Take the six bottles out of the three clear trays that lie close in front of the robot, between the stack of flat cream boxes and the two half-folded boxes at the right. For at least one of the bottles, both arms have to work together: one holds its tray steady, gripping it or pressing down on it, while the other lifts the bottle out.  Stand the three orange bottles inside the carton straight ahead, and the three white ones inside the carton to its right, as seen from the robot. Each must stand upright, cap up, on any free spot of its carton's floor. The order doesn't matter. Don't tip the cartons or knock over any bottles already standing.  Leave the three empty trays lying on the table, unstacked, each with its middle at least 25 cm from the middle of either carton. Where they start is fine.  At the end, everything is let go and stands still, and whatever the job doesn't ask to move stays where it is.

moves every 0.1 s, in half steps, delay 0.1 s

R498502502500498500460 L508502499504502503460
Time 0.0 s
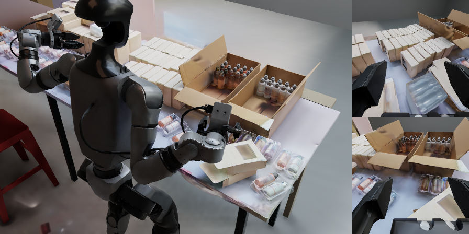C538 R535650438526525593596505472080e482657395 L412633536588525541543495410080e383641477

R496502503498498500460 L518504496509504507460
R491506507496494499460 L543512490524510515468
R485506512496490499460e489484479 L561518488533516522487e504516481
R476510519494484497466e489480475 L581522483544520530495e504516481
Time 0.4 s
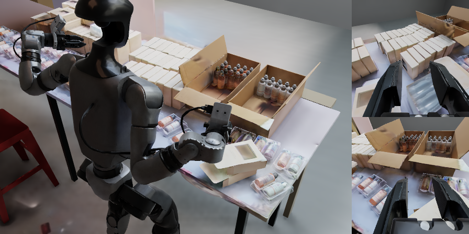C538 R534651439525527593596505473025e481657395 L416635535588526540541504409036e383643476

R469508526494480497484 L592522480549524534500
R466510531493476495500 L598520477553526533500
R460514534489472493500 L596524479555526535500
R458518534487470494500 L596526479555526535500
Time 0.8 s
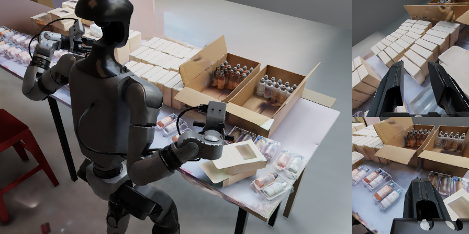C538 R529654443515531594599503483000e480654392 L431639532587532537524538411033e385646474

R456520534485470494500e507478477 L596526479553524535500
R454522534485470496500e509476475 L594528478553524535500
R452520537487468496500 L594528476553526535500
R453516541491468495500 L591528472549532534500
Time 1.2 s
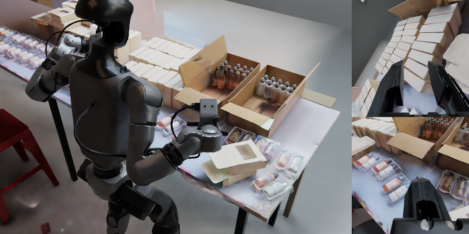C538 R522658448500540592600499501000e481652389 L447643529585539536501567426033e386647477

R456520536487470494500 L588530466545536534500
R456522534485470494500 L579532459537542535500
R456522534485470496500e533484492 L573532454531546536500
R456526532485472496500e536486495 L562532449523552535500
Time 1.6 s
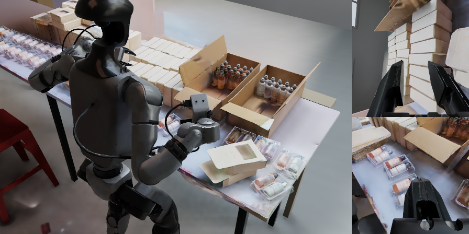C538 R514661454484547587598498520000e486651388 L463648523583549528469581450033e387642487

R456528532488472498500 L554534449517554534500
R458532532488472498500 L546534448511554535500
R460538530485472496500 L541536446507552535500
R461542527485474496500 L539538440501552536500
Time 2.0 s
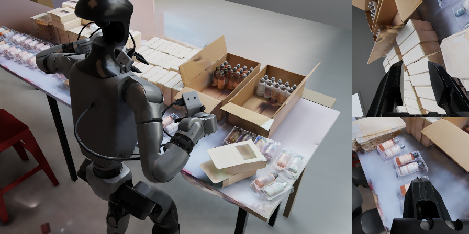C538 R507667460470554578593498537000e492649389 L473652514576564508439576479033e393633500

R463544525488474498500 L534546439497552541500e579502562
R469544522488478498500 L530554438496552545500
R472542520490480497500 L528556440500554548500
R476536515492482497500 L527552448508554547500
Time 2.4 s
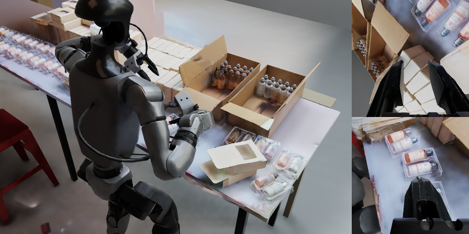C538 R501674465460561569586500551000e498650392 L482656502561578485422562505033e408631511

R480530513492484497500 L528548454514552545500
R485522512494488497500 L527554458520550542500
R489518510496490497500 L527560462528548541500
R493514507496494499500 L526568468533546536500e604482494
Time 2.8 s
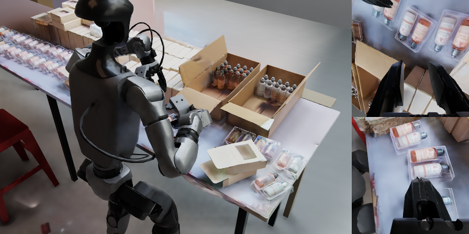C538 R497679467454564562581502558000e501651396 L487665492531592475416539537033e428635515

R497508504 L527572472539544533500e601476487
R499502504 L519566479536536528500
L519556479529532522500
R503498504e510494501 L515536494524520513500
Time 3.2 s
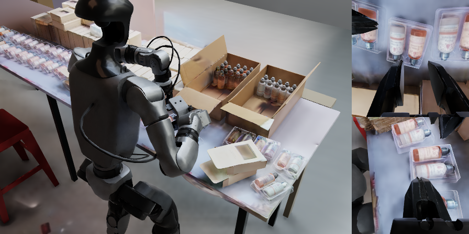C538 R496681467453565560580503560000e502651397 L491677485508599488424513564033e445633513

R503498504e510492501 L514518500517514508500e539472489
R501496504 L511504505510506503500e522470497
R497494504 L508498501
R498496502 L505496493
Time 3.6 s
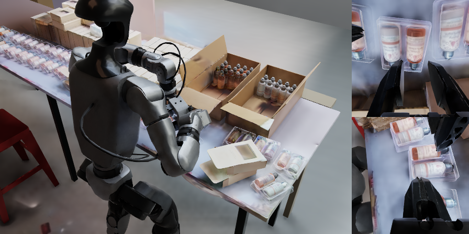C538 R497681468454566559580502560000e503651396 L492682485501600498429502570033e451631511

L509490495
L510490497
L510488497
L508490497
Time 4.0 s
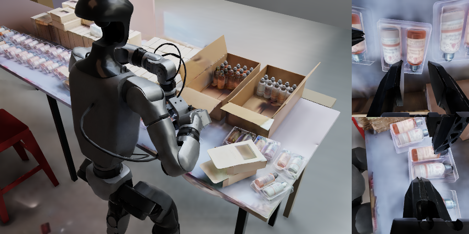C538 R497681468454565560580502560000e503651396 L492682485501600497429502571033e452631510

L504494499
L504496499
hold
hold
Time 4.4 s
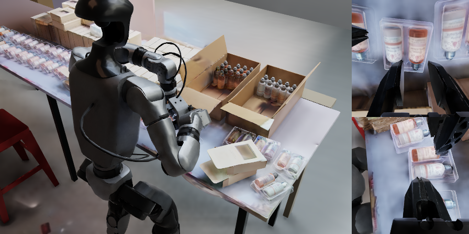C538 R496681468454565560580502560000e503651396 L493681484501600497429503571033e452631510

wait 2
R492510499500498500500
R482520500
R484538500 L492506499502504502500
R494554501 L483512496506508503500e503478504
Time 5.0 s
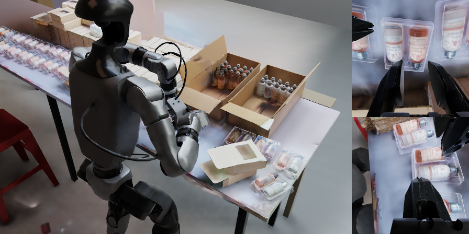C538 R494681468452565560579502561000e503651396 L493681484501600497429503571033e452631510

R500548500 L483532496506508503500e504484501
R502536500 L483550496503506504500
R502518500 L488550498
R503516496 L496538503
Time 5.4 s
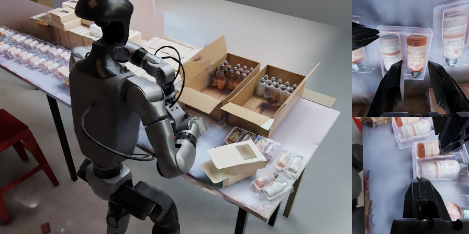C538 R493688468452564560579501562000e501652396 L491684483500600499432501573033e453629510

R503516494494502497500 L499520504
R503516494494502497500 L499512504
R505516493494502499500 L496508503
R505514493494504499500 L496506503
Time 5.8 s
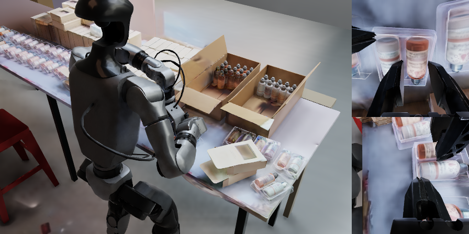C538 R493688469452563561578500562000e501652397 L491688483500600499432501573033e453630510

R505516493494504499500 L496506503
R505516493492504499500 L496506503
R505514493492504499500 L496506503
R505514493492504499500 L496506503
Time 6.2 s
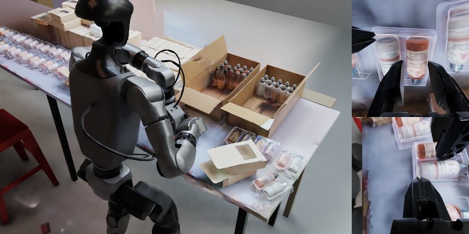C538 R493688469452563561578499563000e501652397 L491688484501600499432501574033e453630510

R503514494494504499500 L496504503
R505514493494504499500 L496504501
R505514493494502499500 L496504501502498502467
R505514493494504499500 L496504501500498502467
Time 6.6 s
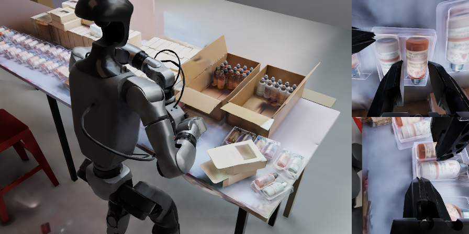C538 R493688469452563561578500562000e501652397 L491688484500600500433500574030e453631510

R503514494494504499500 L498504498500500500473
R505514493494504499500 L498504498498500500473
R505514493494504499500 L498504498498500500474
R503514494494502499500 L498488498
R505514493494504499500 L498470498
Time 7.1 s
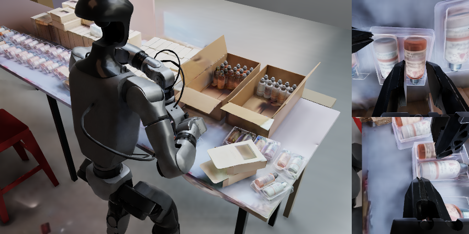C538 R493688469452563561578500562000e501652397 L491688484500600500433500574027e453630510

R505514493492504499500 L495442495501504496490
R505516493492504499500 L499420490500508488490
R505514493494502499500 L497414490503522473490
R505514493494502499500 L497416492507532461490e457442524
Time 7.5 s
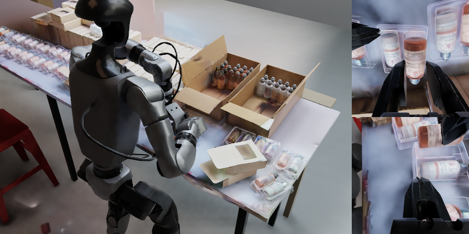C538 R493688469452563561578500562000e501652397 L490679484505600502435502576027e450625512

R505516491494504499500 L504420501512542450490e447444523
R505516491492504499500 L511424509515544448490
R505496493492504499500 L522432527521544447490
R505478491492504499500 L536430540525542446490
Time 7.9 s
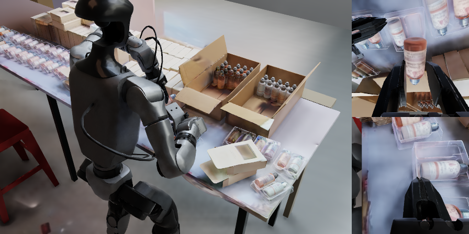C538 R493688469452563561578499562000e501652397 L491666486533594504455512589027e441617516

R517438504491506507500 L543434551529540448490
R525402521492506517500 L546436555530538450490
R539378537488510530534 L541444551528532456490
R546374540481514539534 L537452548523526461490
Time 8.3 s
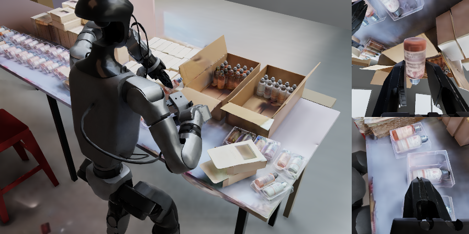C538 R497676472451564559580505560005e508651402 L497655494561579506480507598027e431614517

R549380550476518548524 L527464533516518472490
R552394556471522552505 L520472526512512480490
R549408566469522557500 L512482515507506489490
R548418570469522557500 L508490511503500496490e498510500
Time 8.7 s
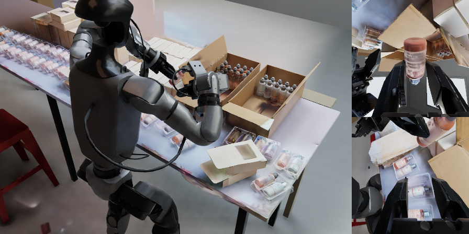C538 R506653483441558556579530553033e522643421 L501650499573568505493501600027e427614517

R543436565473520552500 L505494507e500510502
R538446558476518544500e516422558 L505492507
R528464541482512533500e511438537 L503490508
R520474528489508524500 L503494506
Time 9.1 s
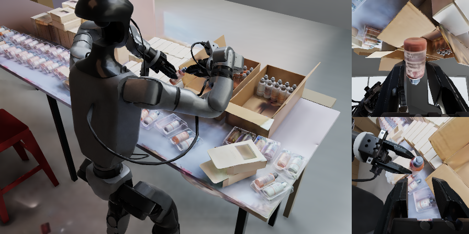C538 R512642494432549555572557538033e527630435 L501650500574567504494500600027e427615517

R510488515496506513500 L503494506
R505488509 L503496504
R501488506
R501488506
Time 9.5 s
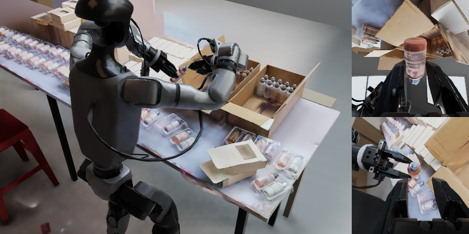C538 R514641496430547554569564533033e528626437 L502649500574567505493500600027e427615517

R501488506
R501488506
R501488504
R500492502
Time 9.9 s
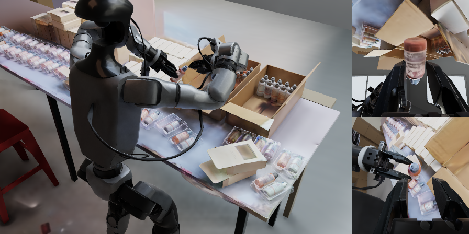C538 R514640496430546555569564533033e528626438 L502649500574567505493500600027e427615517

R500494500
R500496500
hold
hold
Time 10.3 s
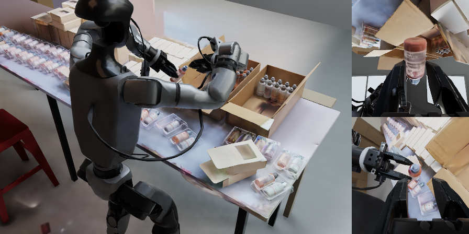C538 R514640496430546555569564533033e527626438 L502649500574567505493500600027e427615517

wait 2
R489504508
R478508515
R465516525
R458522530
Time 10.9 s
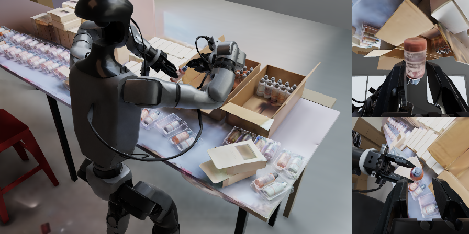C538 R513640498430545555569564534033e527627439 L502649500574567505493500600027e427615517

R467518525
R478512517e495508507
R493508507500502498467e502498498
R492504501500498500467
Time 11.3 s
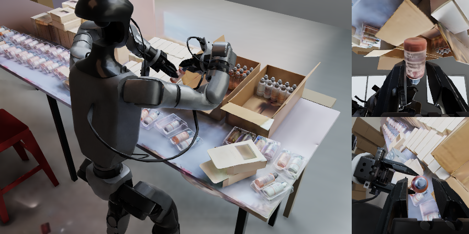C538 R507643503431546556569564533026e525631443 L502649500574567505493500600027e427615517

R494502499500498500481
R494502499500496502485
R494500499500496502485
R494500499500496502485
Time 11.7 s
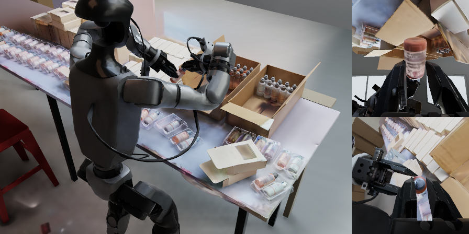C538 R507643503432546556570563533016e525630442 L502649500574567505493500600027e427615517

R494500499 L500500500500500498514
R494500499 L500500500500500498507
R496500499
R504502501
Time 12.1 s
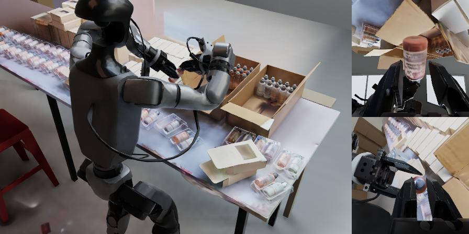C538 R505643502429545555568565535016e525630443 L502649500575566505492500600034e427615517

R504502501
R504502501
R504502501
R511502507497506494490 L488490500
R520502512497512490490 L475482497
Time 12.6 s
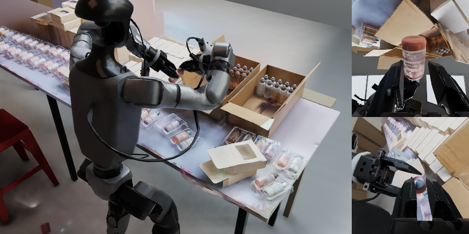C538 R505643502430545555568564535016e525630443 L502649500575566506492500600034e426615517

R542502525493524481490 L466494488491490511500
R559504535490534473490 L465512476483482520500
R577502546487542465490 L460538469472470534500
R585506549485548464490 L455556466467460541500
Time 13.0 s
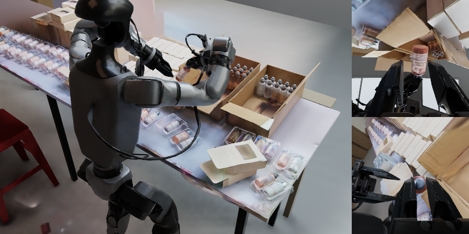C538 R511643506442554560579557525016e525628445 L497648500572569508487502599034e424613517

R589510551483550462490 L453564462464454547500
R587514549483550462490 L449566464462452547500
R589520547483552460490 L447568467462452549500
R595524546484554456490 L447570467464452549500
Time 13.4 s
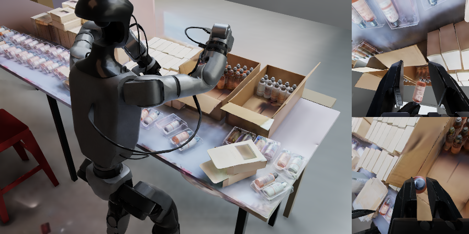C538 R525643516475570567593537497016e522621452 L490657494551586508461514591034e429615517

R582552538484552458490 L450576470468450551500e530542500
R569578531484550458490 L453584478472448550500
R547602520490538467490 L462578489482454545500
R538612511494528473490 L469570498489460538500
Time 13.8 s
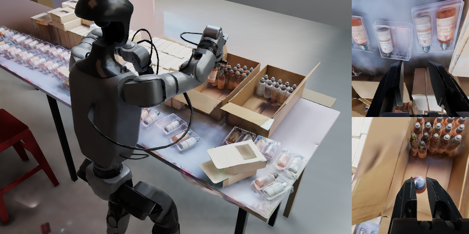C538 R537655524515579560593510464016e514624461 L481672489519598500430513570034e434623517

R525596507500516482490 L476550499493472527500
R515568510502506488490 L482536498495480521500e514500498
R511540507503502490490 L488518498498490512500e512486498
R506530503499500492490 L491510495497496506500
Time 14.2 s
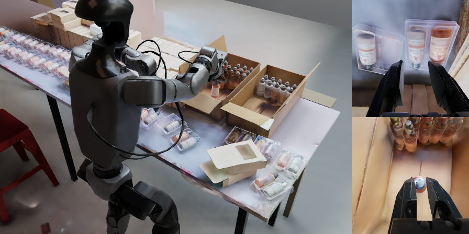C538 R540673524526578556589503455016e511634461 L478680489505600499418505557034e437626517

R503512506501498494490 L491504495
R503502506499498494490 L493502495
R500498502499496494490 L493500495
R502498500499498494490 L495500495
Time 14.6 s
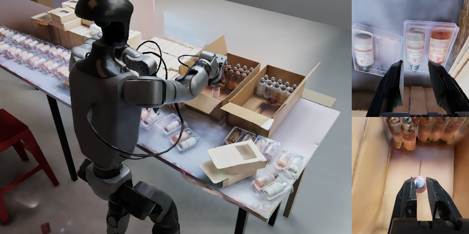C538 R541676525527578557589502454016e510635461 L478681489504600499417504555034e438625517

R500498502499498494490 L497500496
hold
hold
hold
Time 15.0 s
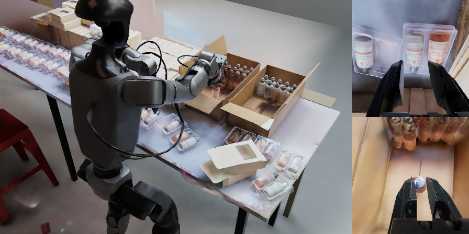C538 R541676525528578557589501455016e510635461 L477681489503600498417504556034e438625517

hold
hold
hold
R502500500 L500510500503500504500
R500504500 L500522498505500505500
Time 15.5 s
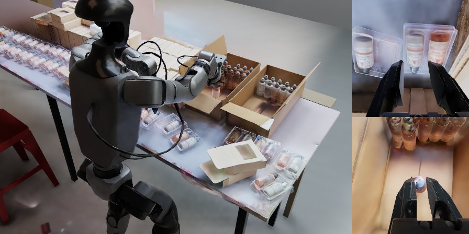C538 R541676525528578556589500455016e510635461 L477681488503600498417504556034e438625517

R500504500500500500514 L500534502505500505500
R500504500500500500512 L499544506505498505500
R498504500500498502508 L499538506
R498504498 L501528504
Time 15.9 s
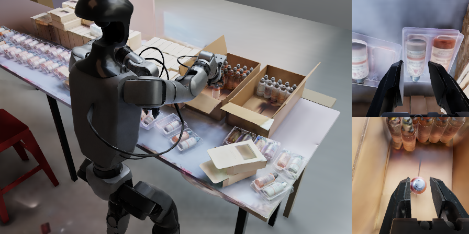C538 R541675525529577557589499455027e510635461 L477687488499600499417499556034e441627516

R497498496 L501514504e506496499
R501492496 L501508504e504492499
R499474496 L498508502500498500467
R497460496 L496506501500498502467
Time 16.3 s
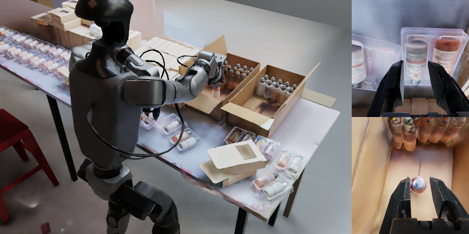C538 R541675525528577556590499456027e510635461 L478688488500600500418500557030e442628515

R494444497503498504500 L499506494500498502473
R489440495503494508500 L502504488500498502473
R484444488504488516500 L513502476500498502473
R478452485507482519500 L522500465
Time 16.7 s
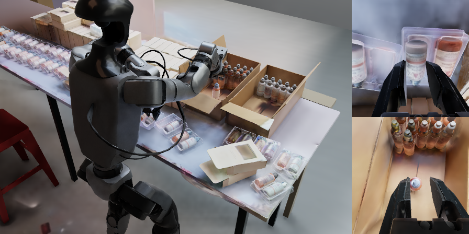C538 R541666524527577557590500457027e512632460 L478688487499600502417498556027e443628515

R469452482507474525500 L522500467
R463448483510470527500 L515500480
R460454475508468529507 L509484489
R454458476510468531507 L505468493
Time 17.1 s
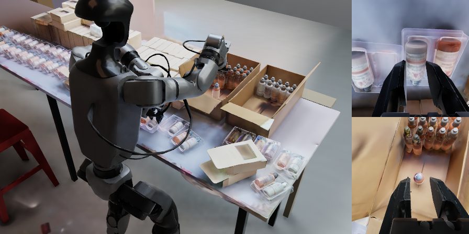C538 R539657520510577563594513469028e517628457 L481688483498600501417498556027e448628513

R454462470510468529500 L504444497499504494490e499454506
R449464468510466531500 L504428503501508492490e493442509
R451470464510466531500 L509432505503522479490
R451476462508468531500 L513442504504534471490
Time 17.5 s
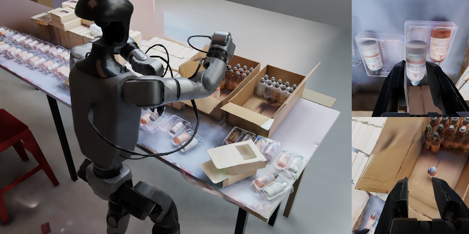C538 R533650515487573567595529487033e522625451 L483678483503600502419501558027e447621514

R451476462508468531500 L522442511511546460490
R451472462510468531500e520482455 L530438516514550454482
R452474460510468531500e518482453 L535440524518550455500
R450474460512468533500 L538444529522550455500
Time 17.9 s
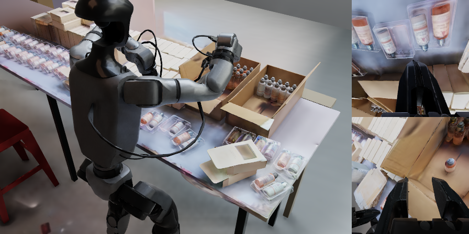C538 R527647508467568565591541503033e526623444 L485669485522597504434512575000e441615516

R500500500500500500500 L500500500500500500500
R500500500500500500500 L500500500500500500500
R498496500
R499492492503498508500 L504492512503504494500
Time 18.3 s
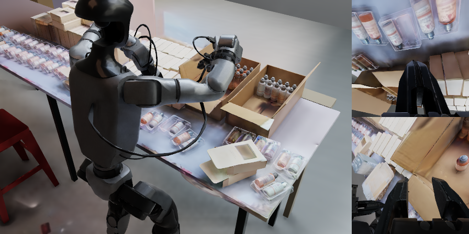C538 R523646505457565562588546512033e527621441 L488665486534594504447516583000e438613516

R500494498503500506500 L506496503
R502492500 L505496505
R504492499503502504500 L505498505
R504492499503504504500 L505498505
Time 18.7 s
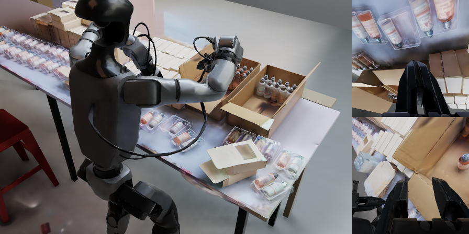C538 R523646505456565562587547513033e527621441 L488664487535594503448516584000e437613516

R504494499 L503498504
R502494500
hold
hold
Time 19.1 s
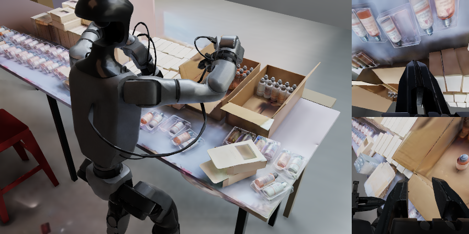C538 R524646505456564563587547512033e527621440 L488664487536593504448516584000e437613517

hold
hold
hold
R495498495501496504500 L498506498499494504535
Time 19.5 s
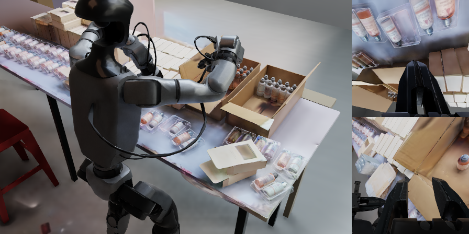C538 R523645505456564563587548512033e527621440 L488664487536593504448516584000e437613517

R491494491503492508500 L494510497497490508535
R477488479506482517500 L485522492490476519524
R466482468509476523500 L474532489486466528505
R461480465509472525500 L470542486482454535500
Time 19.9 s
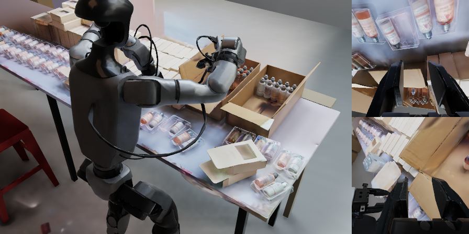C538 R521644502448559562582554518033e528621439 L487666486531595504441515579034e439614516

R459478467509472525500 L468546486481450539500
R469484478507478519500 L474550489485454536500
R478490483504486514500 L481552496488460532500
R487496492503492506500 L490542499495472521500
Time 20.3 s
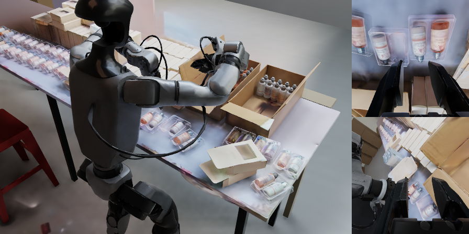C538 R516640497433547557571563531033e529621435 L483674484510599500420509560034e444619515

R493498495 L492532503498482514500
R496498501e501490496 L494516503499492508500
Re501490496 L496508501499496504500
L496502499
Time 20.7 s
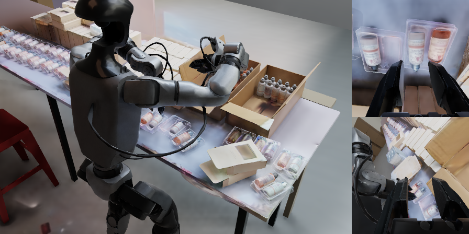C538 R515640496431546556569564533033e529621434 L483679484504600499414504551034e446622515

L496502497
L496500497
L496500497
L496500497
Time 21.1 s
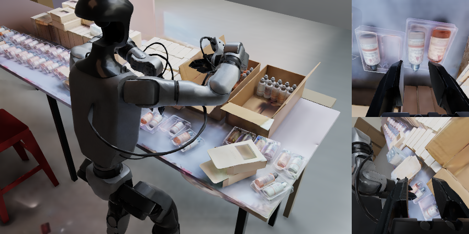C538 R515640496430546555569564534033e529620434 L483679484503600499414503550034e446622515

hold
hold
hold
hold
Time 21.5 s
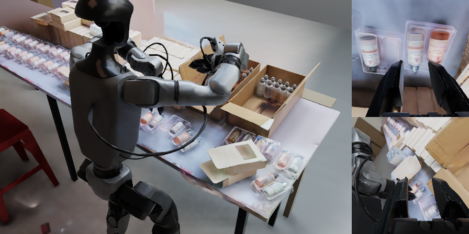C538 R515640496430546555569564534033e529620434 L482679484502600498414503550034e446622515

hold
L500510500508500499500
L500518500516500498500
L503536504520500495500
L503548508517498494500
L501544508511498494500
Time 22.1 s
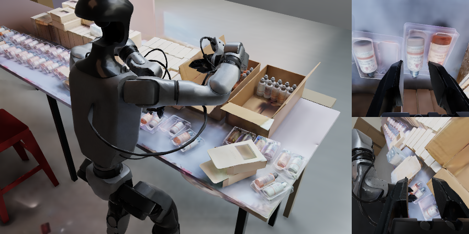C538 R515640496430546555569564534033e529620434 L481683483502600505414499551034e449624513

L503534508505500495500
L505518507
L504510503
L504506503502500498466
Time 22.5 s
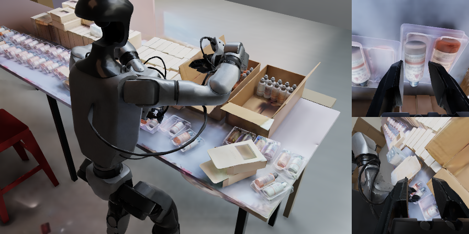C538 R515640496430546555569564534033e529620434 L481688484503600508414499551034e450627512

L502504502502500498466
L502504502502500500473
L502504502502500500473
L503504504502500500473
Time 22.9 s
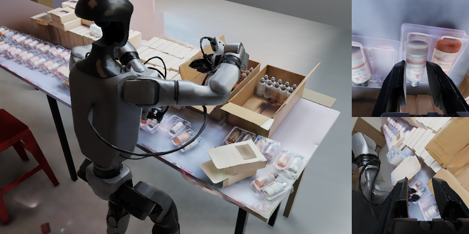C538 R515640496430546555569564534033e529620434 L481688484504600509414499551028e450627512

L502488502
L502472502
L504444503499504496490
L504426501499508492490
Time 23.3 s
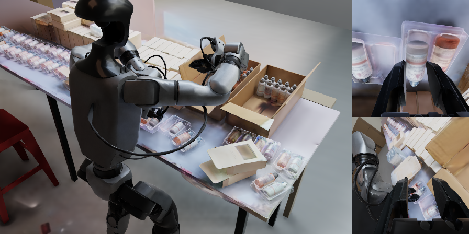C538 R515640496430546555569564534033e529620434 L482685484504599510414499551027e450625513

L510428503504524481490e479442511
L514436500507538473490e471446510
L519442504508548467490
L521444505510554466490
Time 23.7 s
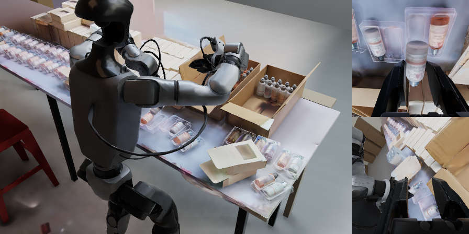C538 R515640496430546555569564534033e529620434 L484674485514598511420505560027e446616514

L534440516517556459490
L541442523521556459490
L547446534527552460490
L552448542531550462490
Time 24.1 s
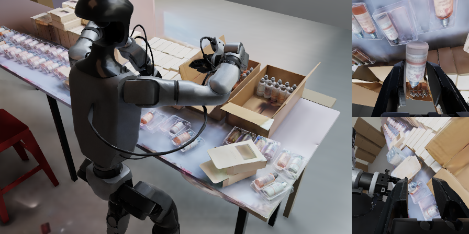C538 R515640496430546555569564534033e529620434 L488664488538592510445515582027e437610516

L555448549531548462490
L553450551531546462490e464504503
L546456546530538466490e470510504
L540460541526532470490
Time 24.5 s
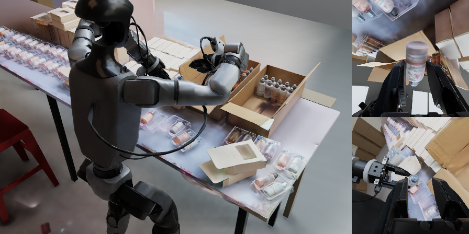C538 R515640496430546555569564534033e529620434 L497655495563577508478508597027e430607516

L530468530519522477490
L522478525514514484490
L512488517507506491490
L508492515503500496490
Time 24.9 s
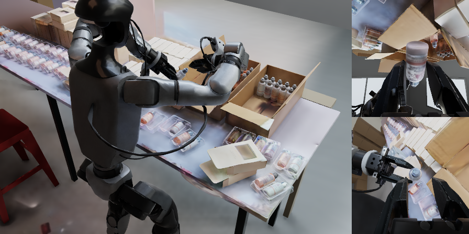C538 R515640496430546556569564534033e529620434 L502651499573569505493501600027e428608516

L506494511
L505494509
L505494507
L505494507
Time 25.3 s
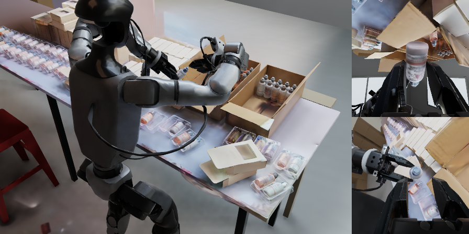C538 R515640496430546556569564534033e529620434 L502650499573568505493500600027e427608516

L503496508
L501498504
L500498502
hold
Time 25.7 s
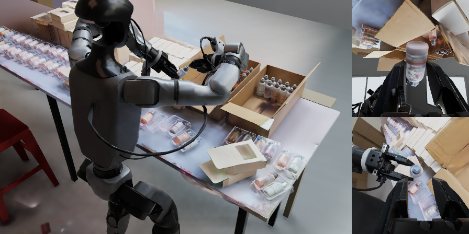C538 R515640496430546556569564534033e529620434 L502650500574567506492500600027e427608516

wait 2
R493504507
R484508514
R469510522
R461512527
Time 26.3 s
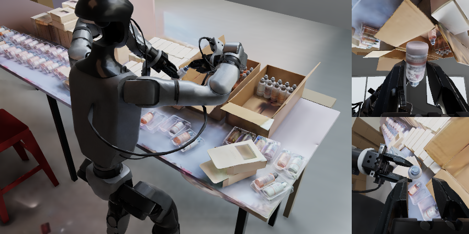C538 R513641498431546556570564533033e529621435 L502650500574567506492500600027e427608516

R467510523
R476506517
R487502508498500502467
R490500503498500502467
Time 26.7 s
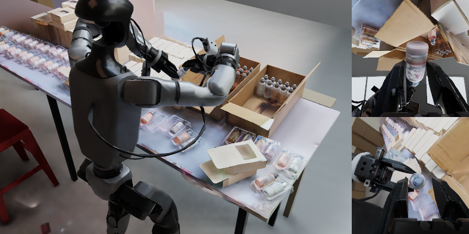C538 R509643502431546556570564533026e528623438 L502650500574567506492500600027e427608516

R496498499500500502482
R496498501500498502485
R496498501500498502485
R496498501500498500485
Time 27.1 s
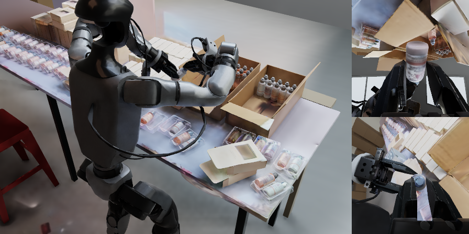C538 R508643502431546556569564532016e528624439 L502650500574567506492500600027e427608516

L500500500500500500514
L500500500500500500506
hold
hold
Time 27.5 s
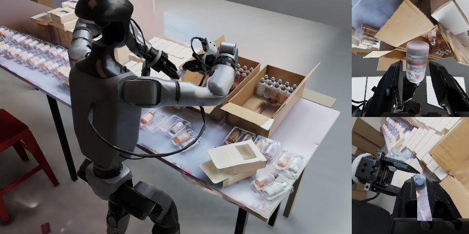C538 R508643502430546555569565533016e528624439 L502650500574567506492500600035e427608516

hold
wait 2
R512500498500504498490 L492494499
R524502497497510494490 L484486500
R556502495492522489490 L481488492497496504500
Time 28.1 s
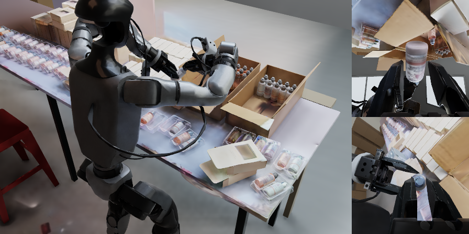C538 R508643502431547555570564532016e528623438 L502649501574567507492499600033e427608516

R582504493489534481490 L482496482491492509500
R606506492487544476490 L488516469485484520500
R618508489484548474490e504464481 L495532462479476527500
R625506487484550472490e503462490 L500544456474468534500
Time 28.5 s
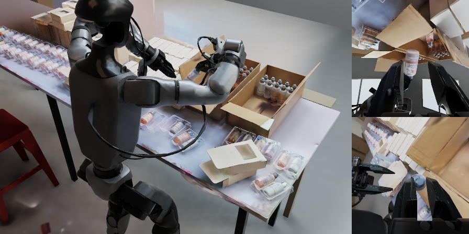C538 R522643501449558564581556514016e528620436 L499649497569572508486503599033e428607516

R625512485482552474490 L501548462472460536500
R621518486481550476490 L501550460471458538500
R631516481480554472490 L501550462471458538500
R632516478480554470490 L499552462471456538500e563532486
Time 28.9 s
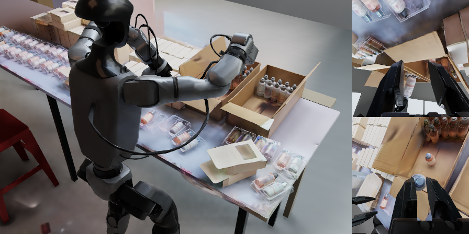C538 R543643499479569569589542484016e528614437 L500657489551585508466512593033e441608514

R630516479480554470490 L499552462471456538500e560538484
R626526479478554471490 L503552461475456538500
R624538476476556469490 L505554465477456537500
R600568479475558467490 L504560471483458537500
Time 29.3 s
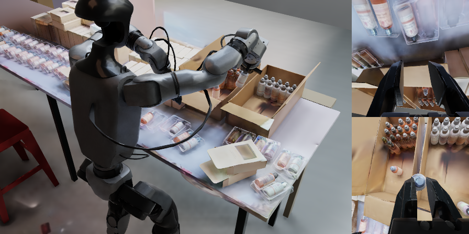C538 R563645499512577563586524455016e526611443 L501667481529596503442515580033e453614511

R578590482475558465490 L501564480487460536500
R540602499487542476490 L502556484490466530500
R518596518497528480490 L503548490493470525500
R513584510500516486490 L501532494496480517500
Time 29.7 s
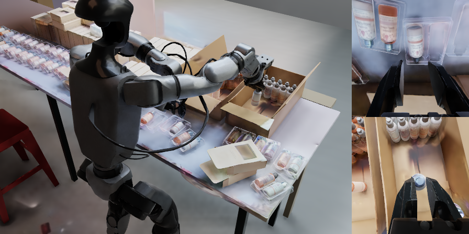C538 R574661496539581544572503431016e525618447 L502676476512599500425509566033e460620506

R509566507503506492490 L499520496498486512500
R510538503501502494490 L496510499497492508500
R509530495497502494490 L496506497497496504500
R511516490495502495490 L496502497
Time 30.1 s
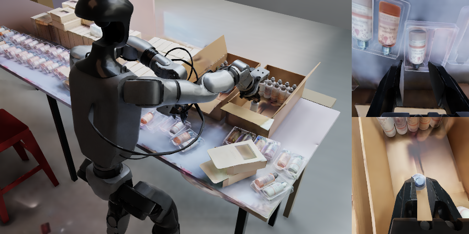C538 R574675498545578544567503426016e523627448 L503681475504600500419504558033e463623503

R507512489493500495490 L496502497
R504514487494500497490 L496502497
R504512487492500497490 L496500497
R504512487492500497490 L496500497
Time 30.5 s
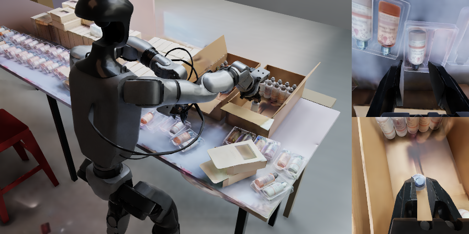C538 R575675498546577544567503426016e523627449 L503681475504600499418504557033e463623503

R504514485492500497490
R502512488494500497490
R502512488494500499490
R502512488494502499490
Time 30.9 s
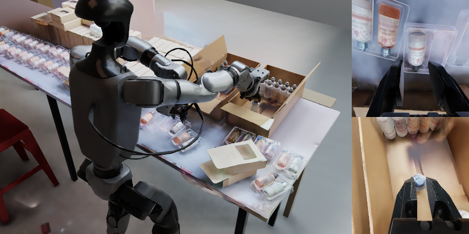C538 R575675499546577545568502427016e523627449 L502681475503600499418504557033e463623503

R502512486494502499490
R502512488494502499490
R502512488494502501490
R502512486494502501490
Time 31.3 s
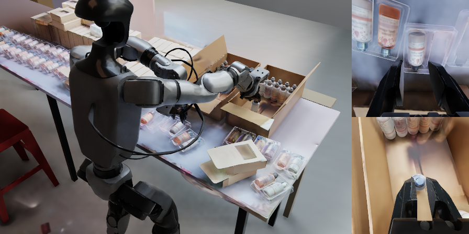C538 R575675499546577544568502427016e523628449 L502681475503600499418504557033e463623503

R502512488494502499490
R500512488494500499490
R500512488494502501490
R500512488
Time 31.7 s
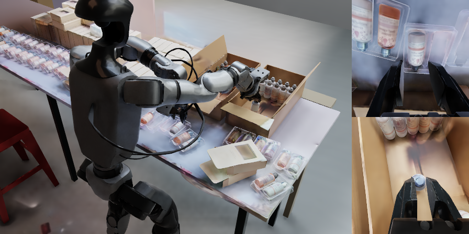C538 R575675499546577544568502427016e523627449 L502681475503600499418504557033e463623503

R502508488494502501514 L498510500503502504500
R500504488494500499512 L496520499503504506500
R500506488494500499509 L498534498503504506500
R500496500 L498542500503504504500
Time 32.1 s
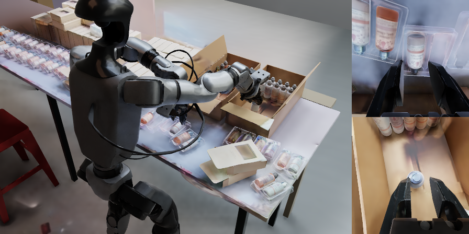C538 R575676497546578542567500426026e523627449 L501683474501600499419501558033e464624502

R502486498 L502536502
R502474498 L505526505
R496448501502498502500 L504512503
R490426503504496501500 L504506503
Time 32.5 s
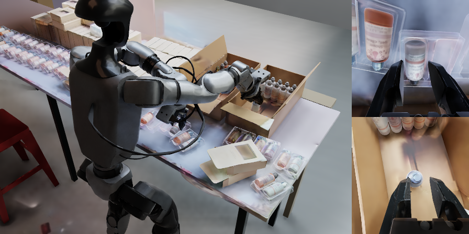C538 R575674496547579540567498426027e524627447 L501688474499600499419499559033e464627501

R471422512509484507500 L502506502502500500467
R454434518512472513500 L502506502502500500467
R438438522515462520500 L502490500502500500474
R428436524517456524500 L502474500502500498474
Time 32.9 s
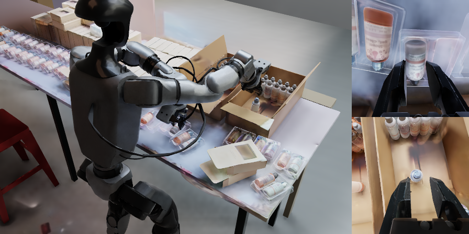C538 R571664496538580547573505432027e526623443 L501688474499600500419499559027e464626501

R420440519518454526507 L500444502501504496474
R415448513516454526507 L500422500501508492490
R410456508516452526500 L492424503504522481490
R410460504518452526500 L484436504506532469490
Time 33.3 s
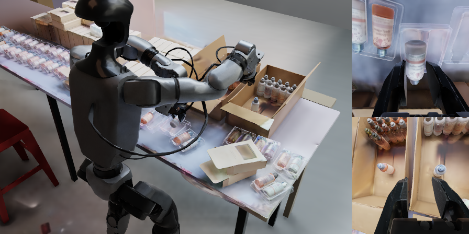C538 R559654498512578561586523454033e528619439 L501679476502600502421501561027e462621503

R407466502518452526500 L481440511511544460490
R405470500518452528500 L485436510514550454490
R405470496516452528500 L495436523518552451490
R407468496518454528500 L502438532522552453490
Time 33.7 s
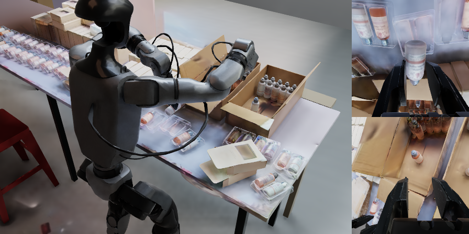C538 R546650498485573567590538478033e529617435 L497670479521598504435511575027e454615510

R409468496518454526500 L512442547528550454490
R409468496518454526500 L518444556532548453490
R415468495518456526500 L520448562532546455490
R420470492517460524500 L522448562533546457490
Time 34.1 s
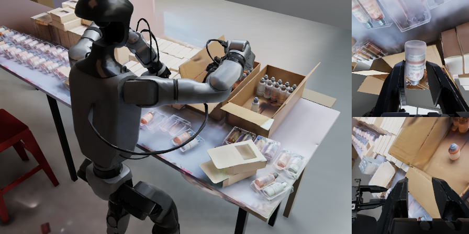C538 R528645497453560564583555509033e529617433 L498658489552585508465513593027e439609515

R435474495515466520500 L519454552531540464490
R443474495515470518500 L518460546528532468490
R461480497510480513500 L515470534519522477490
R472484500509486509500 L511482523514516484490
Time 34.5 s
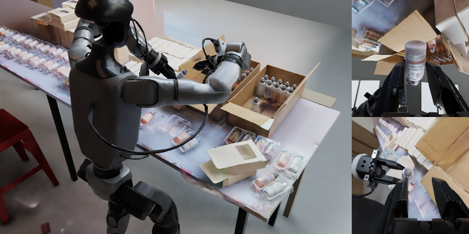C538 R518641496435550557572563528033e529618433 L501651498570571506487504599027e429608516

R484490500505492505500 L508490513507508491490
R490490501504496503500 L505494509505502495490
R494492501 L505494505
R494490503 L505496505
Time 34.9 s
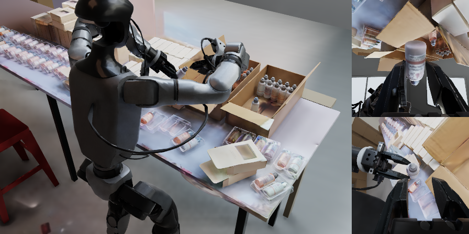C538 R515641496431548555570564532033e529618434 L501650500573568505493501600027e426608516

R496490503 L505496505
R496490503 L505494505
R496490503 L505494505
R498494502 L503496504
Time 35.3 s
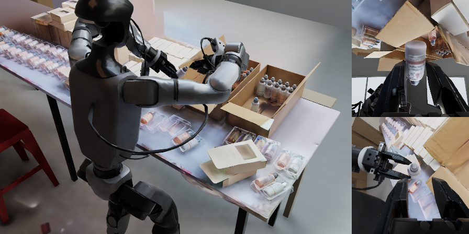C538 R515640496431547555569564532033e529618434 L501650500573568506492500600027e427608516

hold
hold
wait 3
R489502508
R480506515
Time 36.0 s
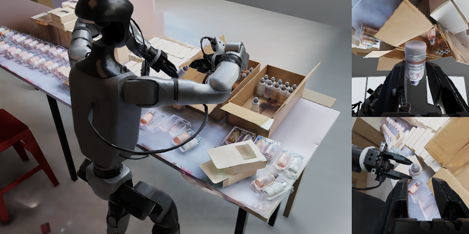C538 R515640496431546556569564533033e529618434 L502649500574567506492499600027e427608516

R465512525
R460514532
R467510527
R478506517
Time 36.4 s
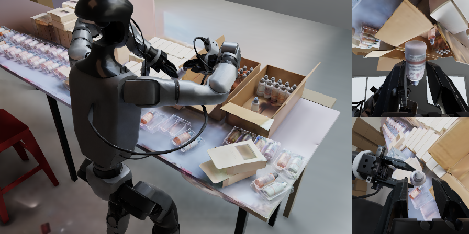C538 R509642501431546555569564533033e528621437 L502649500574567506492499600027e427608516

R489504508500500500467
R494502503500500502467
R498500500500500500482
R496498499500498502485
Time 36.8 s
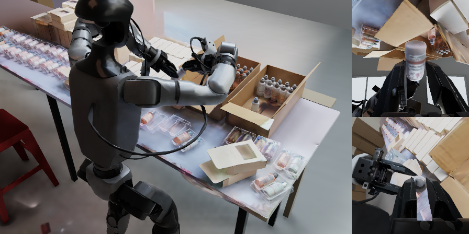C538 R507643503431546556569564533016e528622438 L502649500574567506492499600027e427608516

R496498499500498502485
R496498499500498502485
R496498499 L500500500498500498514
R496498499 L502500500500500498507
hold
L498506498
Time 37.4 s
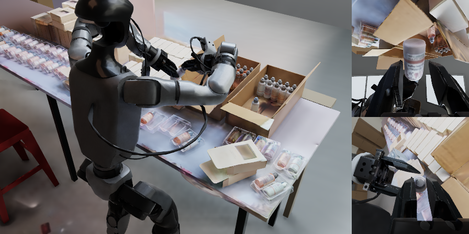C538 R507643503430545555568565534016e528622438 L502648501575566506492499600034e426608516

L497506496
L497504496
hold
R514502498499506496490 L492494499
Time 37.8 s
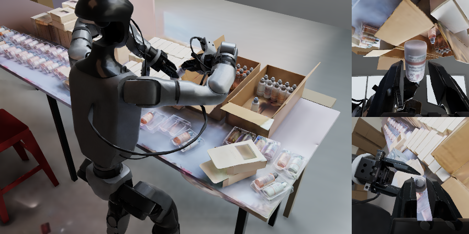C538 R507643503430545555568565534016e528622438 L502649500574567506493499600033e426608516

R526502495497510492490 L484488500
R557502486492524487490 L480488488497498506500
R584500479489534481490 L481492476493496511500
R607500474487542478490 L489512459488490520500
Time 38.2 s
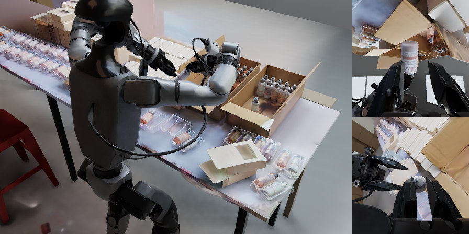C538 R513643501438551559575562525016e528621436 L500647500574567507491499600033e426607516

R619502470485548476490 L497530448483484526500
R629504469484552472490 L503542433478478533500
R633506466482554472490 L504548435479470537500
R633504466482552470490 L505550433477468539500
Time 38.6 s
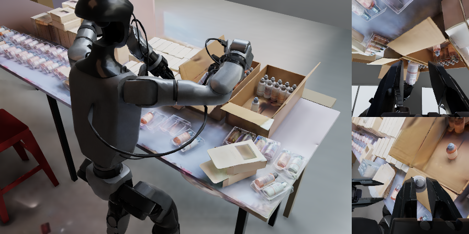C538 R532644496464564568586551498016e529617431 L500652489561579506484505598033e436606515

R636506464482554470490 L504550437477466539500
R638512458480554470490 L504548439479466539500
R639512455478556471490 L504550437479466541500
R636518458478556469490 L509554442479466541500e573544458
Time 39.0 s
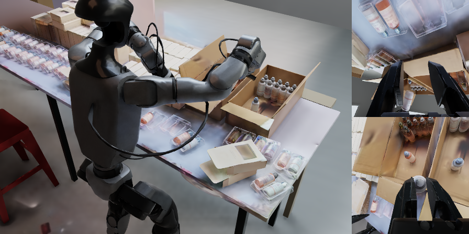C538 R551644491491573568588537471016e529613431 L501660478544590504468511594033e451608511

R630528459478558469490 L511560446481466541500e567550455
R603558470478558469490 L516558455485468538500
R581576483477560467490 L519558463491470536500
R544596498486546474490 L515554480494472529500
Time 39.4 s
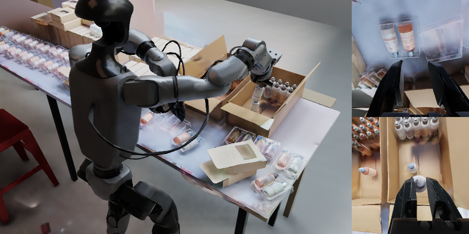C538 R573649485527580554578515439016e529613435 L503671466520598499450511586033e464617502

R526596513493534477490 L512546484495478525500
R519580510500520482490 L507530491496484517500
R515564508502510488490 L505520493498490512500
R516538500501504492490 L500508498497494508500
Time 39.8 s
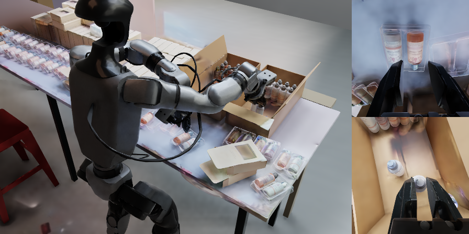C538 R576672485546580540563502423016e527629436 L506680462505600498437505578033e470623494

R512524500499500492490 L498504498
R513512492495500493490 L496500499
R509504495497500494490 L496500497
R507504493495500495490 L496500497
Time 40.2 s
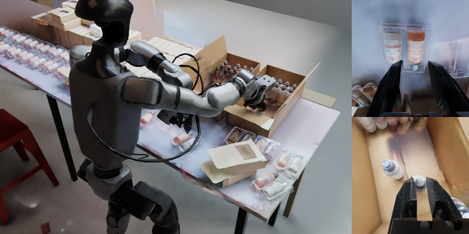C538 R577676486547578541563503422016e526632437 L506681462504600498435504576033e470623493

R505504493495500495490 L496500497
R505504493495500495490 L496500497
R505504493494500497490
R505502493494500497490
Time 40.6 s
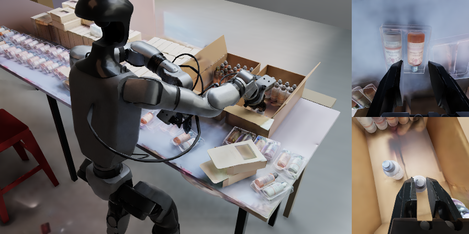C538 R577676486548578541563503422016e526632436 L506681461503600497435504576033e470623493

R503504494
R501502494
R501502494
R499502496
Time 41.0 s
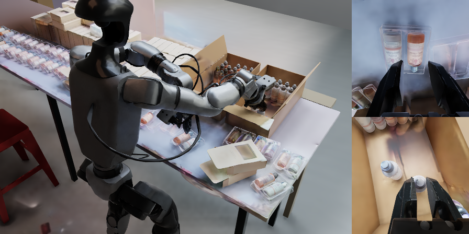C538 R578676486549578540563501422016e526632437 L506681461502600497435504576033e470623493

R501502496
R501502496
R501502496
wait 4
R500502498500500500514 L500512502502500502500
R500502498500500500512 L498522502504500503500
R500500502502500500508 L501536504506500503500
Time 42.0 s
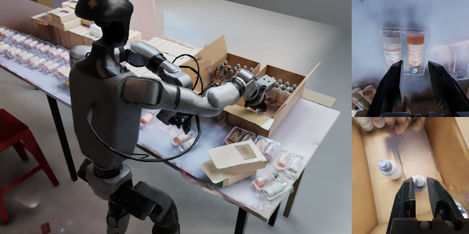C538 R578676486549578539563500422018e526632437 L506681461502600497436503577033e470623493

R497498506 L501542506506500501500
R497484504 L505536505
R495470505 L505526505
R489442506504496503500 L504514503
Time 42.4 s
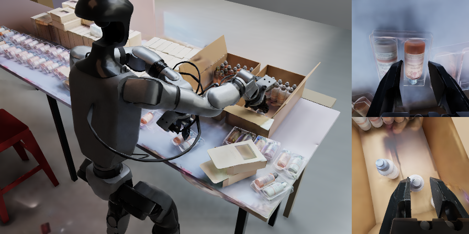C538 R578676484549578537562498422027e527631436 L505688461499600499435500576033e471627491

R484416514509492505500 L504506503
R461412527516478512500 L503506504502500498466
R440426536519464520500 L503506504502500498467
R423432540522454525500 L502488502502502498473
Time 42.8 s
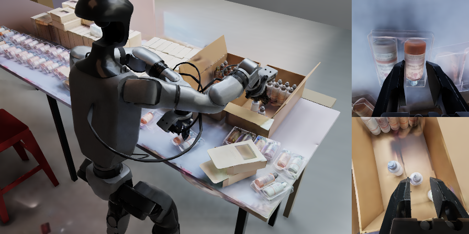C538 R575665484543580542567502426027e528626434 L505688461499600500436500577027e471627491

R415432544524450527500 L502468502502500498473
R406440539522448529507 L499440508501504494473
R402446533522446529507 L498420512501508490490
R399452528522446527500 L490420530505520473490
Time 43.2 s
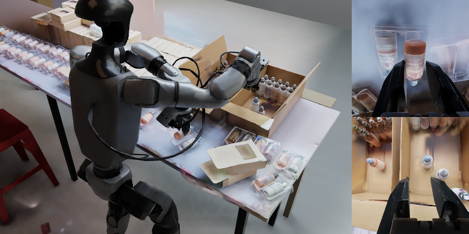C538 R563656489520580557581519445030e529621432 L505684463501600501436500577027e470624492

R398458522522446527500 L485426542507530461490
R398460520522446527500 L484430559512538450490
R399460517522448527500 L488428560515544446490
R401458517524448527500 L493430568521546445490
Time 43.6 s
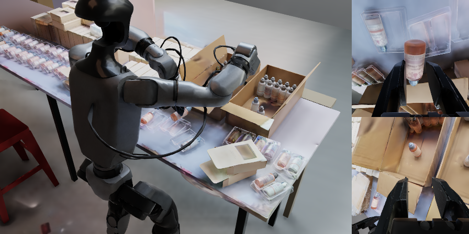C538 R546650492485573566588540476033e529618430 L503670472519598504446507584027e462615504

R401456517524448527500 L500434575525544444490
R403456517523450525500 L503436580527542446490
R405456517523450525500 L505436580529542448490
R417462515521456521500 L505444570528536454490
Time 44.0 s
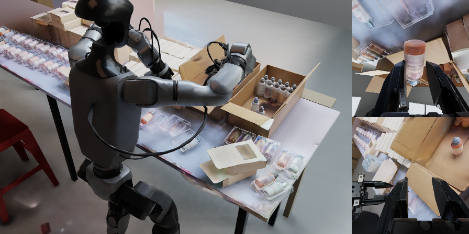C538 R527645494450559563581558510033e529618431 L501658489554584507473510596027e441609515

R431464511520464517500 L506452562527532460490
R453470508516474512500 L506468542518522471490
R465474509513482510500 L506476529515516480490
R481482509509490505500 L506486513509510489490
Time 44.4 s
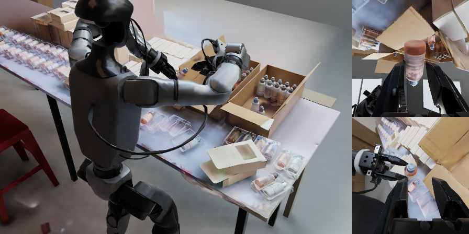C538 R517642495434549557572564528033e529619433 L501651499571570507488503599027e428609516

R491482507508494503500 L505490509505504493490
R495484507508496503500 L505494505
R497482506508498501500 L505496505
R497482506508498501500 L505496505
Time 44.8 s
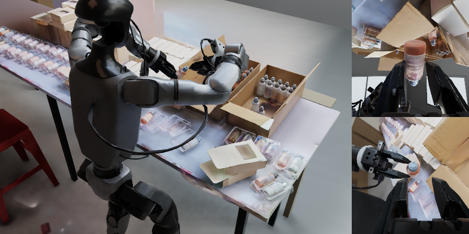C538 R515641495431547554569565531033e529619434 L501650500574567505493501600027e426609516

R497484506506498501500 L505496505
R497486506506500501500 L505496505
R499488504 L503496504
R498494502
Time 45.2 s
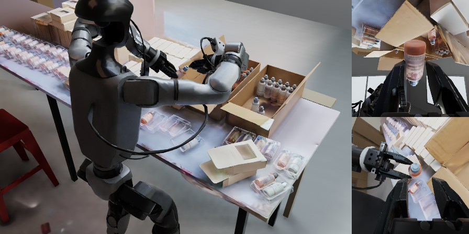C538 R515640496431546555569564533033e529618434 L501649500574567506492500600027e426609516

R496498501
hold
hold
hold
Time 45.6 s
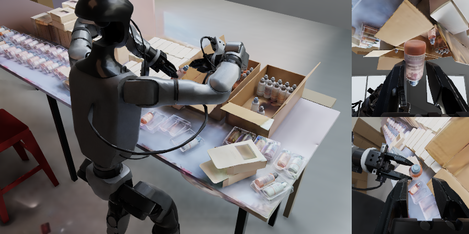C538 R515639496431546556569564533033e529619434 L501649500574567506492500600027e426609516

R489504508
R480508515
R467514523
R460516530
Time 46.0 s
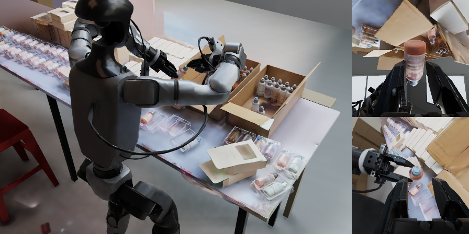C538 R512641498431546556569564533033e529620435 L501649501574566506492500600027e426609516

R465512525
R476506517500498500500
R491502507500498500467
R496500503500500498467
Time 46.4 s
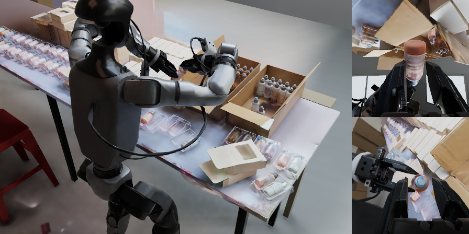C538 R507643502430545556569565534033e528623438 L501649501574566506492500600027e426609516

R498498498500500500481
R498498498500498500484
R498498498500498500484
R498500498500498500484
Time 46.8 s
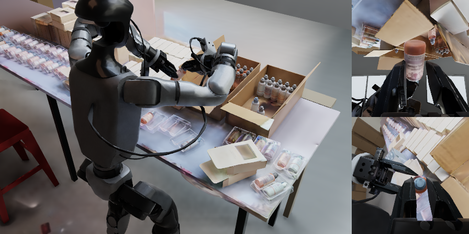C538 R507643503431546556569564533017e528623438 L501649500574567505493500600027e426609516

L502500500500500500514
L500500500500500500507
hold
hold
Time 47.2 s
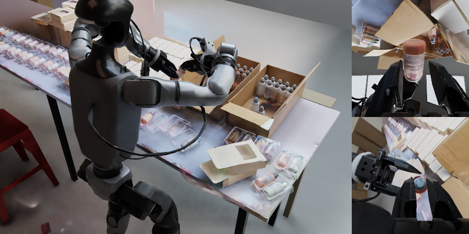C538 R506643502430545555568565534017e528623438 L502649500575566505492501600035e426609516

hold
hold
hold
R512500502497506494490 L490492499
R521502505496510488490 L480484499
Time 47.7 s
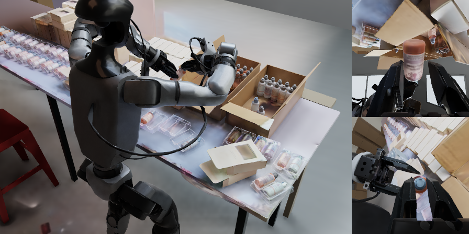C538 R507643502430546555569564534017e528623438 L501649501575566506492500600034e425609516

R546504512493522477490 L468492490493492509500
R571506517490534467490 L463508479486486516500
R589506520488544457490 L458530471477474527500
R600508521488548453490 L454546470470466534500
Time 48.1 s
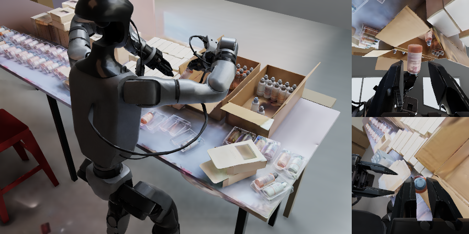C538 R515644505447559561583553521017e528620439 L496648500571570509486502599034e423607516

R602510521487550451490e497476510 L451556466467460539500
R598512521487548451490e496480517 L447560465465456541500
R582542522486546455490 L445562463463456543500
R570570523486546455490 L443562465463454543500
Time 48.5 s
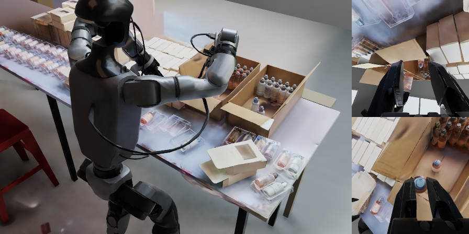C538 R533646509488575565597523491017e527618441 L489656495552585510462513592034e426608516

R543604521492536467490 L445564467465454543500e523538509
R528618516496526472490 L445566469468454545500e523546509
R516604512502514484490 L453570478473454542500
R511584511502506488490 L458570487481454541500
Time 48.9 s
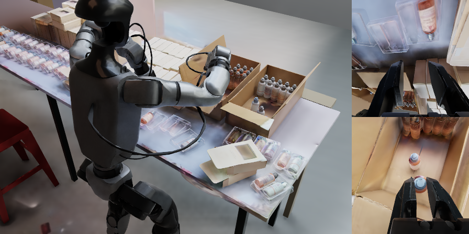C538 R538666511514579559596505472017e525628443 L480667490527596503435516574034e431614517

R509554505503502494490 L463568495487458536500
R504534503 L469562498490464532500
R506516501 L475544497493476523500
R502508502 L481532496494484517500
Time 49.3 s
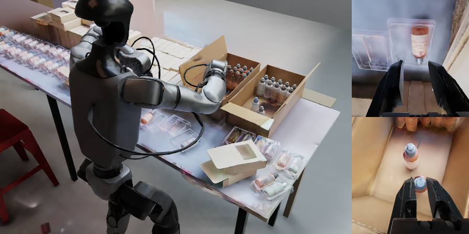C538 R540676512518578560595501470017e524634443 L475678489509600500418507556034e435620517

R502506500 L485516496495492511500
R502504500 L489510495497496506500
R502504498 L491506493
R502504498 L491506493
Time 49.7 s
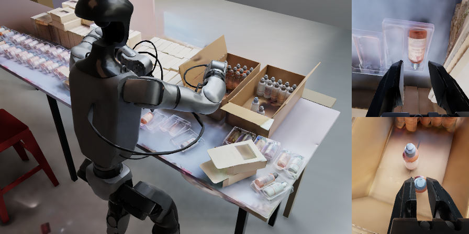C538 R540676512518578560595501470017e524634443 L474680489505600500414504551034e436622517

L491506493
L491506491
L493502493
L495502495
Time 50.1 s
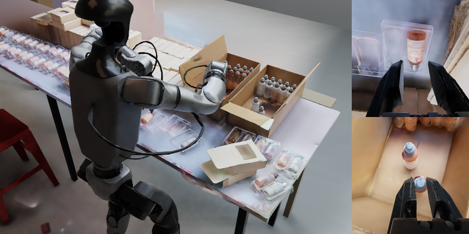C538 R540676512518578560595501470017e524634443 L474681489504600499414504551034e436622517

L497502496
L498500498
hold
hold
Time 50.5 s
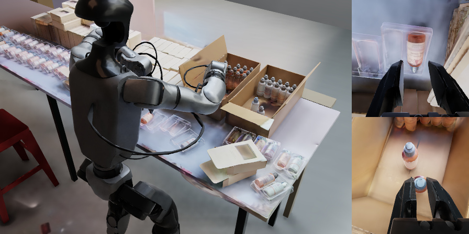C538 R540676512518578560595501470017e524634443 L473681488503600498414503551034e436622517

hold
hold
R500502500 L498510502501502504500
R500504500 L498520500503504506500
R500504500500500500514 L498536502503504506500
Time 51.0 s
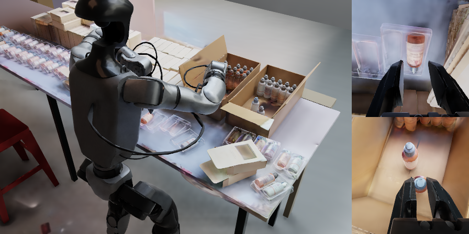C538 R540676512518578560595501470017e524634443 L473682488502600498414502551034e436622517

R500504500500502500511 L499544504503504504500
R498504498498500500508 L501536506
L504526503
R500490500 L504512503
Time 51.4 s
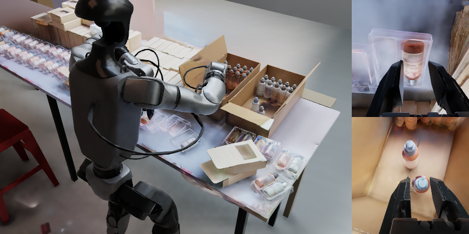C538 R540677512518578560595501470027e523635443 L472688488498600499415499553034e438625517

R500482500 L504506503
R498460498 L504506501502500498466
R496440499 L504506501502500498466
R486428500505494509500 L502488500502500500473
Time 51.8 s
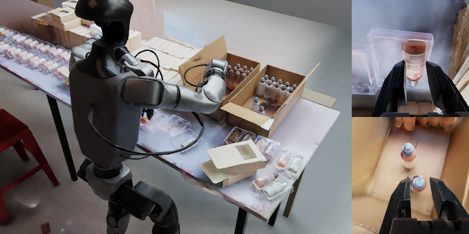C538 R540674511519578559595499470027e524633443 L472688488498600499415499553027e438626517

R481432496506488515500 L502472500502500500473
R475432493507480523500 L506442501501504496474
R465432493508472529500 L508422501501508492490
R460438487509470535507 L520424501503522479490
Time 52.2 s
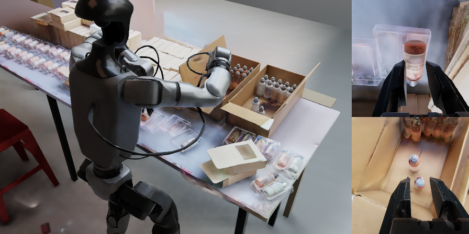C538 R538661511508577563597508477027e526626442 L473682489500600501415499553027e437623517

R459446479507470537507 L530436498506536469490
R458456473507470535500 L540442501511548460490
R458460469507470535500 L549438506514552454490
R453466468509468535500 L554438515520552453490
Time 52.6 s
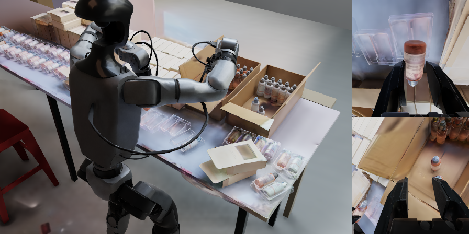C538 R531652508479572566595531497033e528620439 L477671489518598503429511569027e433616517

R451466468509468535500 L559440520524550454490
R453464468510468533500 L564444528530550454490
R451466468510468533500 L569444535532546453490
R458466471510472529500 L568444539534544455490
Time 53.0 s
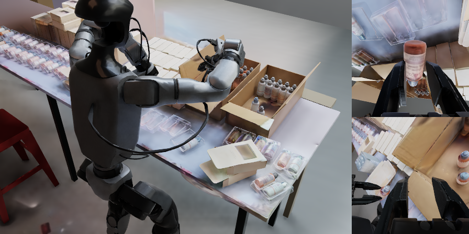C538 R522646502452561563585550516033e529618435 L487661492545589505458516589027e429612517

R462470475508476527500 L568444541536542455490
R471478478505480522500 L560450539533536459490e492510501
R477482481505484520500 L553454535528530466490e494512503
R486488488504490514500 L540464527521520475490
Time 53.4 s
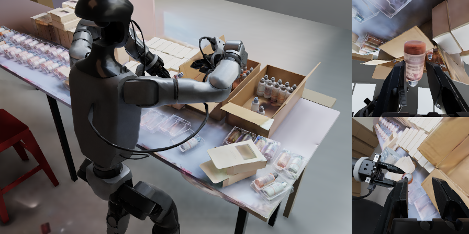C538 R516641498436551558574560529033e529617434 L496654497565576506482508598027e427611517

R493490491503494510500 L529470522516512482490
R497494494 L516484514509506489490
L510488511505502493490
L507492509
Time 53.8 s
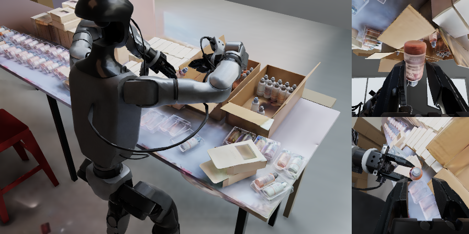C538 R514640496430546555569564534033e529617434 L501650499573569505493501600027e427613517

L507492509
L507492509
L507492507
L505494505
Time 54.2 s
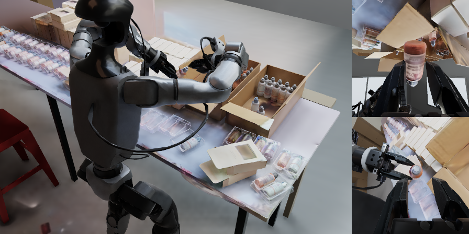C538 R514640496430546555569564534033e529617433 L501650500573568505493500600027e426613517

L502496502
hold
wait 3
R491504509
R480508517
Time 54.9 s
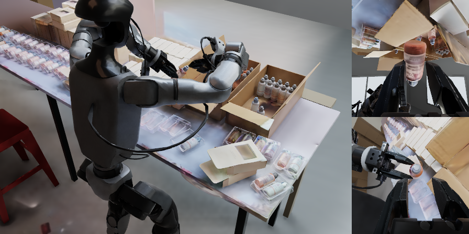C538 R515640496430546555569564534033e529617433 L502649501574567506493500600027e426613517

R467516527
R456518530
R463514525
R472506518500500500500
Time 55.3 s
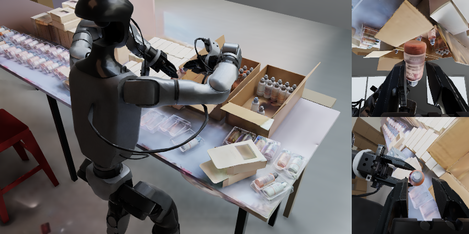C538 R509643501430546556569564533033e529620436 L501649500574567506493500600027e426613517

R485502508500500500467
R490500503500500500467
R494500501500500500481
R494502501498498500484
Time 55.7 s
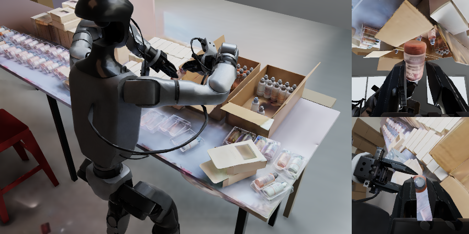C538 R507643502431546556569564533016e528621437 L501649500574567506493500600027e426613517

R494500501498498500484
R494502501498498500484
R494502501 L500500500500500500514
R494500501 L502500500500500500507
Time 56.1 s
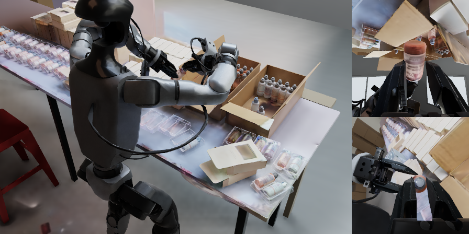C538 R507643502431546556569564533016e528621437 L501649501574567506493500600027e426613517

hold
hold
hold
hold
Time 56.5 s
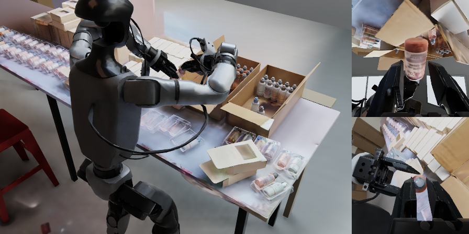C538 R507643502430546555569565533016e528621437 L502649500574567505493500600034e427613517

hold
R509500505499504494490 L494496501
R515502510498508488490 L490492499
R531506524495520474490 L475482497
R547508534491530465490 L467474492
R556506545490536457490 L462470491
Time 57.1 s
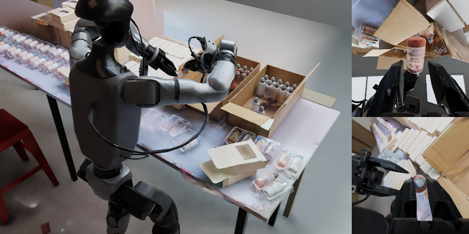C538 R510644505440555559578557526016e528620439 L500647501574566507492498600034e424611517

R563506548489540451490 L464474487
R567514550489544449490 L472484488
R569520547489544447490 L480492488
R562548542489542451490 L489498491
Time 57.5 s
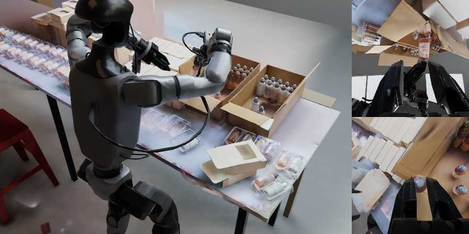C538 R521646514475572565595530503016e526618445 L494642501575566507492498600034e419608515

R555572537492540453490 L495500495
R538602527495530464490 L497504496
R525618519498522472490 L497504496
R520604512499512480490 L497504496
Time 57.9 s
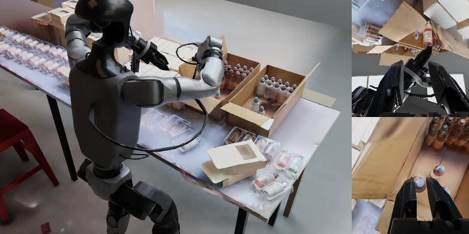C538 R527661519504579562598508483016e523625450 L494641500574566507493498600034e418608515

R515582508502506486490 L497504496
R511548507503500492490 L498504498
R509534505501500494490
R506516503
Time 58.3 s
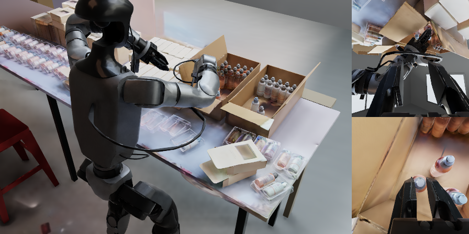C538 R528675520511578561598503479016e521633449 L494641500574567506493499600034e418608515

R504510501
R504504501
R504504499
R502504500
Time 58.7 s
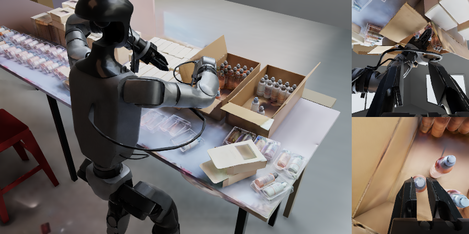C538 R529676520512578561598502479016e521634449 L493642500574567506493499600034e418608515

R502504500
R502504500
hold
hold
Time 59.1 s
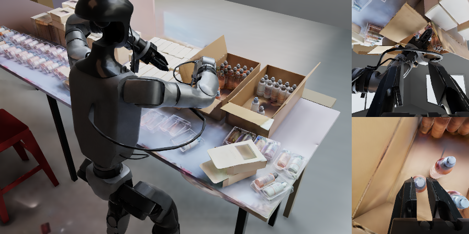C538 R529676520512578562598501479016e520634450 L493642500574567506493499600034e418608515

hold
R500502498500500500514 L490490497
R502502498500500500511 L479482497
R500500498500500500508 L485490482497496506500
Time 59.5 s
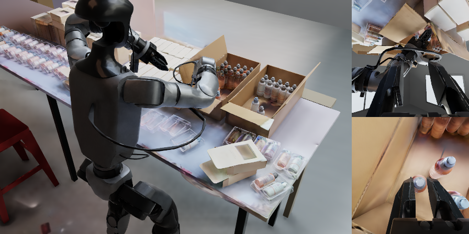C538 R529677520513578562598501479022e520634449 L492641500574567506492500600034e418608515

R500496502 L496506466494494513500
R500476500 L512534442487488524500
R500458500 L523552430484480532500
R493424495503494510500 L531566417479474539500
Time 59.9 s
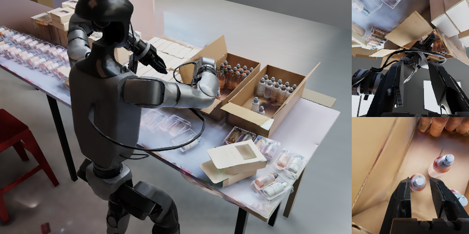C538 R529676519514578561598499479026e521633449 L493643493567574506488503599034e424607515

R487402492507488519500 L532570421479468541500
R477396477509476535508 L534570425479464541500e633534468
R465400466511464549508 L536568425481464541500e621540454
R457412451512458557500 L538568424481466541500
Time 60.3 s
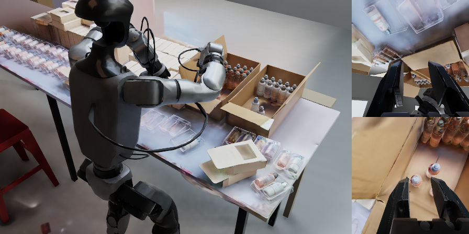C538 R530662517504577563599507484030e524626447 L498655478548588503475510596034e447609513

R452426442512456559500 L541568428483466541500
R451442432512456557500 L544574436485466542500
R450444430511456555500 L547576443489466542500
R454450440513462549500 L543566458493470535500
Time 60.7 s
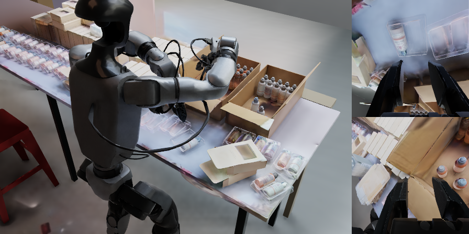C538 R521647506457565563588545514034e528618439 L506670460520598499454511588034e467618498

R463458446510468543500 L536556469496474529500
R475468463508478531500 L526538484496482519500
R485476476507484521500 L517524492498488514500
R494488489504494512500 L508510501501494506500
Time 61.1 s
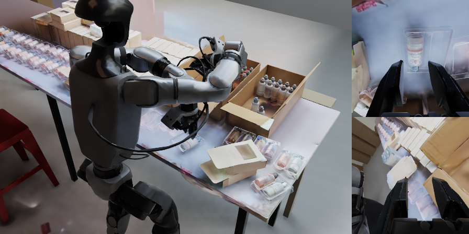C538 R515641497433549556572563531034e529617434 L511680454504600497441505580034e473624485

R501494496 L502504500
R504496499
R504494499
R504494499
R502496502
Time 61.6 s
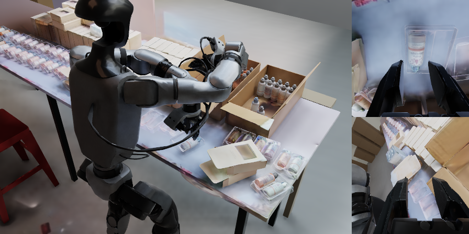C538 R514640496431547555569564533034e529617433 L512680454503600497439504579034e474625483

R500496502
R500496502
R498496500
hold
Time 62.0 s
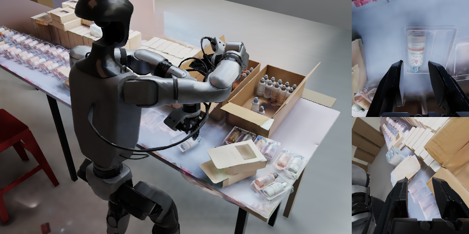C538 R515640496431546555569564532034e529617433 L512681454503600497439504579034e474625482

hold
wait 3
L500510500502500502500
L498522500505502505500
L499536504505500505500
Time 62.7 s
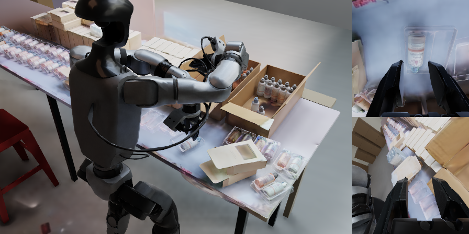C538 R515640496431546556569565533034e529617433 L512681453502600498440503580034e474626482

L499544508
L501538508
L503528508
L503516508
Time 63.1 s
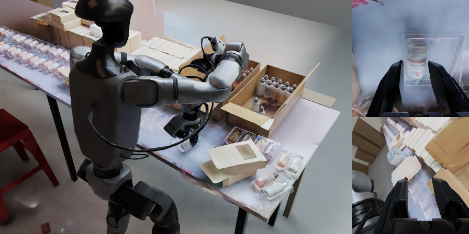C538 R515640496431546556569565533034e529617433 L511687453499600499439501579034e474629479

L503508506
L501506506502500500466
L501506504502500500466
L501506504502500500473
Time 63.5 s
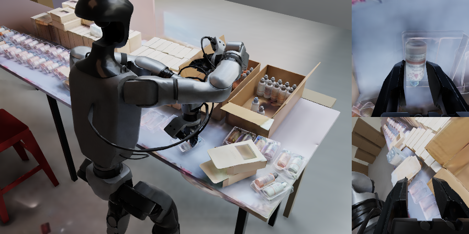C538 R515640496431546556569565533034e529617433 L512688453499600499439501580027e474629478

L501506504502500500473
L501504504502500500473
L499490504
L499474504
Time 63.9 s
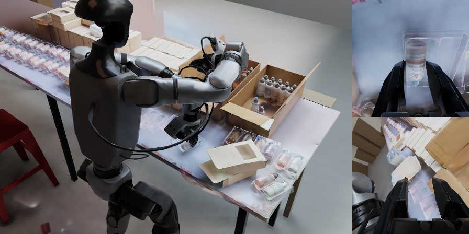C538 R515640496431546556569565533034e529617433 L512688453499600499440500580027e474629478

L499444506502502498490
L497424506499504494490
L489426526500512482490
L479438541502522471490
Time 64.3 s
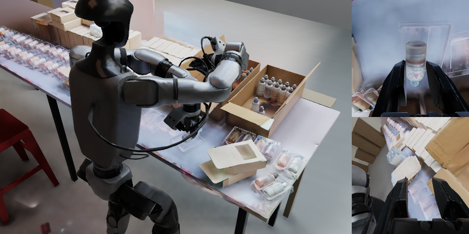C538 R515640496431546556569565533034e529617433 L512679457503600502441500581027e473623484

L475440558507530461490e450444595
L476436562508536455490e435446591
L477438570512536452490
L477442572516538453490
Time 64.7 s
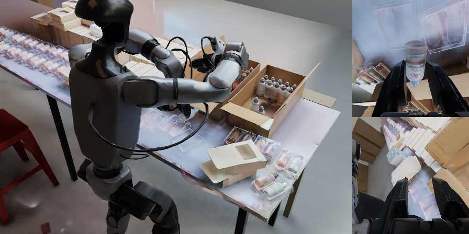C538 R515640496431546556569565533034e529617433 L507668470524597504453508588027e464614501

L486438577520536451490
L488438578522536451490
L490440580524534450490
L490444578524534452490
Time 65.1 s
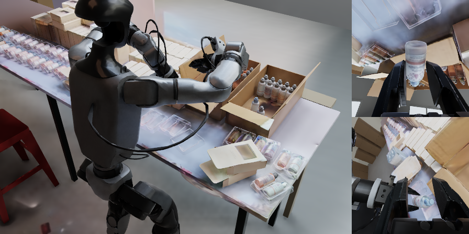C538 R515640496431546556569565533034e529617433 L504659486551586507472509596027e446610513

L493452566521530461490
L495458555520524465490
L501470536515518476490e450514505
L501476526512512482490e468514502
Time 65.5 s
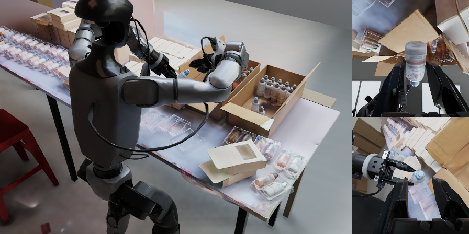C538 R515640496431546556569565533034e529617433 L501652498569572507487503599027e430609516

L506482511507508489490
L506482511505502491490
L506490503
L505492505
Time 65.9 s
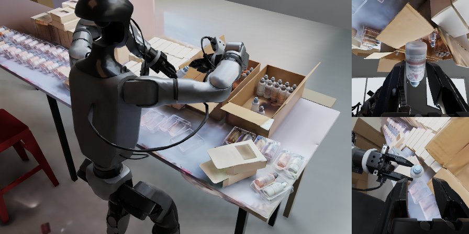C538 R515640496431546556569565533034e529617433 L501650500573568505492501600027e427611517

L504492503
L504492503
L504492503
L503496504
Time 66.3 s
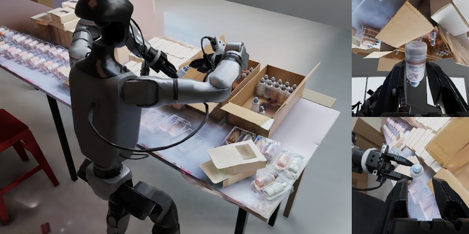C538 R515640496431546556569565533034e529617433 L501650500573568505492500600027e427611517

hold
hold
hold
hold
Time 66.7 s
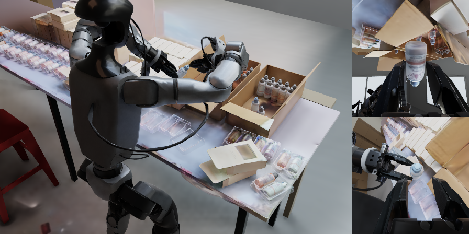C538 R515640496431546556569565533034e529617433 L502649500574567506492500600027e426611517

R491504509
R482510517
R467514527502498500500
R456516532
R461512527
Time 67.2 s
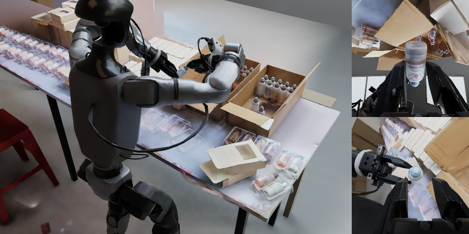C538 R512642500431546556570564532034e529618435 L502649501574567506492500600027e426611517

R472506520
R485502508500498500466
R490500503500498500466
R494498501500498500481
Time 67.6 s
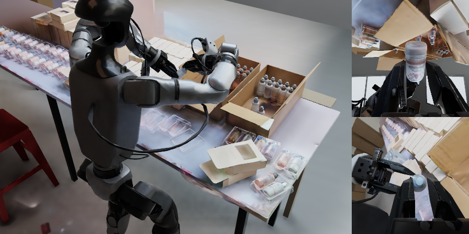C538 R508643503431546556570564533018e528620437 L502649501574567506492500600027e426611517

R494500501500498500484
R494500501500498500484
R494500501500498500484
R496500501 L500500498500500500514
R496500499 L500500498500500500507
R496500499
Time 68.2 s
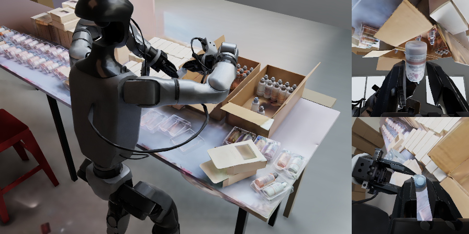C538 R508643503431546556570564533016e528621437 L502649501574567506492500600032e426611517

hold
hold
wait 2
R512500498497504496490 L496496499
R524500497497508494490 L490492499
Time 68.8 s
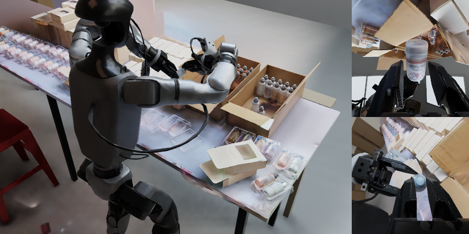C538 R507643503431546556569564534016e528621438 L502649501574567506492500600034e426611517

R555502491492522485490 L478480499
R581506487489534475490 L467470496
R605506482486542470490 L465470493
R611502481488544469490 L466474490
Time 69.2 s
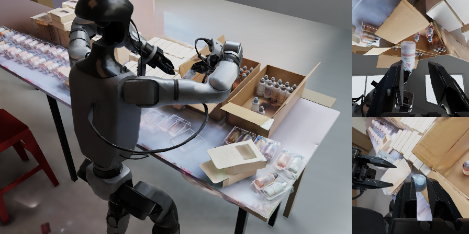C538 R517644501444556562579557520016e529618434 L498645501575566507491499600034e422609516

R618502478486548468490 L475482493
R624506478485550464490 L481488494
R626506475483552464490 L489496495
R628508475483552464490 L496500497
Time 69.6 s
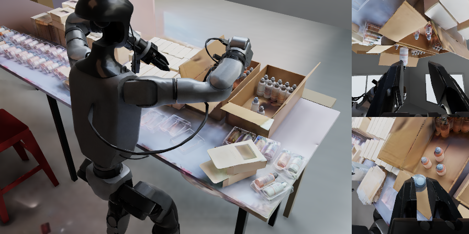C538 R537645497474569568591541492016e529614431 L494642500574566507492499600034e418607515

R626514473483552464490
R624522474483554462490
R599550487483552462490
R577576500483552464490
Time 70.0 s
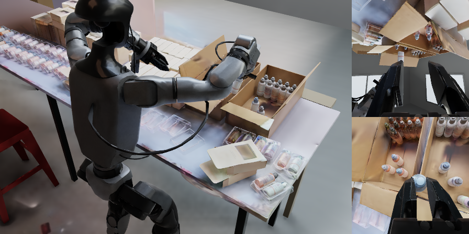C538 R557648493511578562590518460016e529615432 L494642500574567506492499600034e418607514

R543598508490540473490
R526602515497528476490
R517586510500516482490
R513568510502506488490
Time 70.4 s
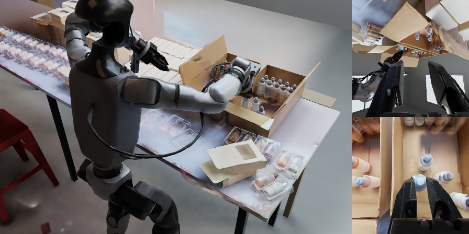C538 R563668493534580550581503441016e528627433 L494642500574567506492500600034e418607514

R517542504501502490490
R512532500499502492490
R510514497497502494490
R508506497
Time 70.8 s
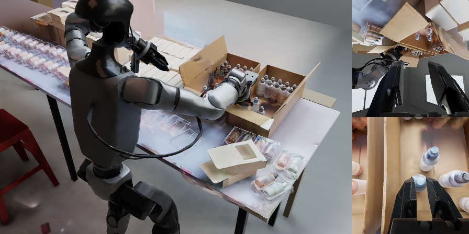C538 R564676494537578551579502439016e527632434 L494642500574567506492500600034e418607514

R505508493496500497490
R505506493495500495490
R505508493495500495490
R505506493495498495490
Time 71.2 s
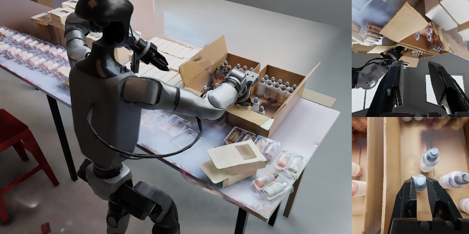C538 R564676495537577552579503439016e527632434 L494642500574567506492500600034e418607514

R503506494
R501506494
R501506494
R501506494
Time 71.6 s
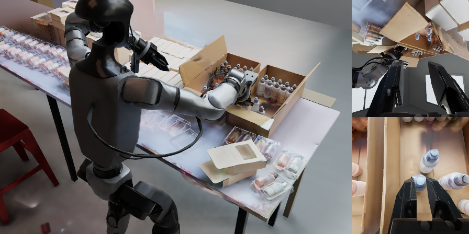C538 R565676495538577552580501440016e527632434 L494642500574567506492500600034e418607514

R501506494
R501504494498502500514
R501500494498502500511
R501500496498500500508
hold
R500484498
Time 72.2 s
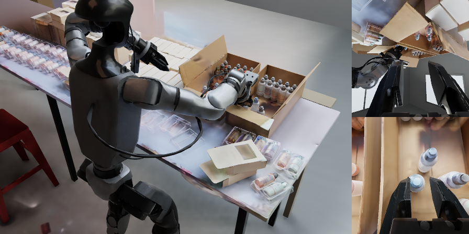C538 R565676494539577551580500439026e527632433 L494642500574567506492500600034e418607514

R499470496
R491432493
R483396494
R474384489506498503500
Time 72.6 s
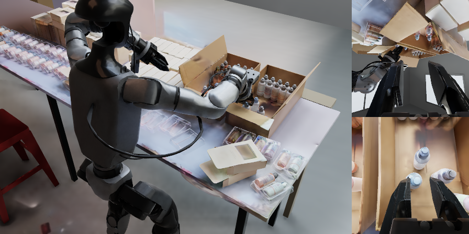C538 R566673491540579547579497439026e527630433 L494642500574567506492500600034e418607514

R466396484506498503500
R470424488506496503500
R475442497506496503500
R486464504506496503500
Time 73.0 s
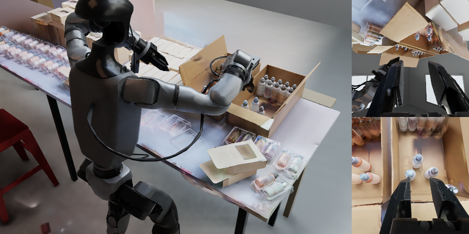C538 R562656487540579547579497438026e529624429 L494642500574567506492500600034e418607514

R489478508506498503500
R495484507506498501500e499506504
R495486507506498501500
R497488506
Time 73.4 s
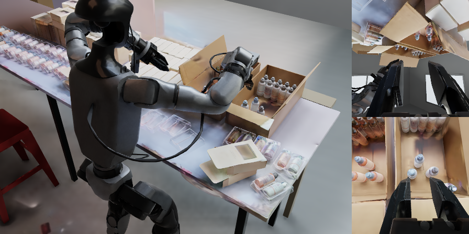C538 R561654487538579548579499439026e529624429 L494642500574567506492500600034e418607514

R503488504
R499490506
R499494504
R500496502
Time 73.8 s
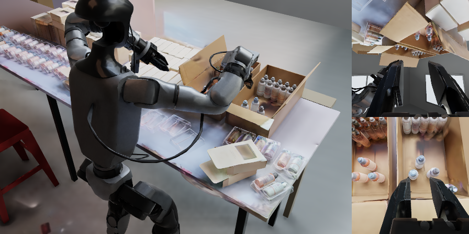C538 R561653488538578549580499439026e529624429 L494642500574567506492500600034e418607514

hold
hold
hold
hold
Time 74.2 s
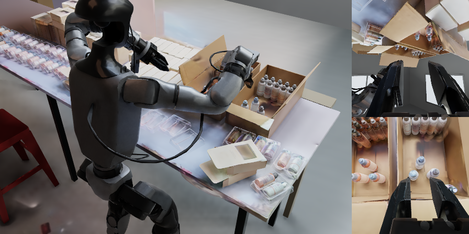C538 R561652488538578550580500439026e529624429 L494642500574567506492500600034e418607514

hold
hold
hold
hold
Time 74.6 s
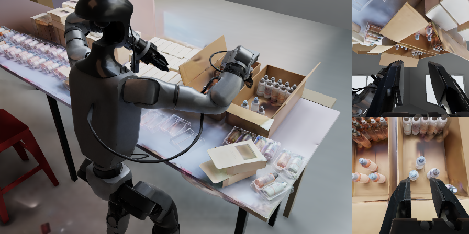C538 R561652488538578550580500440026e529624429 L494642500574567506492500600034e418607514

hold
hold
hold
hold
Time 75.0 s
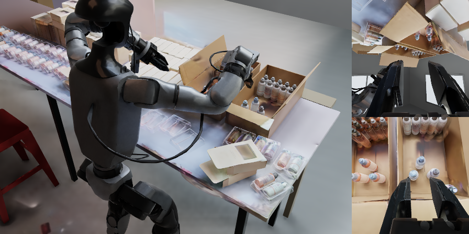C538 R561652488538578550580500440026e529624429 L494642500574567506492500600034e418607514

hold
hold
hold
hold
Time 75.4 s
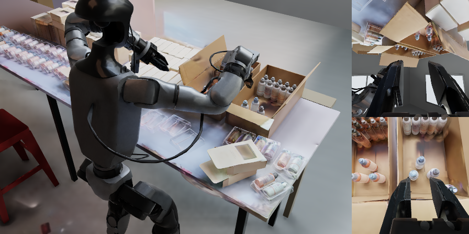C538 R561652488538578550580500439026e529624429 L494642500574567506492500600034e418607514

done
